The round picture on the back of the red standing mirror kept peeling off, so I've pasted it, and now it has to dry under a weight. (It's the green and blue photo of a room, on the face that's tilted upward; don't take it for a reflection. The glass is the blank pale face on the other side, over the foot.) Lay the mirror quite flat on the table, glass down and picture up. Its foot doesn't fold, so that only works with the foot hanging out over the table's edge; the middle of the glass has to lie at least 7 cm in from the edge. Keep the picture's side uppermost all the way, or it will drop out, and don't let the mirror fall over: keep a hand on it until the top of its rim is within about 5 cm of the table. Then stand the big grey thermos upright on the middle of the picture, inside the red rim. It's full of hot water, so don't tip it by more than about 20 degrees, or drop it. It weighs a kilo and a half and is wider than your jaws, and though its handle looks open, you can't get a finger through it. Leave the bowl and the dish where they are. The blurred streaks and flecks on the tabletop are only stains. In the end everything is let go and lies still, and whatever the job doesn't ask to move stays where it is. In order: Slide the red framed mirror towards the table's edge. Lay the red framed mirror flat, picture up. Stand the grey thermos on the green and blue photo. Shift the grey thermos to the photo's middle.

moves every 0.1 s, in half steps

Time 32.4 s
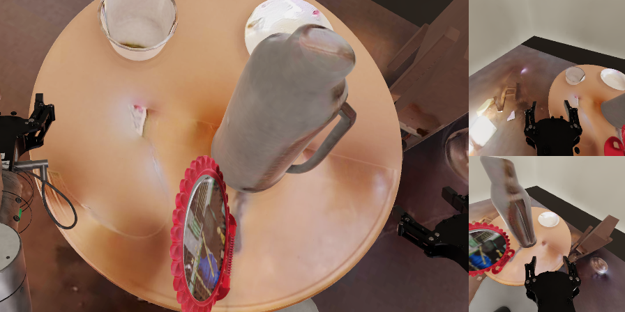C568 R590660295470559575592498538070e641587179 L460653316487554583599502514071e486618181

L517500483493504495479
L535500468488508490479
L547496457485512486488
L552498450483514485500
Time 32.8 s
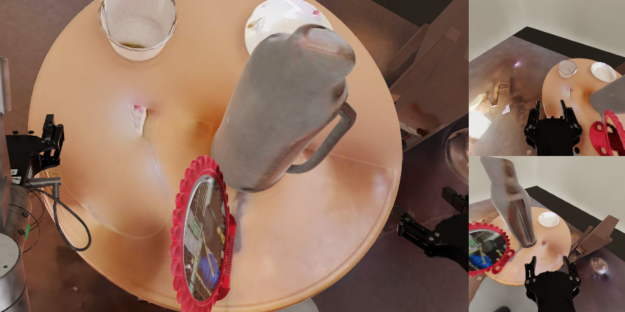C568 R590660295470559575592498538070e641587179 L468654309497563578599495509051e486618178

L531496468490508492500
L531496468490508492500
L547498455485512486500
L542496460486512488500
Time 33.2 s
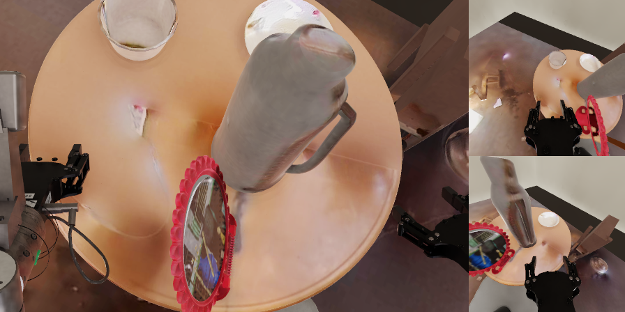C568 R590660295470559575592498538070e641587179 L476654301507570571599487503051e485616174

L542496460486510488500
L549496453485512484500
L546496460487512486500
L541498458486510488500
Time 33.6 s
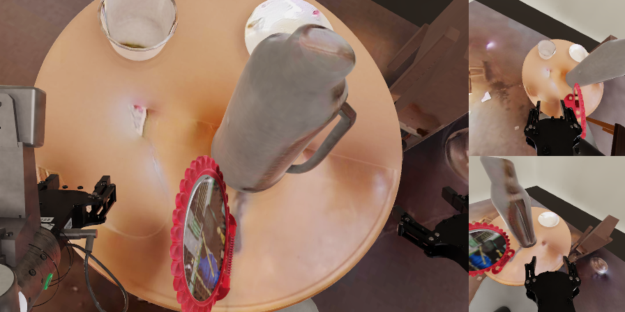C568 R590660295470559575592498538070e641587179 L485654292520576562597477497051e482615172

L549498453483512485500
L544496460485512486500e412472487
L533502454483512495500e401464491
L537502455484512493500
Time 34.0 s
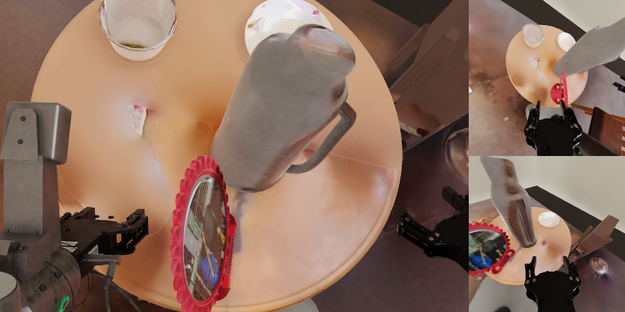C568 R590660295470559575592498538070e641587179 L496653283533579551594465493051e469610170

L534502460486512492500
L518500477493506497500e460480501
L513500481496506499500
L519500478493506495500
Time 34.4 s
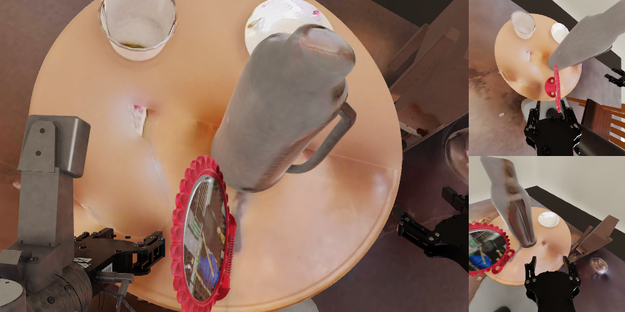C568 R590660295470559575592498538070e641587179 L501653277540580544591461490051e461606170

L519500480491506495500
L514502485493504497500e472486505
L508502488496504499500
L506502489496502499500
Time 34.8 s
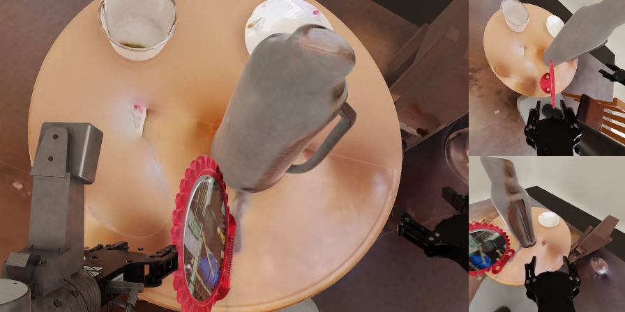C568 R590660295470559575592498538070e641587179 L504653274544581539590457489051e458605171

L508500488498502498500
L510500490498502498500e463476507
L510500490495502497500e451470511
L501504492
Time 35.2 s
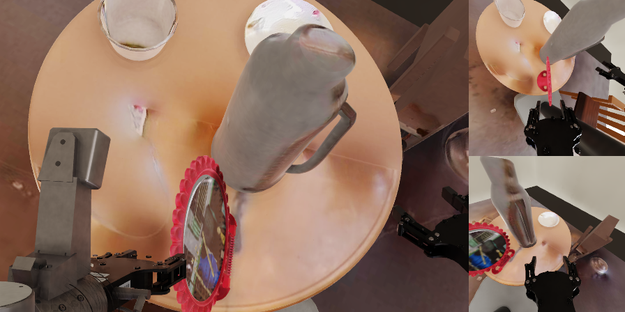C568 R590660295470559575592498538070e641587179 L507653272546581537588454489051e453602171

L498502498
Le488492502
Le488492502
L496502499
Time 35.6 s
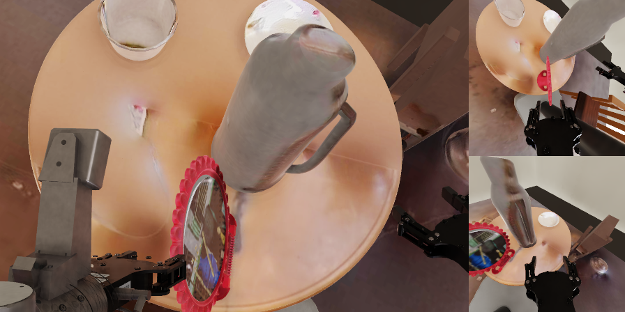C568 R590660295470559575592498538070e641587179 L507653272546581537588455489051e451600172

hold
hold
hold
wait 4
L507510505500502500487
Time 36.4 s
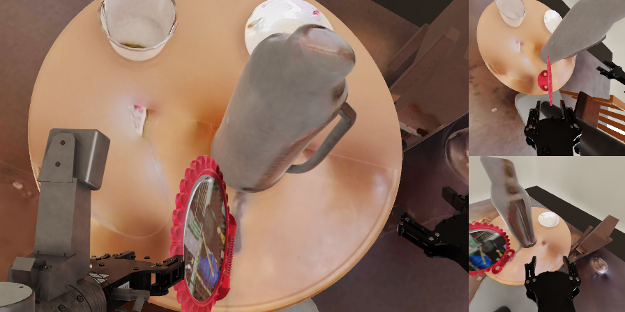C568 R590660295470559575592498538070e641587179 L506653272545581537589456489048e451600172

L512518508500502500487
L521528515500500498492e482496525
L527532516e479494530
L516534509
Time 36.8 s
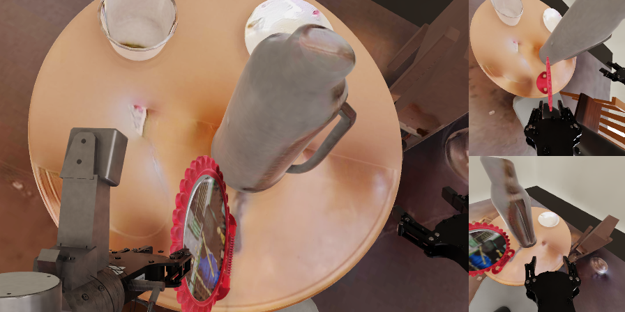C568 R590660295470559575592498538070e641587179 L510659274545581537589455489038e449600177

L509520507
L511514506
L514514508e483492519
L516514507e479490522
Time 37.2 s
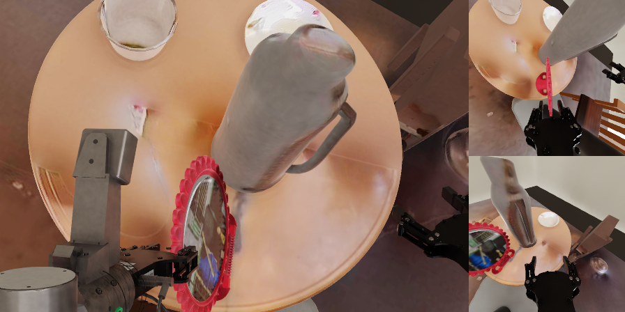C568 R590660295470559575592498538070e641587179 L512662276546581537588455489038e448601179

L505516505
L503516506
L507514507
L511512506
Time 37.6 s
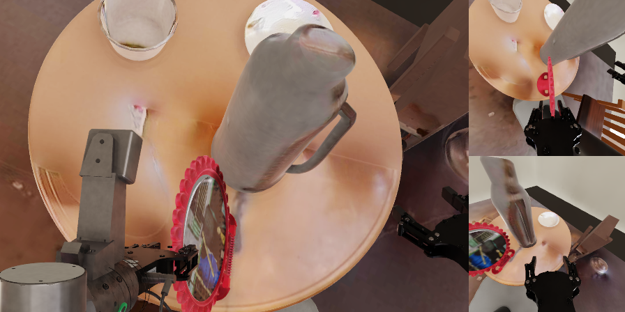C568 R590660295470559575592498538070e641587179 L512665277545582537589456489038e448601182

L511508504e492496512
L509502503500500498462e490494510
L500502500500500500462
L498502500500500500476
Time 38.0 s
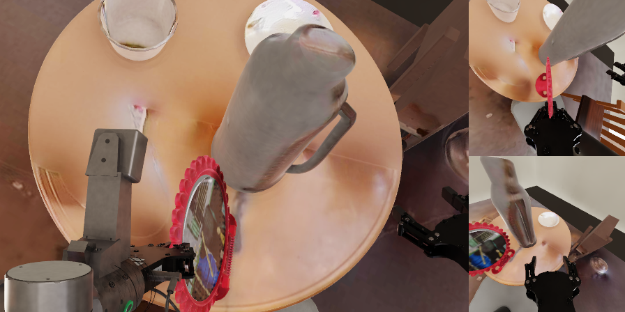C568 R590660295470559575592498538070e641587179 L514665277546581537589455489011e447601183

L498502500500500500490
L498502500500500500490
L498502500500500500490
hold
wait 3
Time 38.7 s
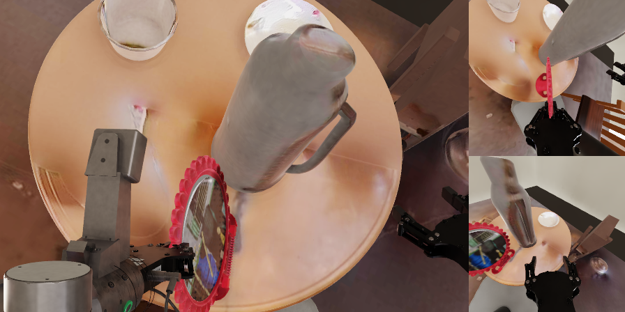C568 R590660295470559575592498538070e641587179 L514665277546581537589455489011e446601183

R500500500500500500480 L496490501500504500490
R500500500500500500480 L494476503500506500490
R500500500500500500488 L488478510502520500490
L481482518504532497490
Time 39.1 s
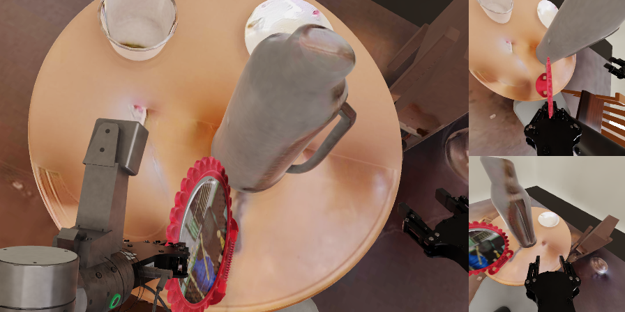C568 R590660295470559575592498538051e641587179 L512663277550581531587455479011e443598187

R491506495499492506500 L473492519500536500490e452458561
R483514493500484514500 L473494521500536502490e455456567
R483520493498480514500 L477494522502536502490
R483520493498480514500 L479494522502536500490
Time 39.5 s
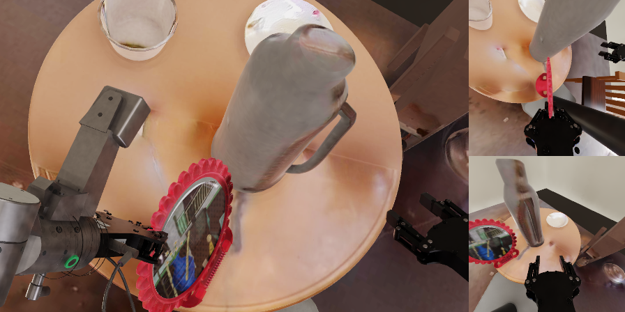C568 R586662293456556570587508549051e645587182 L507663280556581517578455457011e436591199

R479518494501478518500 L483494519500536498490
R478524490499474520500 L483494521500536500490
R478526492499474518500 L486492523502536500490
R479526494499474518500 L492490522502536498490e494466570
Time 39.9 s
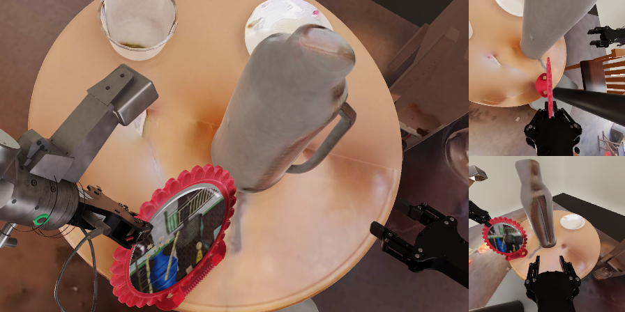C568 R580666290435548559574521564051e649590189 L503663283558581501564455438011e433585211

R474524490499474520500 L494492521502536498490
R474526492499474520500 L494494521502538500490
R472526491498474521500 L498494521500538500490
R474524492499474520500 L499494520500538500490
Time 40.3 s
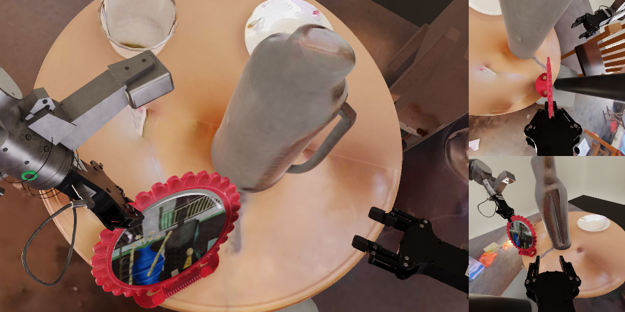C568 R574671287418536544555532577051e650597199 L500663286556581485544455422011e435580225

R475524494499474520500 L501494520500536498490
R473526495499474520500 L503494520500536498490
R473524497500474522500 L507494519500536500490
R473524497500476522500 L509494517500538500490e534472569
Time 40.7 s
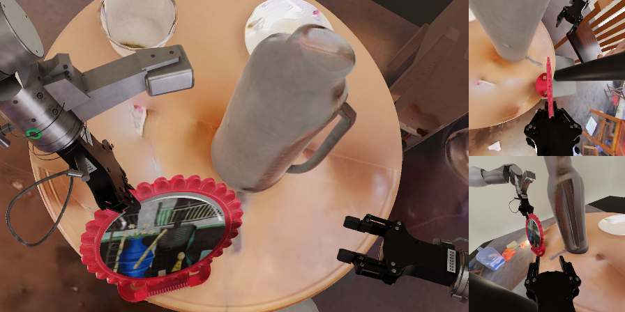C568 R568675284406522526533540586051e647605211 L500663290551581471522455413011e441577237

R471524497499476520500 L513494516500538498490e538468568
R469522495498474521500 L511496516500538500490
R455520500499478520500 L515500514500532500490
R446518505499482518500 L510504508500526502490
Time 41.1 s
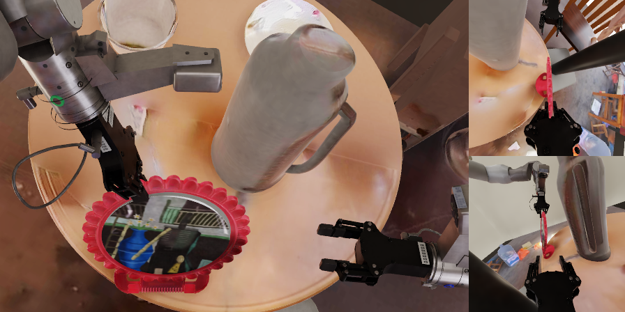C568 R561680281401507508511544589051e638613225 L502663292543581460500455410011e449571250

R454512504498488513500e465516567 L505502505500518502490
R463504509501496504500e491504542 L504502501500510500490
R469506499 L506504499
R472502501 L508504497e513482514
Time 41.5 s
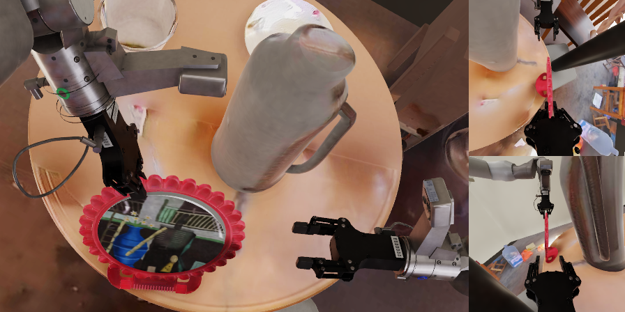C568 R554681282400504505506545589051e634615232 L502665293540581457495455411011e453568254

R474500501 L510502496e513478518
R478500500e501498516 L499504504
R482500499e505496519 L503502504
R487502498 L509502503
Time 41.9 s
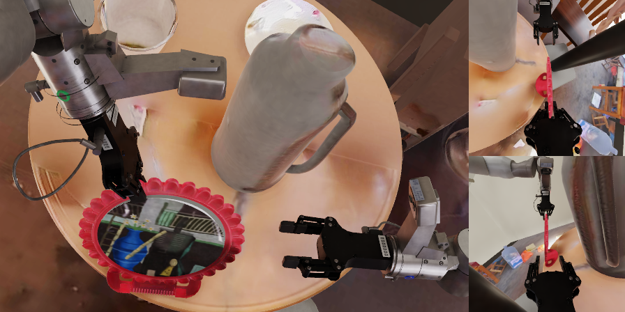C568 R549681282400504505506545589051e633615234 L501665292539581457495455411011e454566256

R488500500 L511502502e510486512
R486498502 L508502501e513484514
R486498498 L500502500
R490498500e500498514
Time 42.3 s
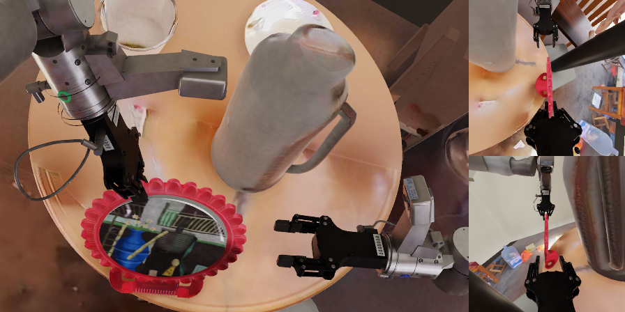C568 R547681283400504505506545589051e633615235 L502665292540581457495455411011e455564257

R496500499e500498514 L506502501
L506502501
L506502501
L504502501
L504502501
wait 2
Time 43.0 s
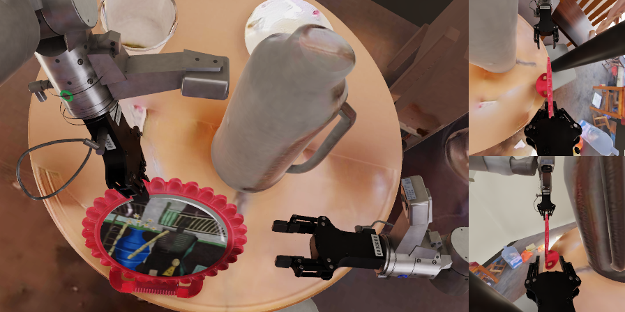C568 R547681282400504505506545589051e633615236 L502665293540581457494455411011e455564257

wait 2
R486502498
R471504495500502502500
R454504492
R448506493498502500500
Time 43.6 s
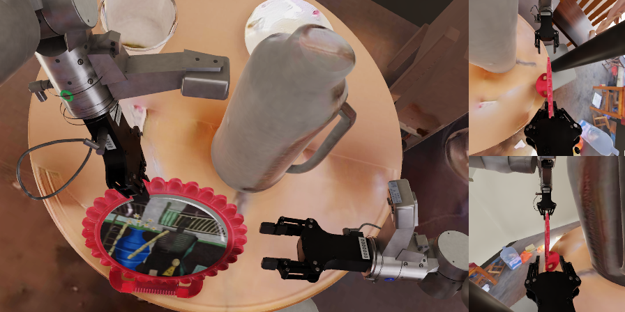C568 R541682282400504506507545589051e630616236 L502665293540581457494455411011e455564257

R453502498
R469498497
R475498498
R475500498
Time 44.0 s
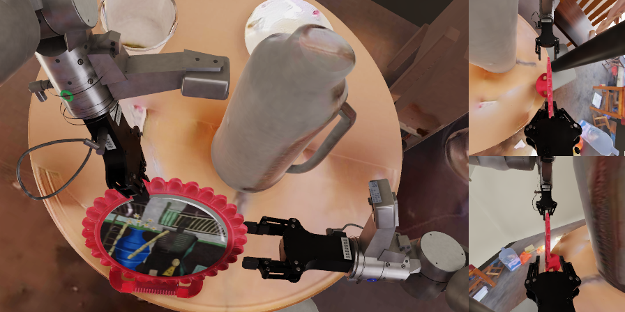C568 R536683282400504506507545589051e627617236 L502665293540581457494455411011e455564257

R475500498
R480500499e494500513
R482500501e496500513
R484500499
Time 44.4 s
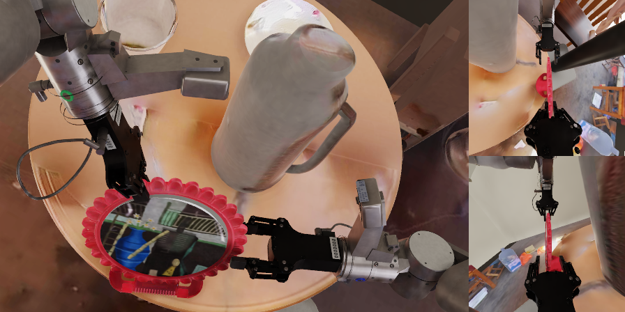C568 R532683282400503506507545589051e626617238 L502665293540581457494455411011e455564257

R486500500
R482500499
R487500498
R494500499500502502460
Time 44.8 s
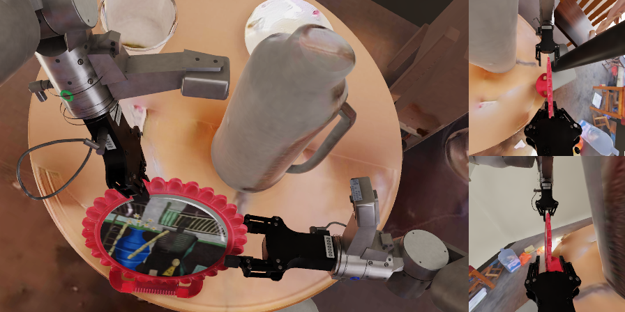C568 R530683282400503507507545589045e625617238 L502665293540581457494455411011e455564257

R496500499500502502460
R496498499500500500462
R496498501500500500480
R498500502500502500490
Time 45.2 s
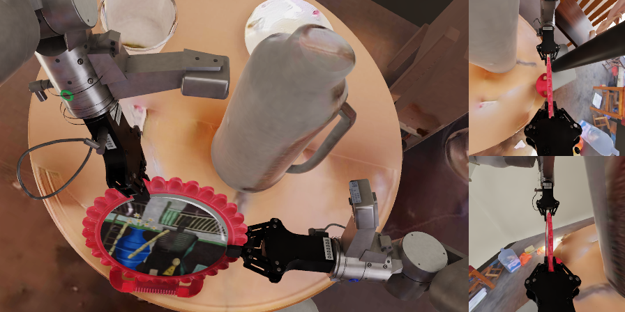C568 R530683281400503506507545589011e625617238 L502665293540581457495455411011e455564257

R498500502500500500490
R498500502500500500490
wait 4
L500500498498500500540
L500498500498500500540
L495488505500500500540
L488478510500500500532
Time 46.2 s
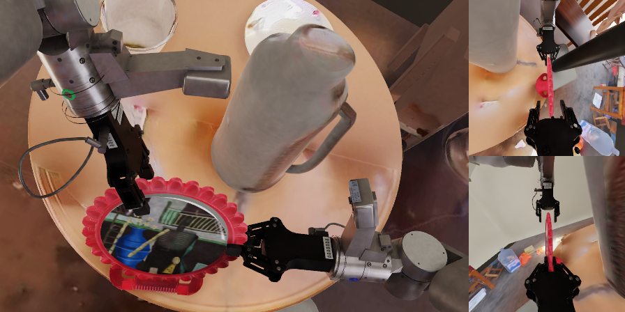C568 R530683282400503507507545589011e625617238 L502665294539581457494456410056e456563258

R498488498496502501490 L481462518500500500519e504466510
R495476497492504499490 L476450523498500498508e506460511
R496476490482510501490 L473450533502500502500
R494484487474514503490 L485454539506498499500
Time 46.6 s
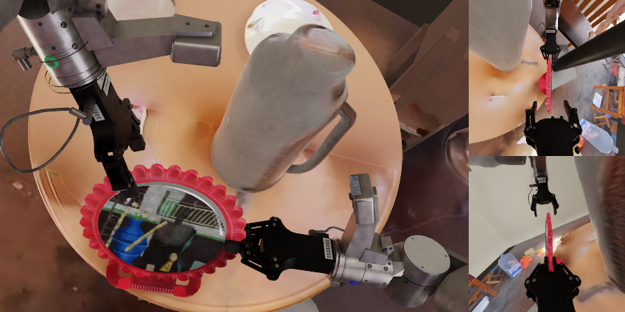C568 R528680282401505512513554583011e629616234 L499657299540582459495457410069e456558259

R493488481472514501490 L505464542511498492500
R491488485470516501490 L519476550514498489500
R491488485470516503490 L527488552519498491500e512492508
R491488485472516503490 L533492551519496491500e512492508
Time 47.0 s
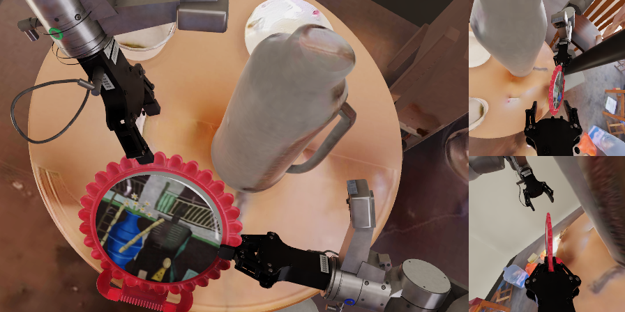C568 R527679280403509523523570567011e632615226 L504654309547583469494468405069e458557260

R490488488472516501490 L530494545519498491500
R490488488470516501490 L531494547518498489500
R490490488470516503490 L533494549518496489500
R488492490472516503490 L535496549518496489500
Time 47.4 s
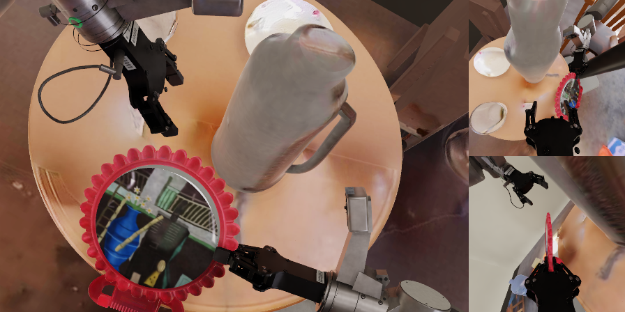C568 R525679279407516532531583547011e633614219 L510653319553583482493482402069e459558261

R486494492472516503490 L535494547518498489500
R485496495470516503490 L535494549518498489500
R485498496470516503490 L533494549518496489500
R487500498472516503490 L533496549518496489500
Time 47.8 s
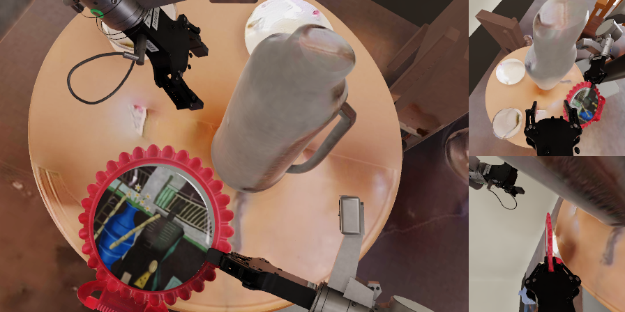C568 R523681278411524539535591523011e631614213 L518653329560580494494497400069e462561262

R488504500472516503490 L519496527511498494500
R486506502470516503490 L505496507
R487510504470518503490
R487512508472518503490 L496496503
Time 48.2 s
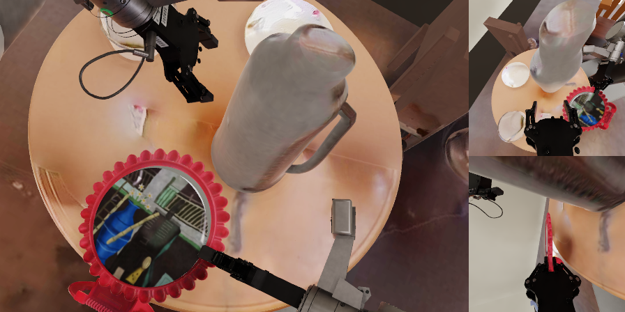C568 R522685279417534544537593498011e627614209 L520653331562579497495500400069e463562262

R488526510472516503490 L494496503
R489538516472516503490 L496496503
R495544515484510503490 L496498503
R496540513
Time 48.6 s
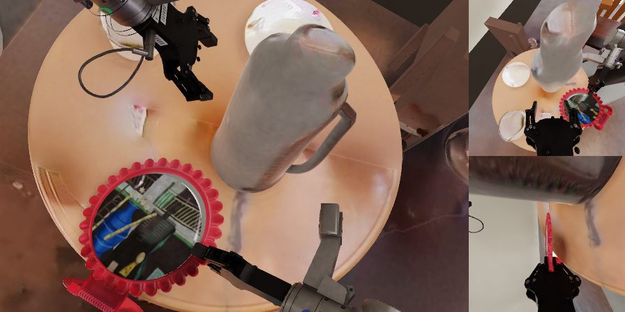C568 R520693281420540545535592480011e621616209 L519652331562579497495500400069e463562262

R499534506500500502534
R501524504500500500534
R502524500500500500526
R500522498502500502508
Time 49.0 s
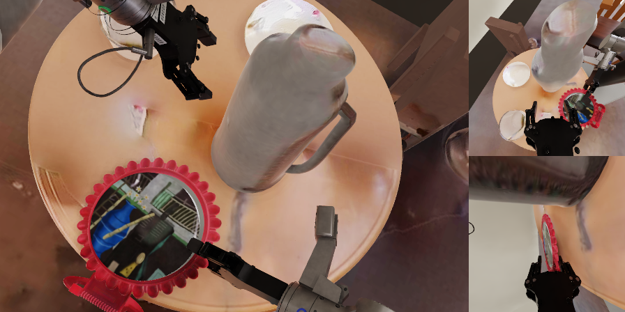C568 R521699282420540545534592480043e618617213 L519652331562579497495500400069e463562262

R499524496
R499524496 Le505492503
R498524498 Le505490505
R498524498
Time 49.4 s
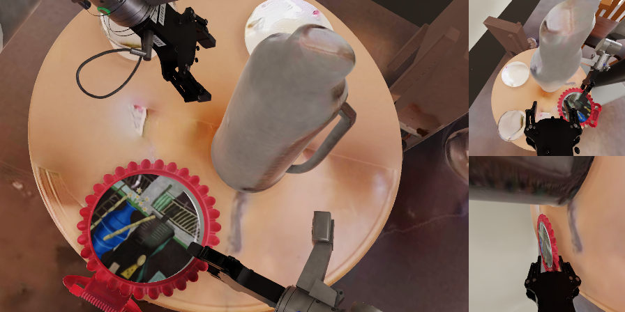C568 R522705281420539546534592481043e616618215 L519653331561579496495500400069e463561262

R514512487
R531502478e532494494
R546496472e548488485
R549490469
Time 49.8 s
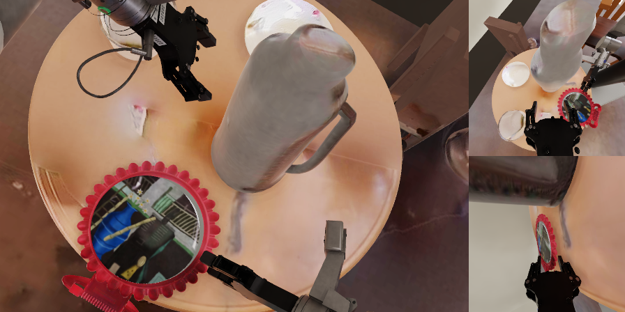C568 R528705278420539546534592481043e621617214 L519653331561579497495500400069e463561262

R542464472
R533452478
R525452481
R514474487
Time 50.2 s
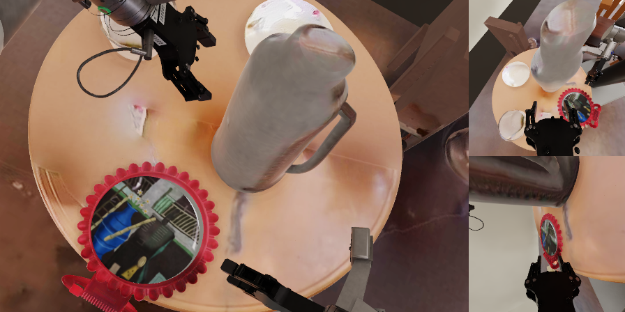C568 R534697274420539546534592481043e630613208 L519653331561579497495500400069e463560262

R512478490
R513474492
R515476491
R511480492
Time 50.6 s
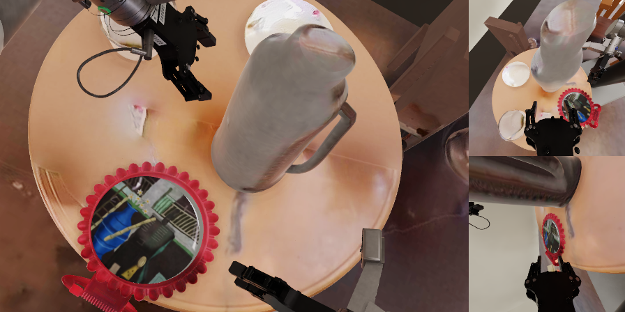C568 R536692273420539546534592481043e633611206 L519652331562579497495500400069e463560262

R509484494
R507486495
R509488494
R507488495
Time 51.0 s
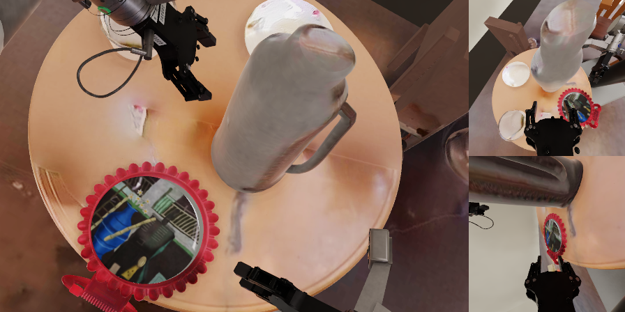C568 R537690273420539546534592481043e636609204 L519652331562579497495500400069e463560262

R507488495
R505490495
R505496495
R504498497
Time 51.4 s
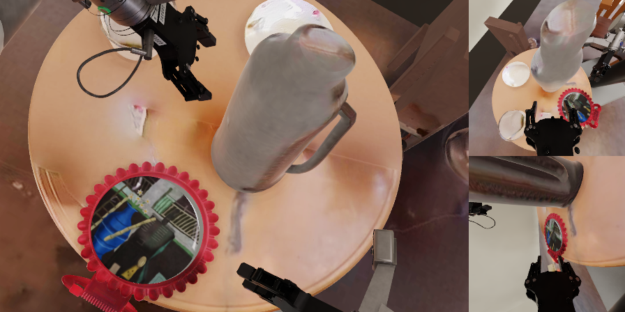C568 R537688272420539546534592481043e637608204 L519652331562579497495500400069e463560262

hold
hold
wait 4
R516494501506498497526
R531486503513494494526
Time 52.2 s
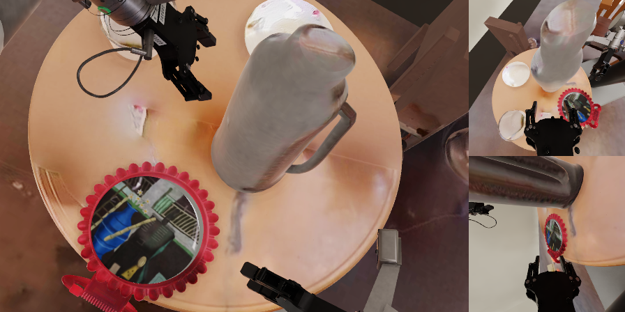C568 R540687272420539545535592484060e639607204 L519652331562579497495500400069e463560262

R550480509521490490516
R562474516526488487500
R547482512521492490500
R543480513521490490500
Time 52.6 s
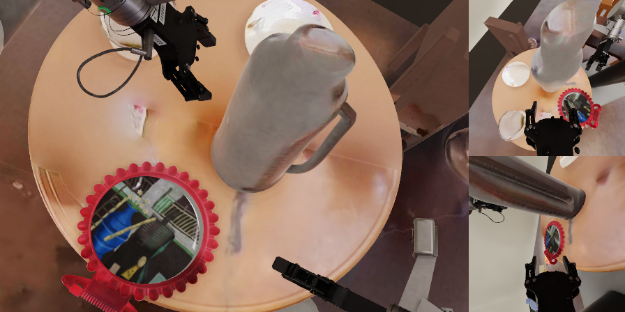C568 R550683275419537546543590501069e647603205 L519652331562579497495500400069e463560262

R552474519527486489500
R540482519519492493500
R538484522519492491500
R546474529528486487500
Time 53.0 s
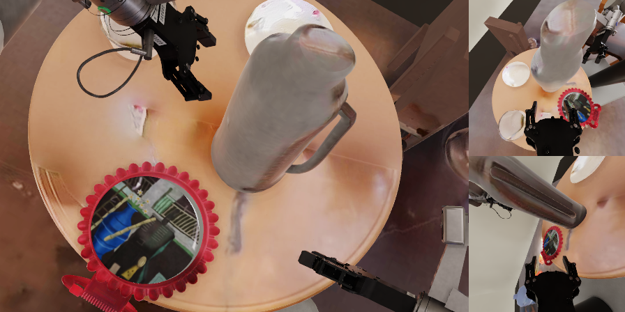C568 R559678279418535545548586520069e654598208 L519652331562579497495500400069e463560262

R552472542534486484500
R546474543532486486500
R538474544532484486500
R535474549534484484500
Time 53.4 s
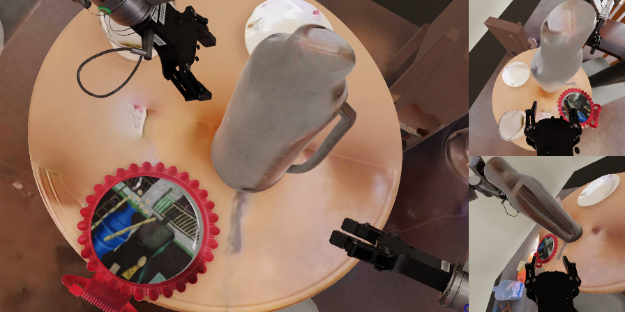C568 R567673288417533545553572544069e660594214 L519652331562579497495500400069e463560262

R527474552532486486500e510494521
R521476553532486486500e506500521
R518478554532486486500
R513478553534486486500
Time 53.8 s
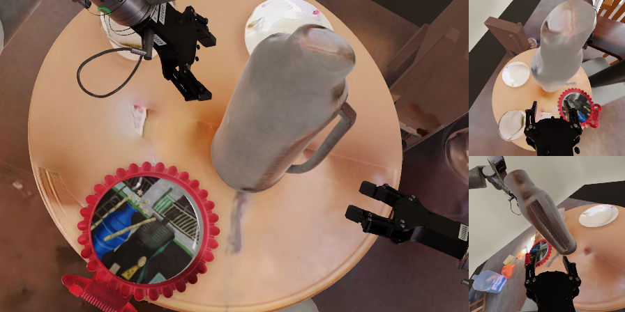C568 R571668298415531543553554565069e662594219 L519652331562579497495500400069e463560262

R505478552534486486500
R498480549532486486500
R494482546532486486500
R491484540530486487500
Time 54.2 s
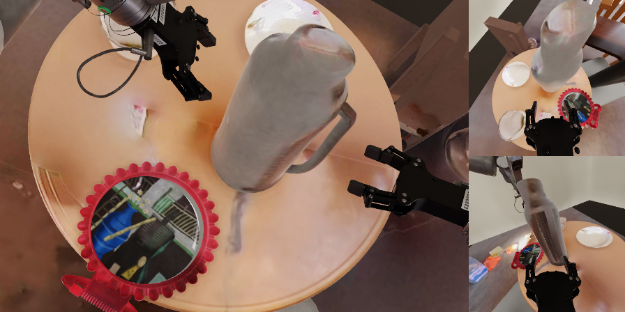C568 R571664307414530541550531581069e661595225 L519652331562579497495500400069e463560262

R492490526519492493500
R492492522517494493500
R489496518519492491500
R487492520519492493500
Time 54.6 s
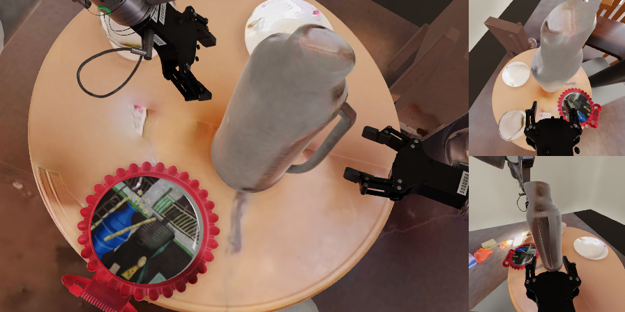C568 R569662311414530541547517587069e661596228 L519652331562579497495500400069e463560262

R492496514511494496500
R492498510510496496500
R487500508511494496500
R487498508511494496500
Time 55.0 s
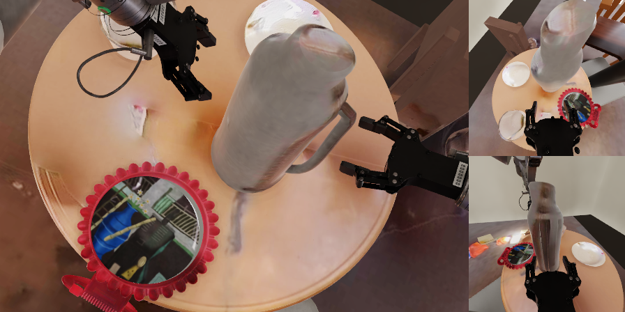C568 R568661314413530540543508590069e660597230 L519652331562579497495500400069e463560262

R488498510513494496500
R488498510513494496500
R491498506508496497500
R494498503
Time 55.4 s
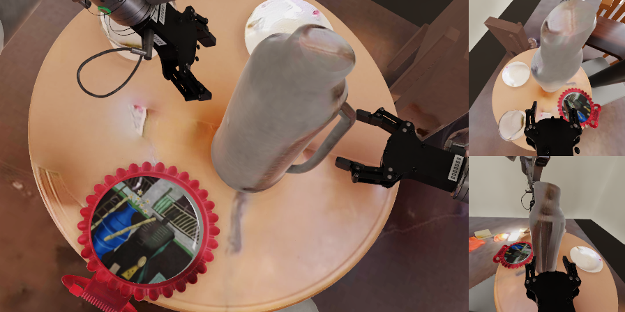C568 R566661315413529539541500591069e659598232 L519652331562579497495500400069e463560262

R496500499
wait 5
R487500506 L516498497
R476500512 L530498497500496500500
R470498515 L539500493
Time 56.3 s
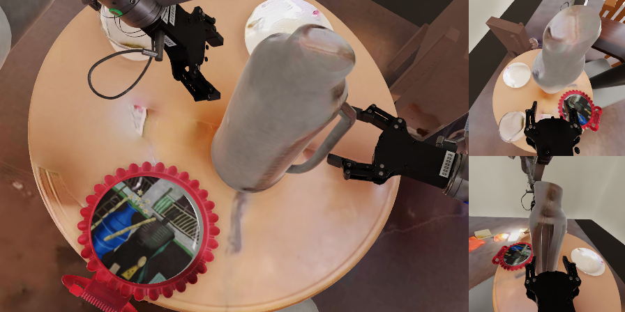C568 R563661317413530538540500592069e657599233 L523652331561579498497500400069e463560263

R470498515500498500500 L541500491498498500500
R483498509 L525498494
R485500509 L524498496
R483504507 L524500498
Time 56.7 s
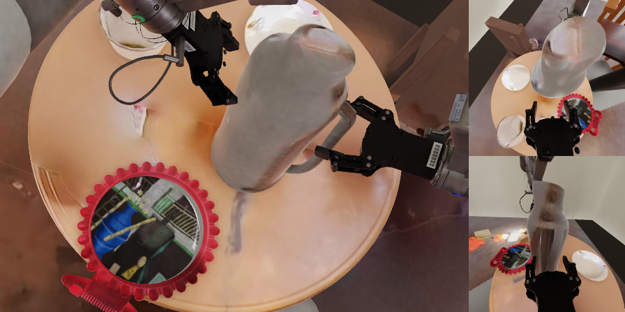C568 R559661319412530538539500592069e655601235 L528653330561579499498500400069e464559263

R485500507 L524498496
R493500505 L518498497
R497498505 L514498498
L514498498500500498500
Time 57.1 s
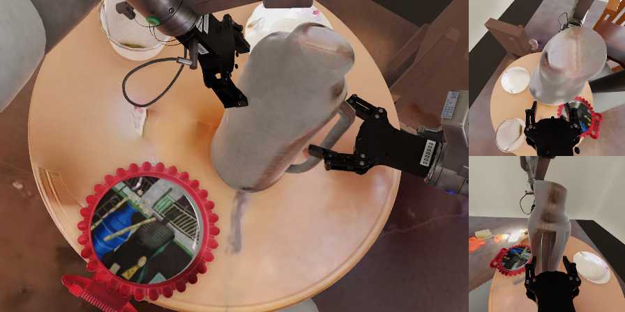C568 R557661319412530537539500592070e654602235 L531652330561579498498500400069e465559264

R498498502 L513498496
R496498503 L513498496
R496498503500500502500 L513500496500502498500
R497496505 L515498495e500512498
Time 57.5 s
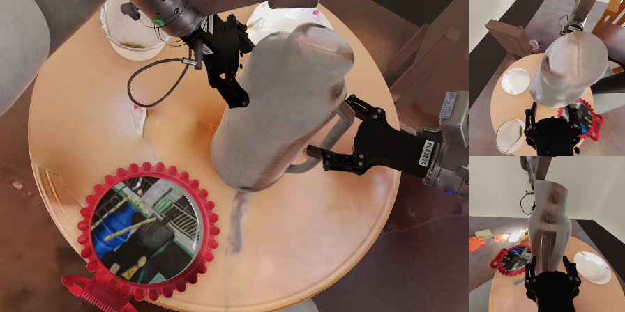C568 R556661319412530537539500592070e654602235 L532652330561579499498500400069e466559264

R497496505 L519498493
R497496505 L516498489
R499496504 L512498488
R499496504 L512498490
R499496504 L512498490
R499496504 L512498490
R498496502 L512498490
R498496502 L512498490
R498496502 L512498490
R498498502 L512498490
R498498502 L512498490
R498496502 L512498490
R498496502 L512498490
R498496502 L512498490
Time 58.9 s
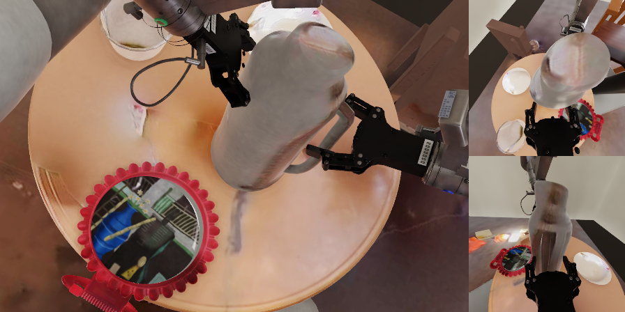C568 R556661319412530537539500592070e653603235 L532652331561579500499501400071e465560263

R496494503502500502460 L514498489497504496500
R494492503503500504460 L518496489497504496500
R492490501503500504460 L522496486497504496500
R490490502 L524494486497504494500
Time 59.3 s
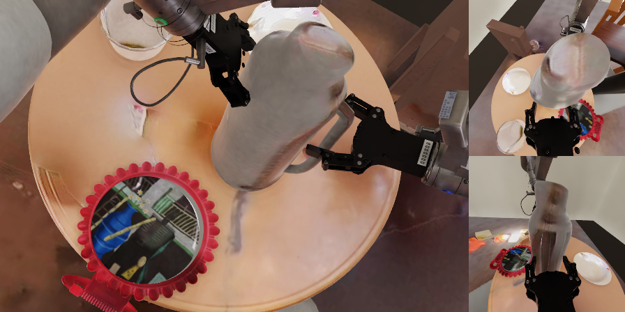C568 R556661319412529537539500592070e653603235 L532652331561579500499500400071e465560263

R488488500 L528494485497506494500
R486486500 L530494485497506494500
R486482500503500506490 L531492482497506494500
R486480500503498506490 L531492480497506494500
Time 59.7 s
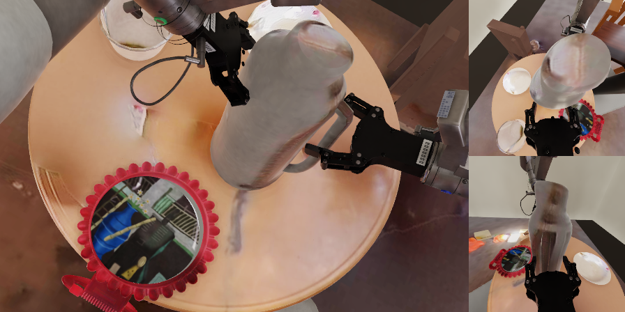C568 R556661319412529538539500592070e653603235 L532652331561579500499501400071e466560263

R484478501503498506490 L533490480497506492500
R484476501503498508490 L535490480497508492500
R482472501505498507490 L535490480497508492500
R480470503505498507490 L537488479497508492500
R480468503505498507490 L537488481497508492500
R478466504506498509490 L539488481497508492500
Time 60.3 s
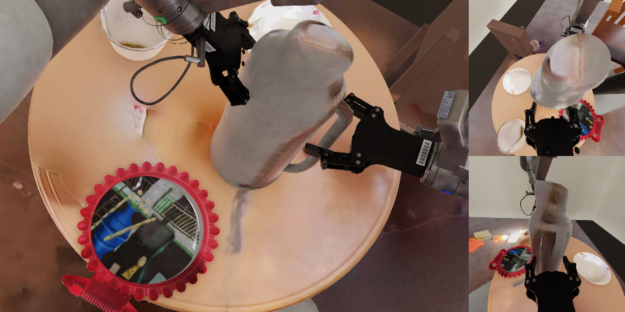C568 R556661319412529538540500592070e653603235 L532652331561579500499500400071e466560263

R478464504506498509490 L539486479499508492500
R476460504506498509490 L541486479498508490500e500508498
R476452504506498511490 L543480476496508490500
R476446502506496511490 L544476474494508491500
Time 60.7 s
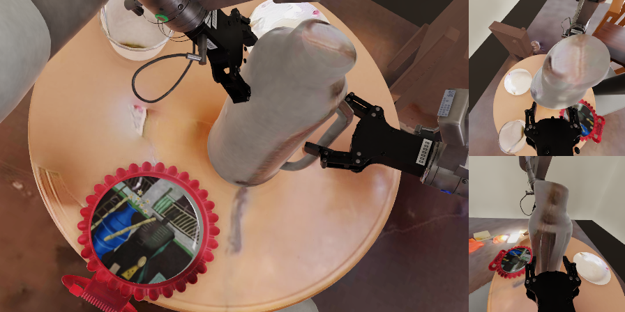C568 R556661319412529538540501592069e653603235 L533651332562578500499501400071e465560263

R476434502508496509490 L542466472495508493500
R476416502508496511490 L538456473497508492500
R469412497508496513490 L527452469497508492500
R463420488508496511490 L517460460497508492500
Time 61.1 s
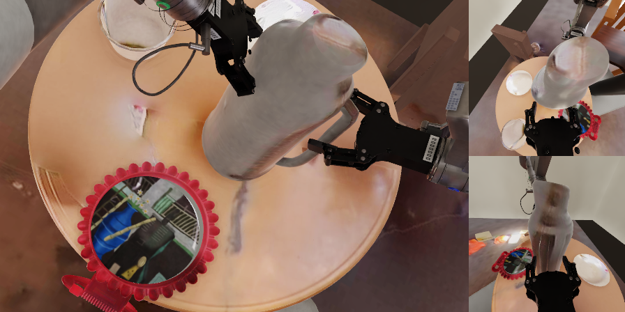C568 R555655318412530538540501592069e655601234 L532644331562578500499501400071e461556262

R449430474508498511490 L503472447497510492500
R437440466508498511490 L491480439497508494500
R428448460508496511490 L482490432495508495500
R425454456506496511490 L477496427495508495500e446500461
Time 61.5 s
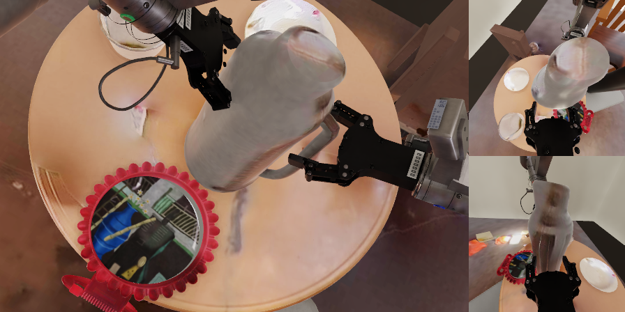C568 R546652311412530538540500592069e655601231 L524642323562578500499501400071e452553256

R440454468506498513490 L492496441497508494500e460504468
R440452468506498513490 L492494441497508492500
R433452463506498511490 L483496436497508494500
R440452468506498511490 L490496441495508495500
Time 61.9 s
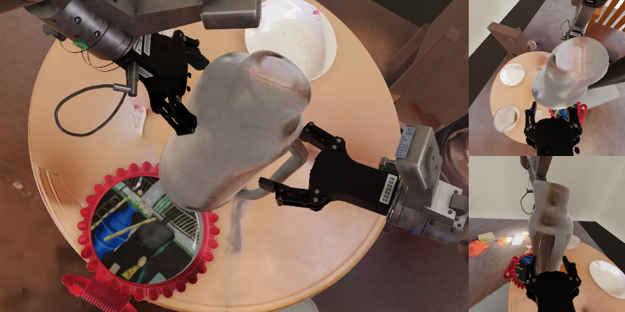C568 R538653303412530538539500592069e652604228 L515642316563578500499501400071e443552249

R440454468506498511490 L490496441497508494500
R431452463506498513490 L480496434497508494500
R440452468504498513490 L488496441497508494500
R440452470506500511490 L488496443497508494500
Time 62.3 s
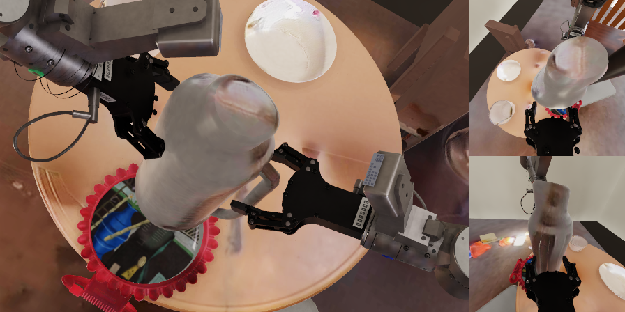C568 R529653296412530538540500592069e649606225 L507642308563578500499501400071e437550242

R433452463508500511490 L479496437497508494500
R442452468504498513490 L488498441495508495500e473508460
R444456471504498513490 L490500443495508495500e477510463
R440458470506498511490e464520478 L484502442497506494500
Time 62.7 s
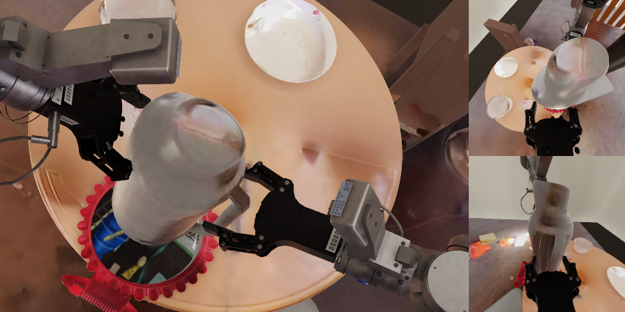C568 R521653289412529538540499592068e644609222 L499642302563578501499502400071e432551234

R442468472504498511490e464518478 L486514444495506495500
R451476478504500513490 L497522450495508495500
R468476491504500511490 L512518463495508497500
R476470502504500511490 L520512472495506495500
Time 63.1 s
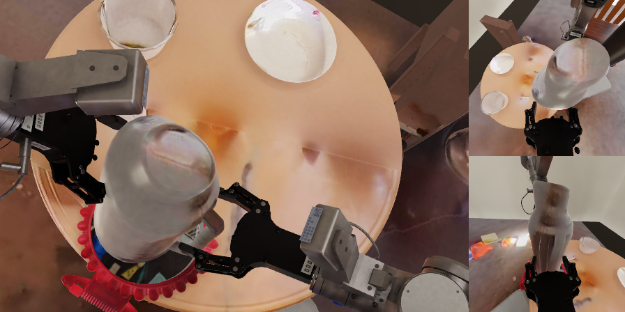C568 R516656284412529538539500592068e640611219 L494646297563578500498501400071e430551230

R481466509506500511490 L523510480497506494500
R481468509506500511490 L523510482497506494500
R482468511506500511490 L523510482497506496500
R482468511506500511490 L523510482497506496500
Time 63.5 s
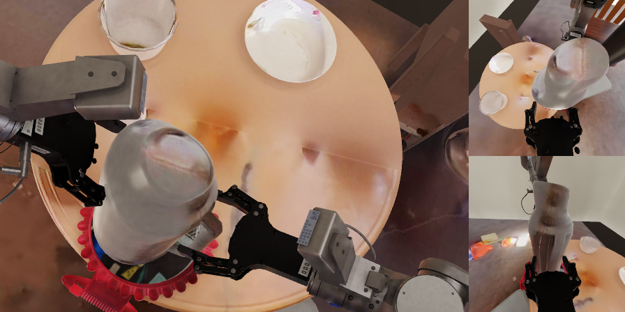C568 R516658284412529538540500592068e639612219 L494648297563578500498502400071e430552230

R484468511506500509490 L521508482495506497500
R487472508505500507490 L521508480495506497500
R489474506503500506490 L521506478495506497500
R489478504503498506490 L519508478495504497500
R490480504 L517508479495504497500
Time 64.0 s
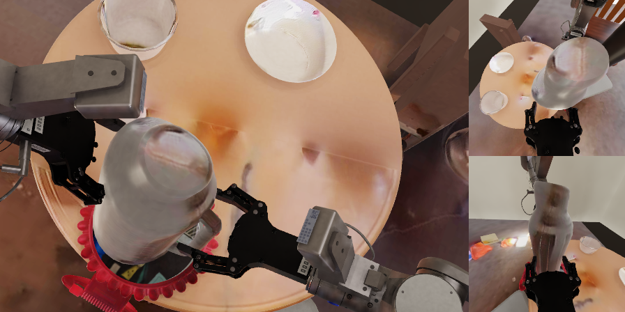C568 R516658284412528538540500592068e639612220 L494648297563578500498502400071e430552231

R492484503503500504490 L515508479496504499500
R494488501 L513510480496504499500
R494490501 L513510480496504499500
R496494501500498502490 L511510480496504499500
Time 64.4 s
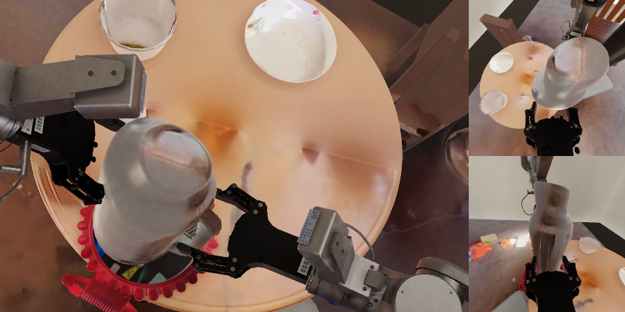C568 R516658284412528538540500592068e639612220 L494648297563578501498502400071e430552231

R498496498 L509512480
R498500498500500500490 L506512479
R500504498 L506512479494504501500
L506512479494502501500
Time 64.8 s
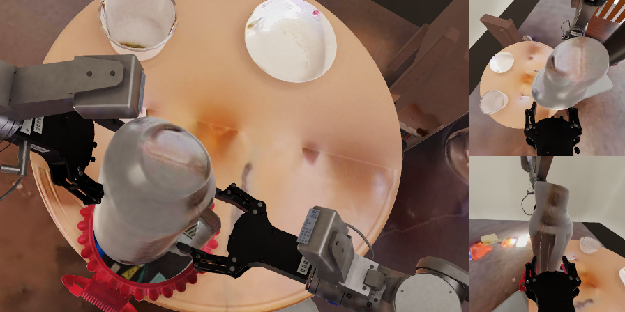C568 R516658284412528538540500592067e639612220 L493648298563578501499502400071e430553231

L506512479
L508510478
L508510478
L508510478
L508510478
L508510478496504499500
L508510478496504499500
L508510478496504499500
L508510478496504499500
L508510478496504499500
L508510478496504501500
L508510478496504501500
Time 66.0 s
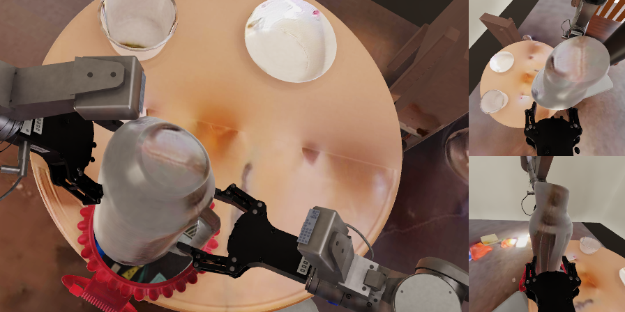C568 R516658284412528538540500592067e639612220 L493649298562578501499502400071e430553231

L508510478494504499500
L508510478494504499500
L508510478494504499500
R502502498500498498514 L507508483496504499500
L505506485
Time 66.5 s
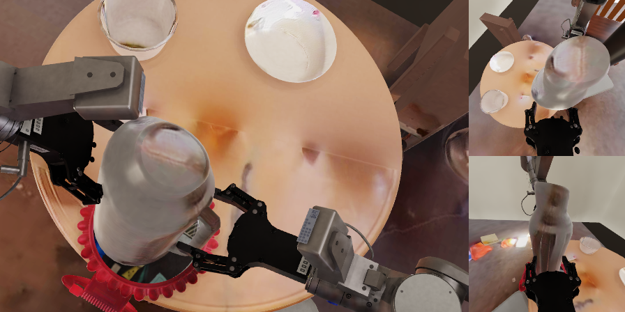C568 R516658284412528538540500592068e639612220 L493649298562578501499502400071e430553231

L504504489498502500500
R504500497 L501504492
R504500497500500502500 L499502494
R504502497 L496500499500500500500
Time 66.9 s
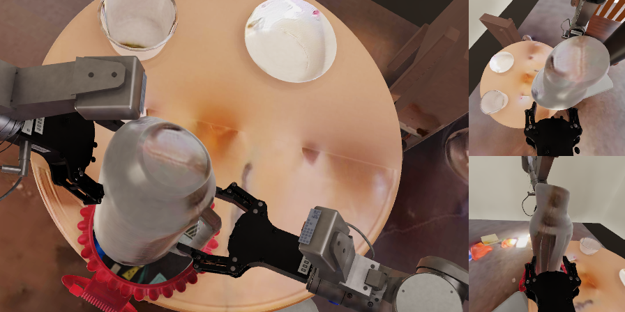C568 R516658284412527538539500592069e639612220 L494649298562578501498502400071e430553231

R513504494 L487500498
R521504492 L479502496
R532498488 L463500496
R540494483 L452496494
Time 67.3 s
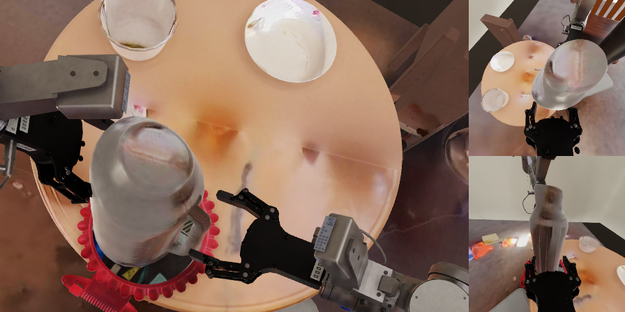C568 R520658282411527538539500592069e643609218 L489648298563578501498503400070e429552230

R545488480 L446490495
R544486482 L448486495
R538486485 L453486500
R523492490 L471492499
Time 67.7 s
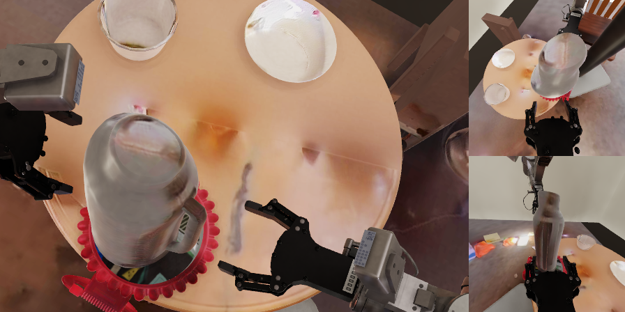C568 R528655279412528537539500592069e650604216 L481645297563578501498503400070e428551227

R517492493 L475494498
R519490493 L475492496
R521492492 L473492499
R517494493 L478494500
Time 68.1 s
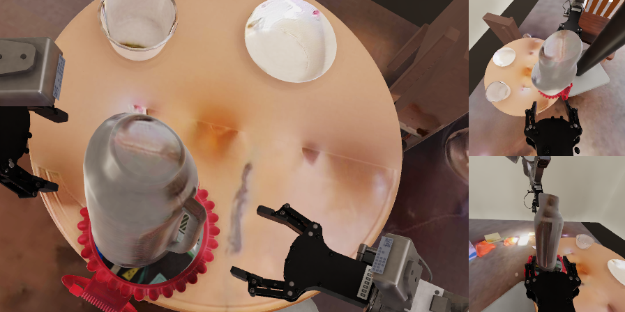C568 R531653278412528537539500592069e653602216 L478644297563578501498503400070e428551226

R513494496 L480496499
R513494496 L479496498
R513494496 L479494498
R513494496 L480494499
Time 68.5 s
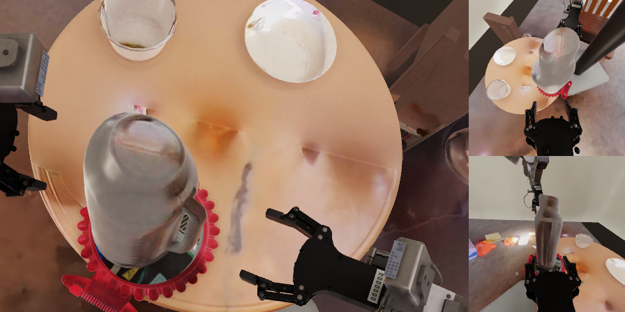C568 R533652277412528537539500592069e655600215 L475643297563578501498503400070e427550225

R510496496 L486496498
R506498499 L489498498
L493500497
L493500497
L493500497
L493500497
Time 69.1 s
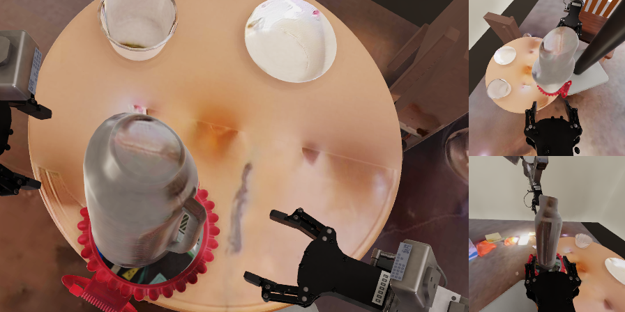C568 R534652276412528538539500592069e655599215 L474642297563578501498502400070e427550225

L496500499
hold
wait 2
R479510510500502498500 L503512504498502500500
R461518519 L507522507
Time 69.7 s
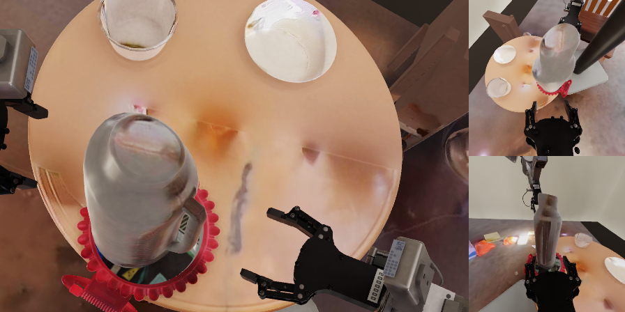C568 R532654278412529538540500592069e653601215 L474644297562578500498502400070e428551226

R447518521500504500500 L516526507498506500500
R445520522500506500500 L514526510498506500500
R445522522 L514528510498506500500
R445522522500504500500 L514528508
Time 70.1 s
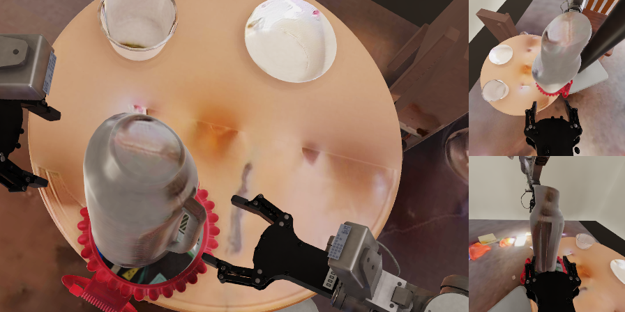C568 R522658282414529542543500590069e644608216 L476649299562579497494500400070e430553231

R453512520 L531518501
R462500515 L542506499
R472498513 L546500498
R475500506 L539500501
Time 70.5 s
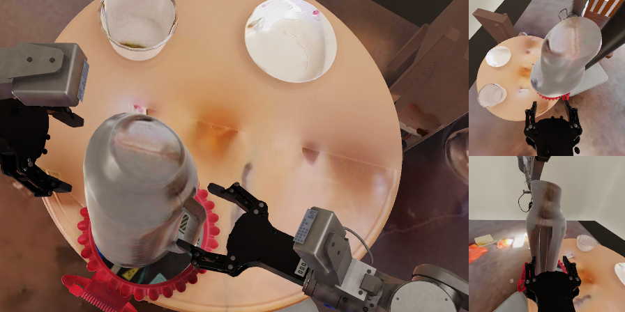C568 R516659286414529543544500590069e637612218 L482650299562579496494500400070e431554233

R478500504 L531500501
R482500503 L525500502
R486498502 L519500503
R490498502 L516500501
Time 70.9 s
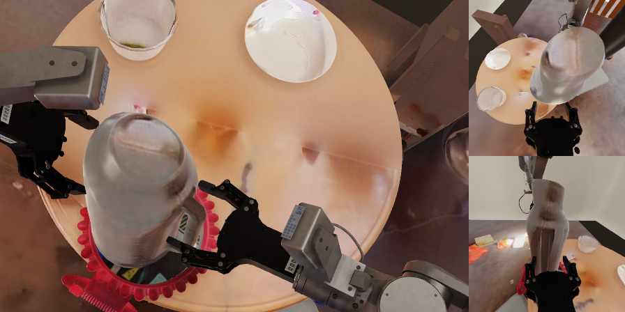C568 R513659286414529542544500590070e635613219 L486650298562579496494499400070e431554233

R492496503 L514500502500502500500
R492496503 L514500502
R490496504 L514500500
R490494504 L514498498
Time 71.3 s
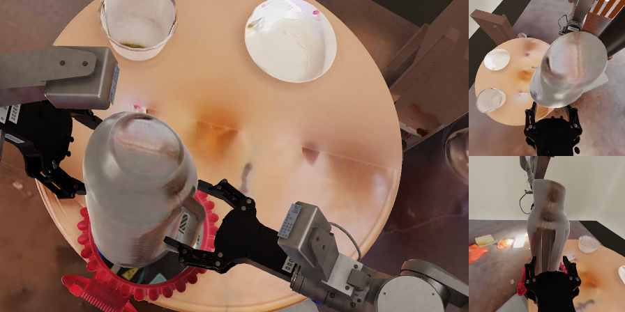C568 R512659286414529542544500590070e635614219 L487650298561579495493499400070e432554234

R490494504 L518498497502502498500
R493494505 L516498497
R495494505 L514498498
R495494505 L512500498
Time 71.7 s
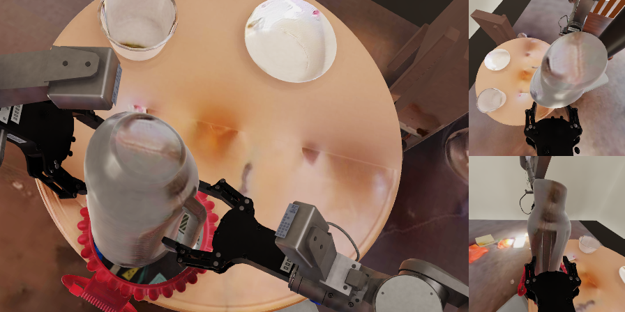C568 R512659286414530542544500590070e634614219 L488650299561579495493500400070e432553234

R495494505 L512500498
R497494505 L511500496
R497496505 L510500496
R499496504 L507500495
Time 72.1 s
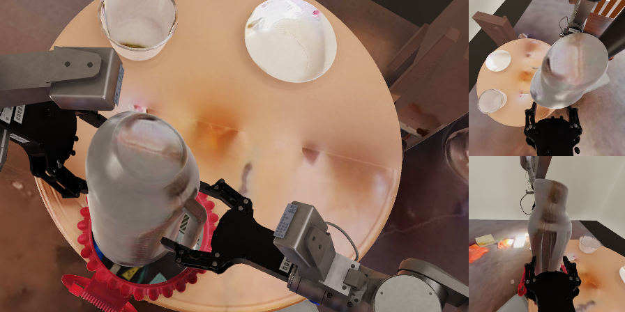C568 R512659286414530541543500590071e634614219 L489650299562579496493500400071e432554234

R499496504 L505500495
R499496504 L505500495
R499496504 L505500495
R499496504 L505500495
R499496504 L505500495
R499496504 L505500495
R499496504 L505500495
R499496504 L505500495
R499496504 L505500495
R497492505500500502460 L509500494
R497490505503500504460 L511500494
R494488503503500504460 L515498493499504496500
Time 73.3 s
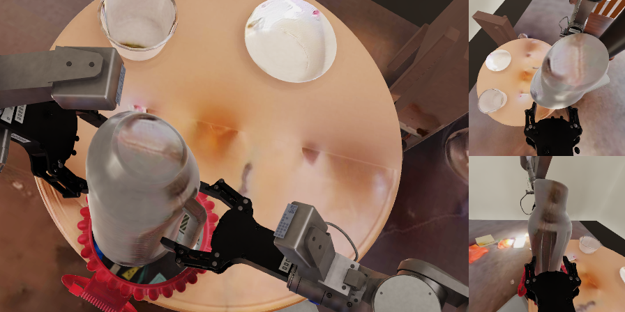C568 R512659286414529542544500590070e634614219 L489650299561579496493500400071e432553234

R492486503 L517498493
R492482503 L519498493
R490480502 L523496492
R490478502503500506490 L523496492497504496500
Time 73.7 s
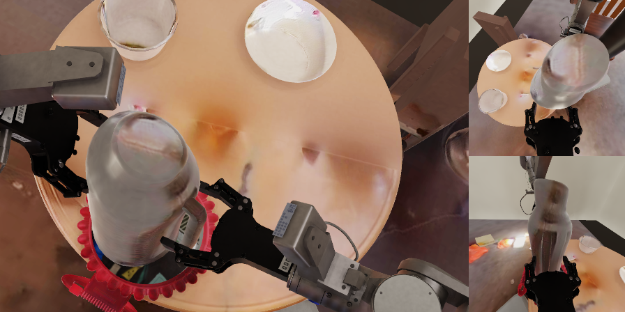C568 R512659286414530542544500590070e634614219 L489650299562579496494501400071e432554234

R488474502503500508490 L523496490497504496500
R486472502503500508490 L523496490499506494500
R487470504503500508490 L523496490499506494500
R485466505503498508490 L523496490497506496500
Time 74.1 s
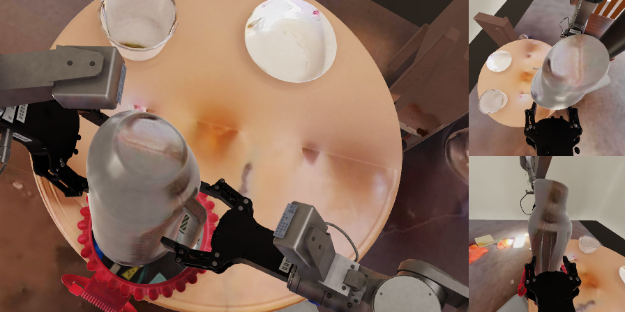C568 R512659286414530542544500590070e634614219 L489650299562578497494501400071e432554234

R485464505504498510490 L523496490497504496500
R483462505506500509490 L522496488499504494500
R483458505506500509490 L522496488499506494500
R481456505506498511490 L524496488497506494500
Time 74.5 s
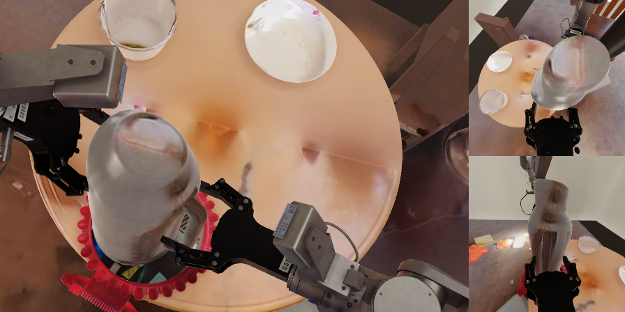C568 R512659286414530542544500590070e634614219 L490650300562578497494501400071e432554234

R481454505506498511490 L524496488497506494500
R479450506506498511490 L524496488497506496500
R479448506506498513490 L524496486497506496500
R479440506506498513490 L526490485497506494500
R477432506506498513490 L526482483497508494500
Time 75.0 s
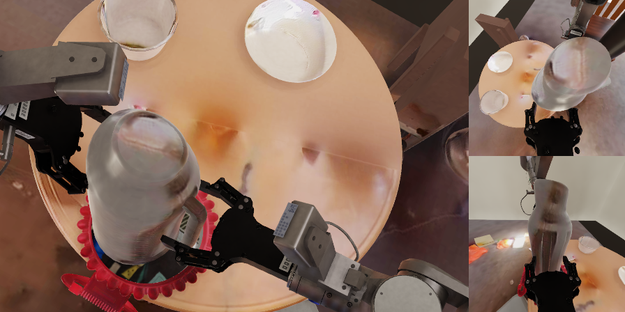C568 R512658287414530542544500590070e634614219 L490649300563578497494501400071e432553234

R480428503506498513490 L527478481497506494500
R484428501506498513490 L531478478497506494500
R491436497504498513490 L538486475497506494500
R495440497504498513490 L542490474497506494500
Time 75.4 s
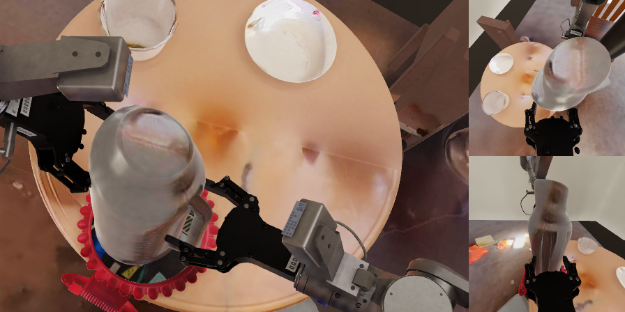C568 R513655286414530542544500590070e636613218 L491646299563578497494501400071e431552233

R497448496506498513490 L544496472497508494500
R496450499506500513490 L544500474497508496500
R492456499506498511490 L538504475497506496500
R486458502506498513490 L535508478497506494500
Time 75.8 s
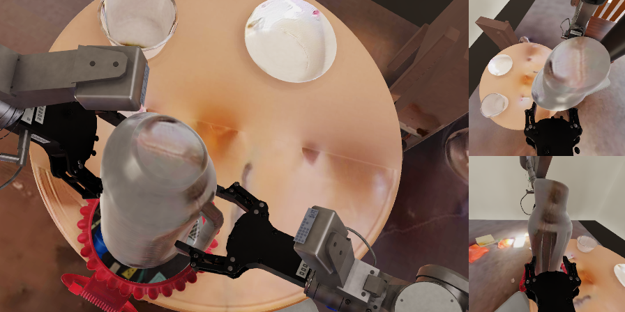C568 R516656285414530542544500590070e638612217 L494647298562578497494502400071e431552233

R482458503506498513490 L529510481495506495500
R482462503506498513490 L527512481495506495500
R481460505506498513490 L525510481497506494500
R479462506506498511490 L523510482497506496500
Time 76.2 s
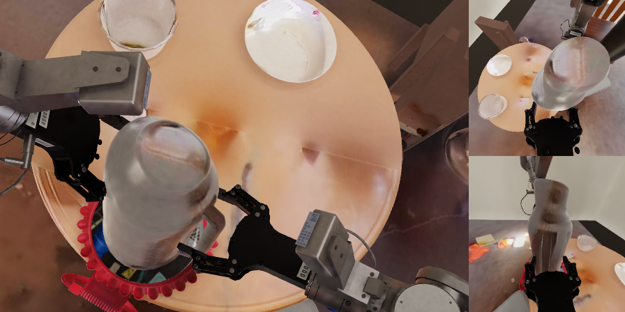C568 R516658284414530542544500590070e639612217 L495648298563578497494501400071e431553233

R479460506506498511490 L519508482497506496500
R481460505506500511490 L518504485497506496500
R483462505504500510490 L516502485497506496500
R482464503504498510490 L516502485498504498500
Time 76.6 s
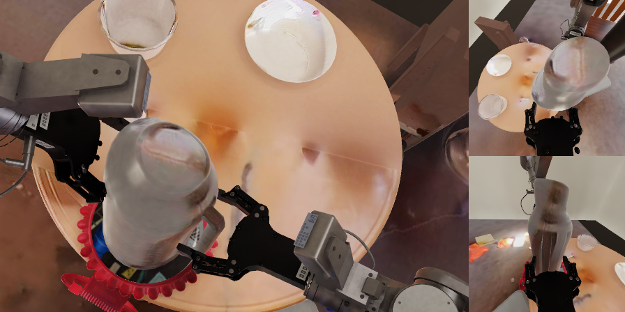C568 R516659284414530542544500590070e638612217 L495649298563578497493501400071e432553234

R484466503504498510490 L513502483
R486470502503498508490 L512502486
R486472502503500508490 L512502486
R488476502503500506490 L510504486
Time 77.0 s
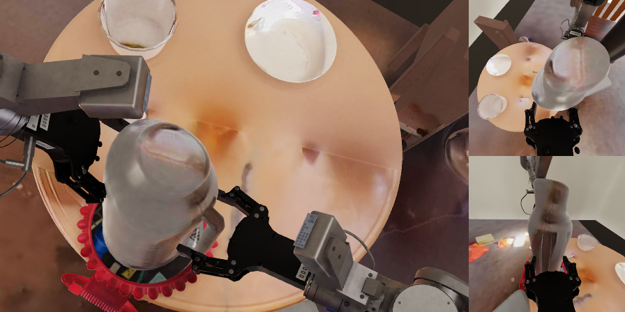C568 R516659284414530542544500590070e638612217 L495649298563578497493501400071e431553234

R490478502503498506490 L508504486496504499500
R490482502 L506504487
R492484501503500504490 L506504487
R494488501 L504504487496502501500
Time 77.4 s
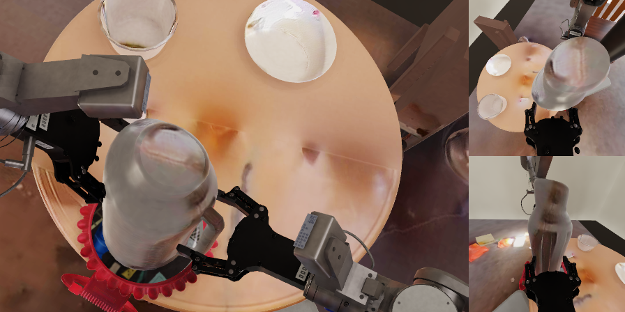C568 R516659284414530542544500590070e638612217 L495649298563578497493501400071e432553234

R494490501500500502490 L502504487
R496494499 L502504487
R496492499 L502504487
R496492501 L502504487
R496492501 L502504487
R496492499 L502504487
R496492499 L502504487
R496492501 L502504487
R496492501 L502504487
R496492499 L502504487
R496492499 L502504487
R496492501 L502504487
R496492501 L502504487
R496492499 L502504487
R496492499 L502504487
R498494498500500502514 L501504492
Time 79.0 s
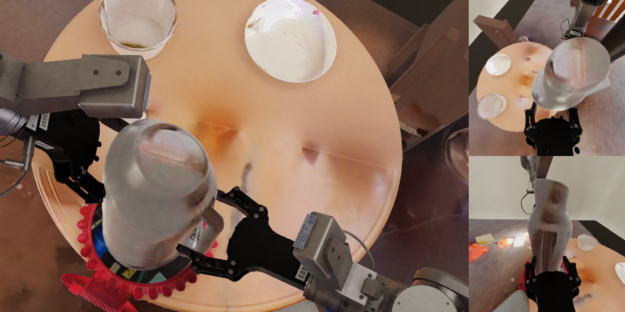C568 R516659284414530542544500590070e638612217 L495649298563578497493501400071e432553234

R500496498 L501502494498502500500
R502498498 L499502496
R504502497 L498500498500500500500
R513502494 L487500498
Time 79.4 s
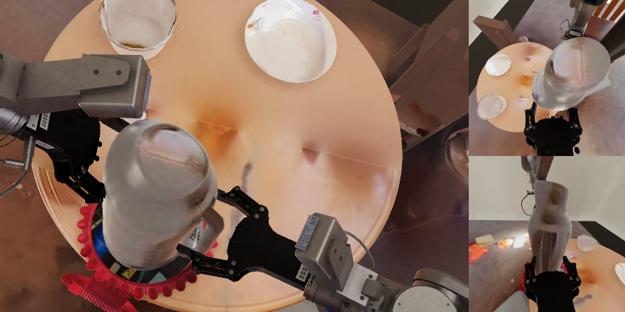C568 R517658284414528542544500590070e639611217 L495649298563578496493501400071e432553234

R520502488 L478500500
R531502482 L462500501
R541502477 L450498503
R546496472 L442490504
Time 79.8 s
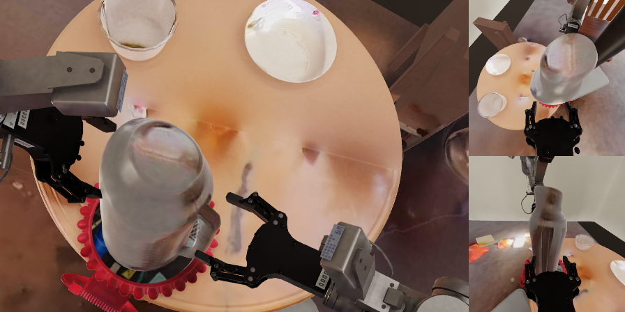C568 R523657282414528543544500590070e644608215 L489648297564577495491501400070e431553233

R544490472 L442486506
R538490475 L446486507
R523498482 L465492506
R518500485 L471494507
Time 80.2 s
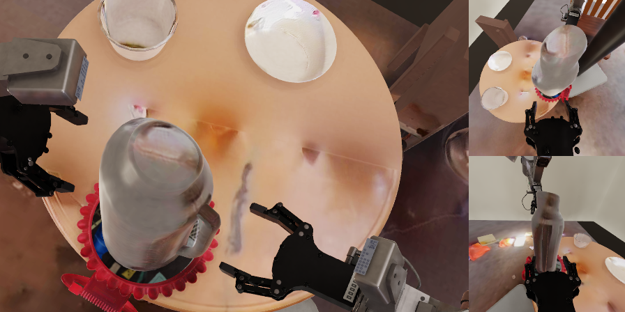C568 R528655279414528543544500590070e649604214 L483646298563577495492501400070e430552231

R520496484 L470492505
R520496484 L468492506
R518500485 L470494505
R516500487 L474494504
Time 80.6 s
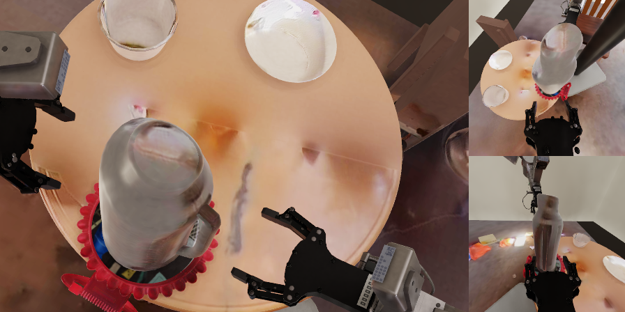C568 R532653277414528543544500590070e652601213 L479644298563577495492501400070e430552230

R514500489 L474494504
R514498489 L476494504
R514500487 L474494504
R510502488 L480496503
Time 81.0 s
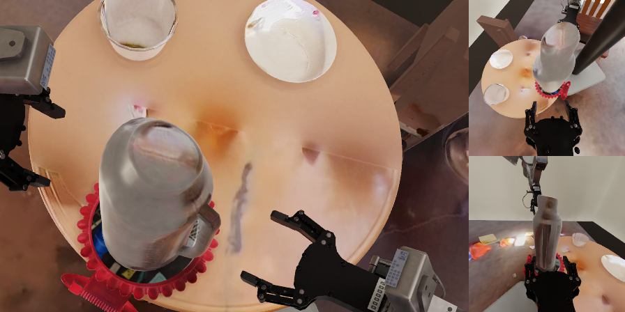C568 R534652276414528543544500590070e654599213 L477643298563577495492501400070e429551230

R505504491 L484498503
R503504493 L488500502e500490502
R503504495 L488500502e501490504
R503504495 L489502504
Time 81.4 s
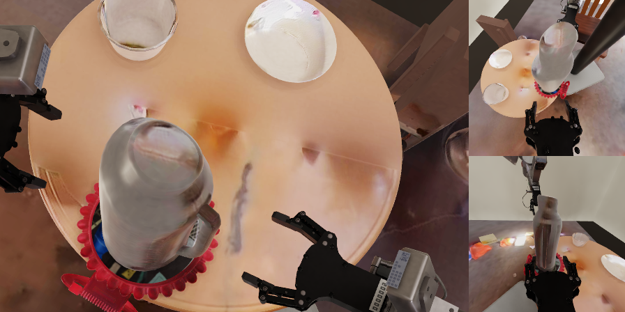C568 R534652276414528543544500590070e655599212 L476643298563577495492500400070e430550230

R501504494 L489502508
R501502494 L493502505
R501502496 L496502503
hold
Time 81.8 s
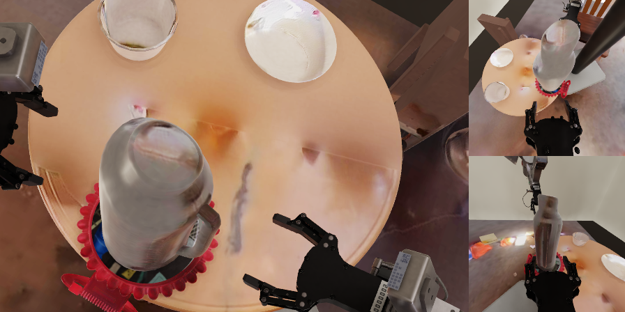C568 R534652276414528542544500590070e655599212 L475643298563578496493501400070e430550230

hold
hold
hold
hold
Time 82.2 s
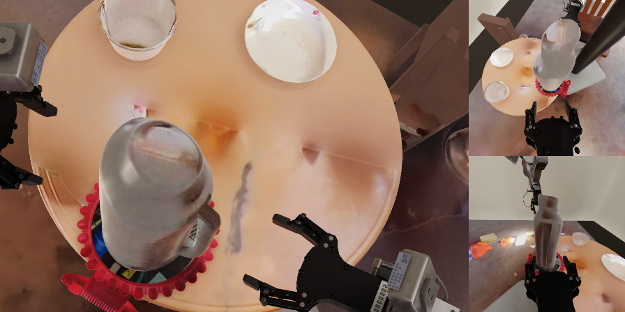C568 R534652275414528542544500590070e655599212 L475643298563578496493501400070e430550230

hold
hold
hold
hold
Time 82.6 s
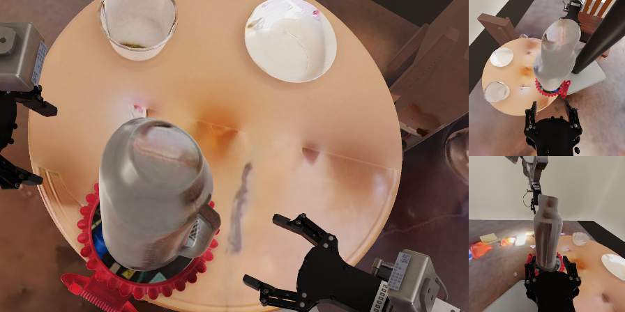C568 R534652275414529542544500590070e655599212 L475643298563578496493501400070e430550230

hold
hold
hold
hold
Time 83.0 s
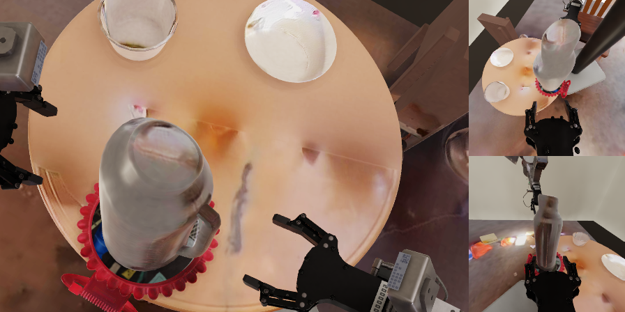C568 R534652275414529542544500590070e655599212 L475643298563578496493501400070e430550230

done
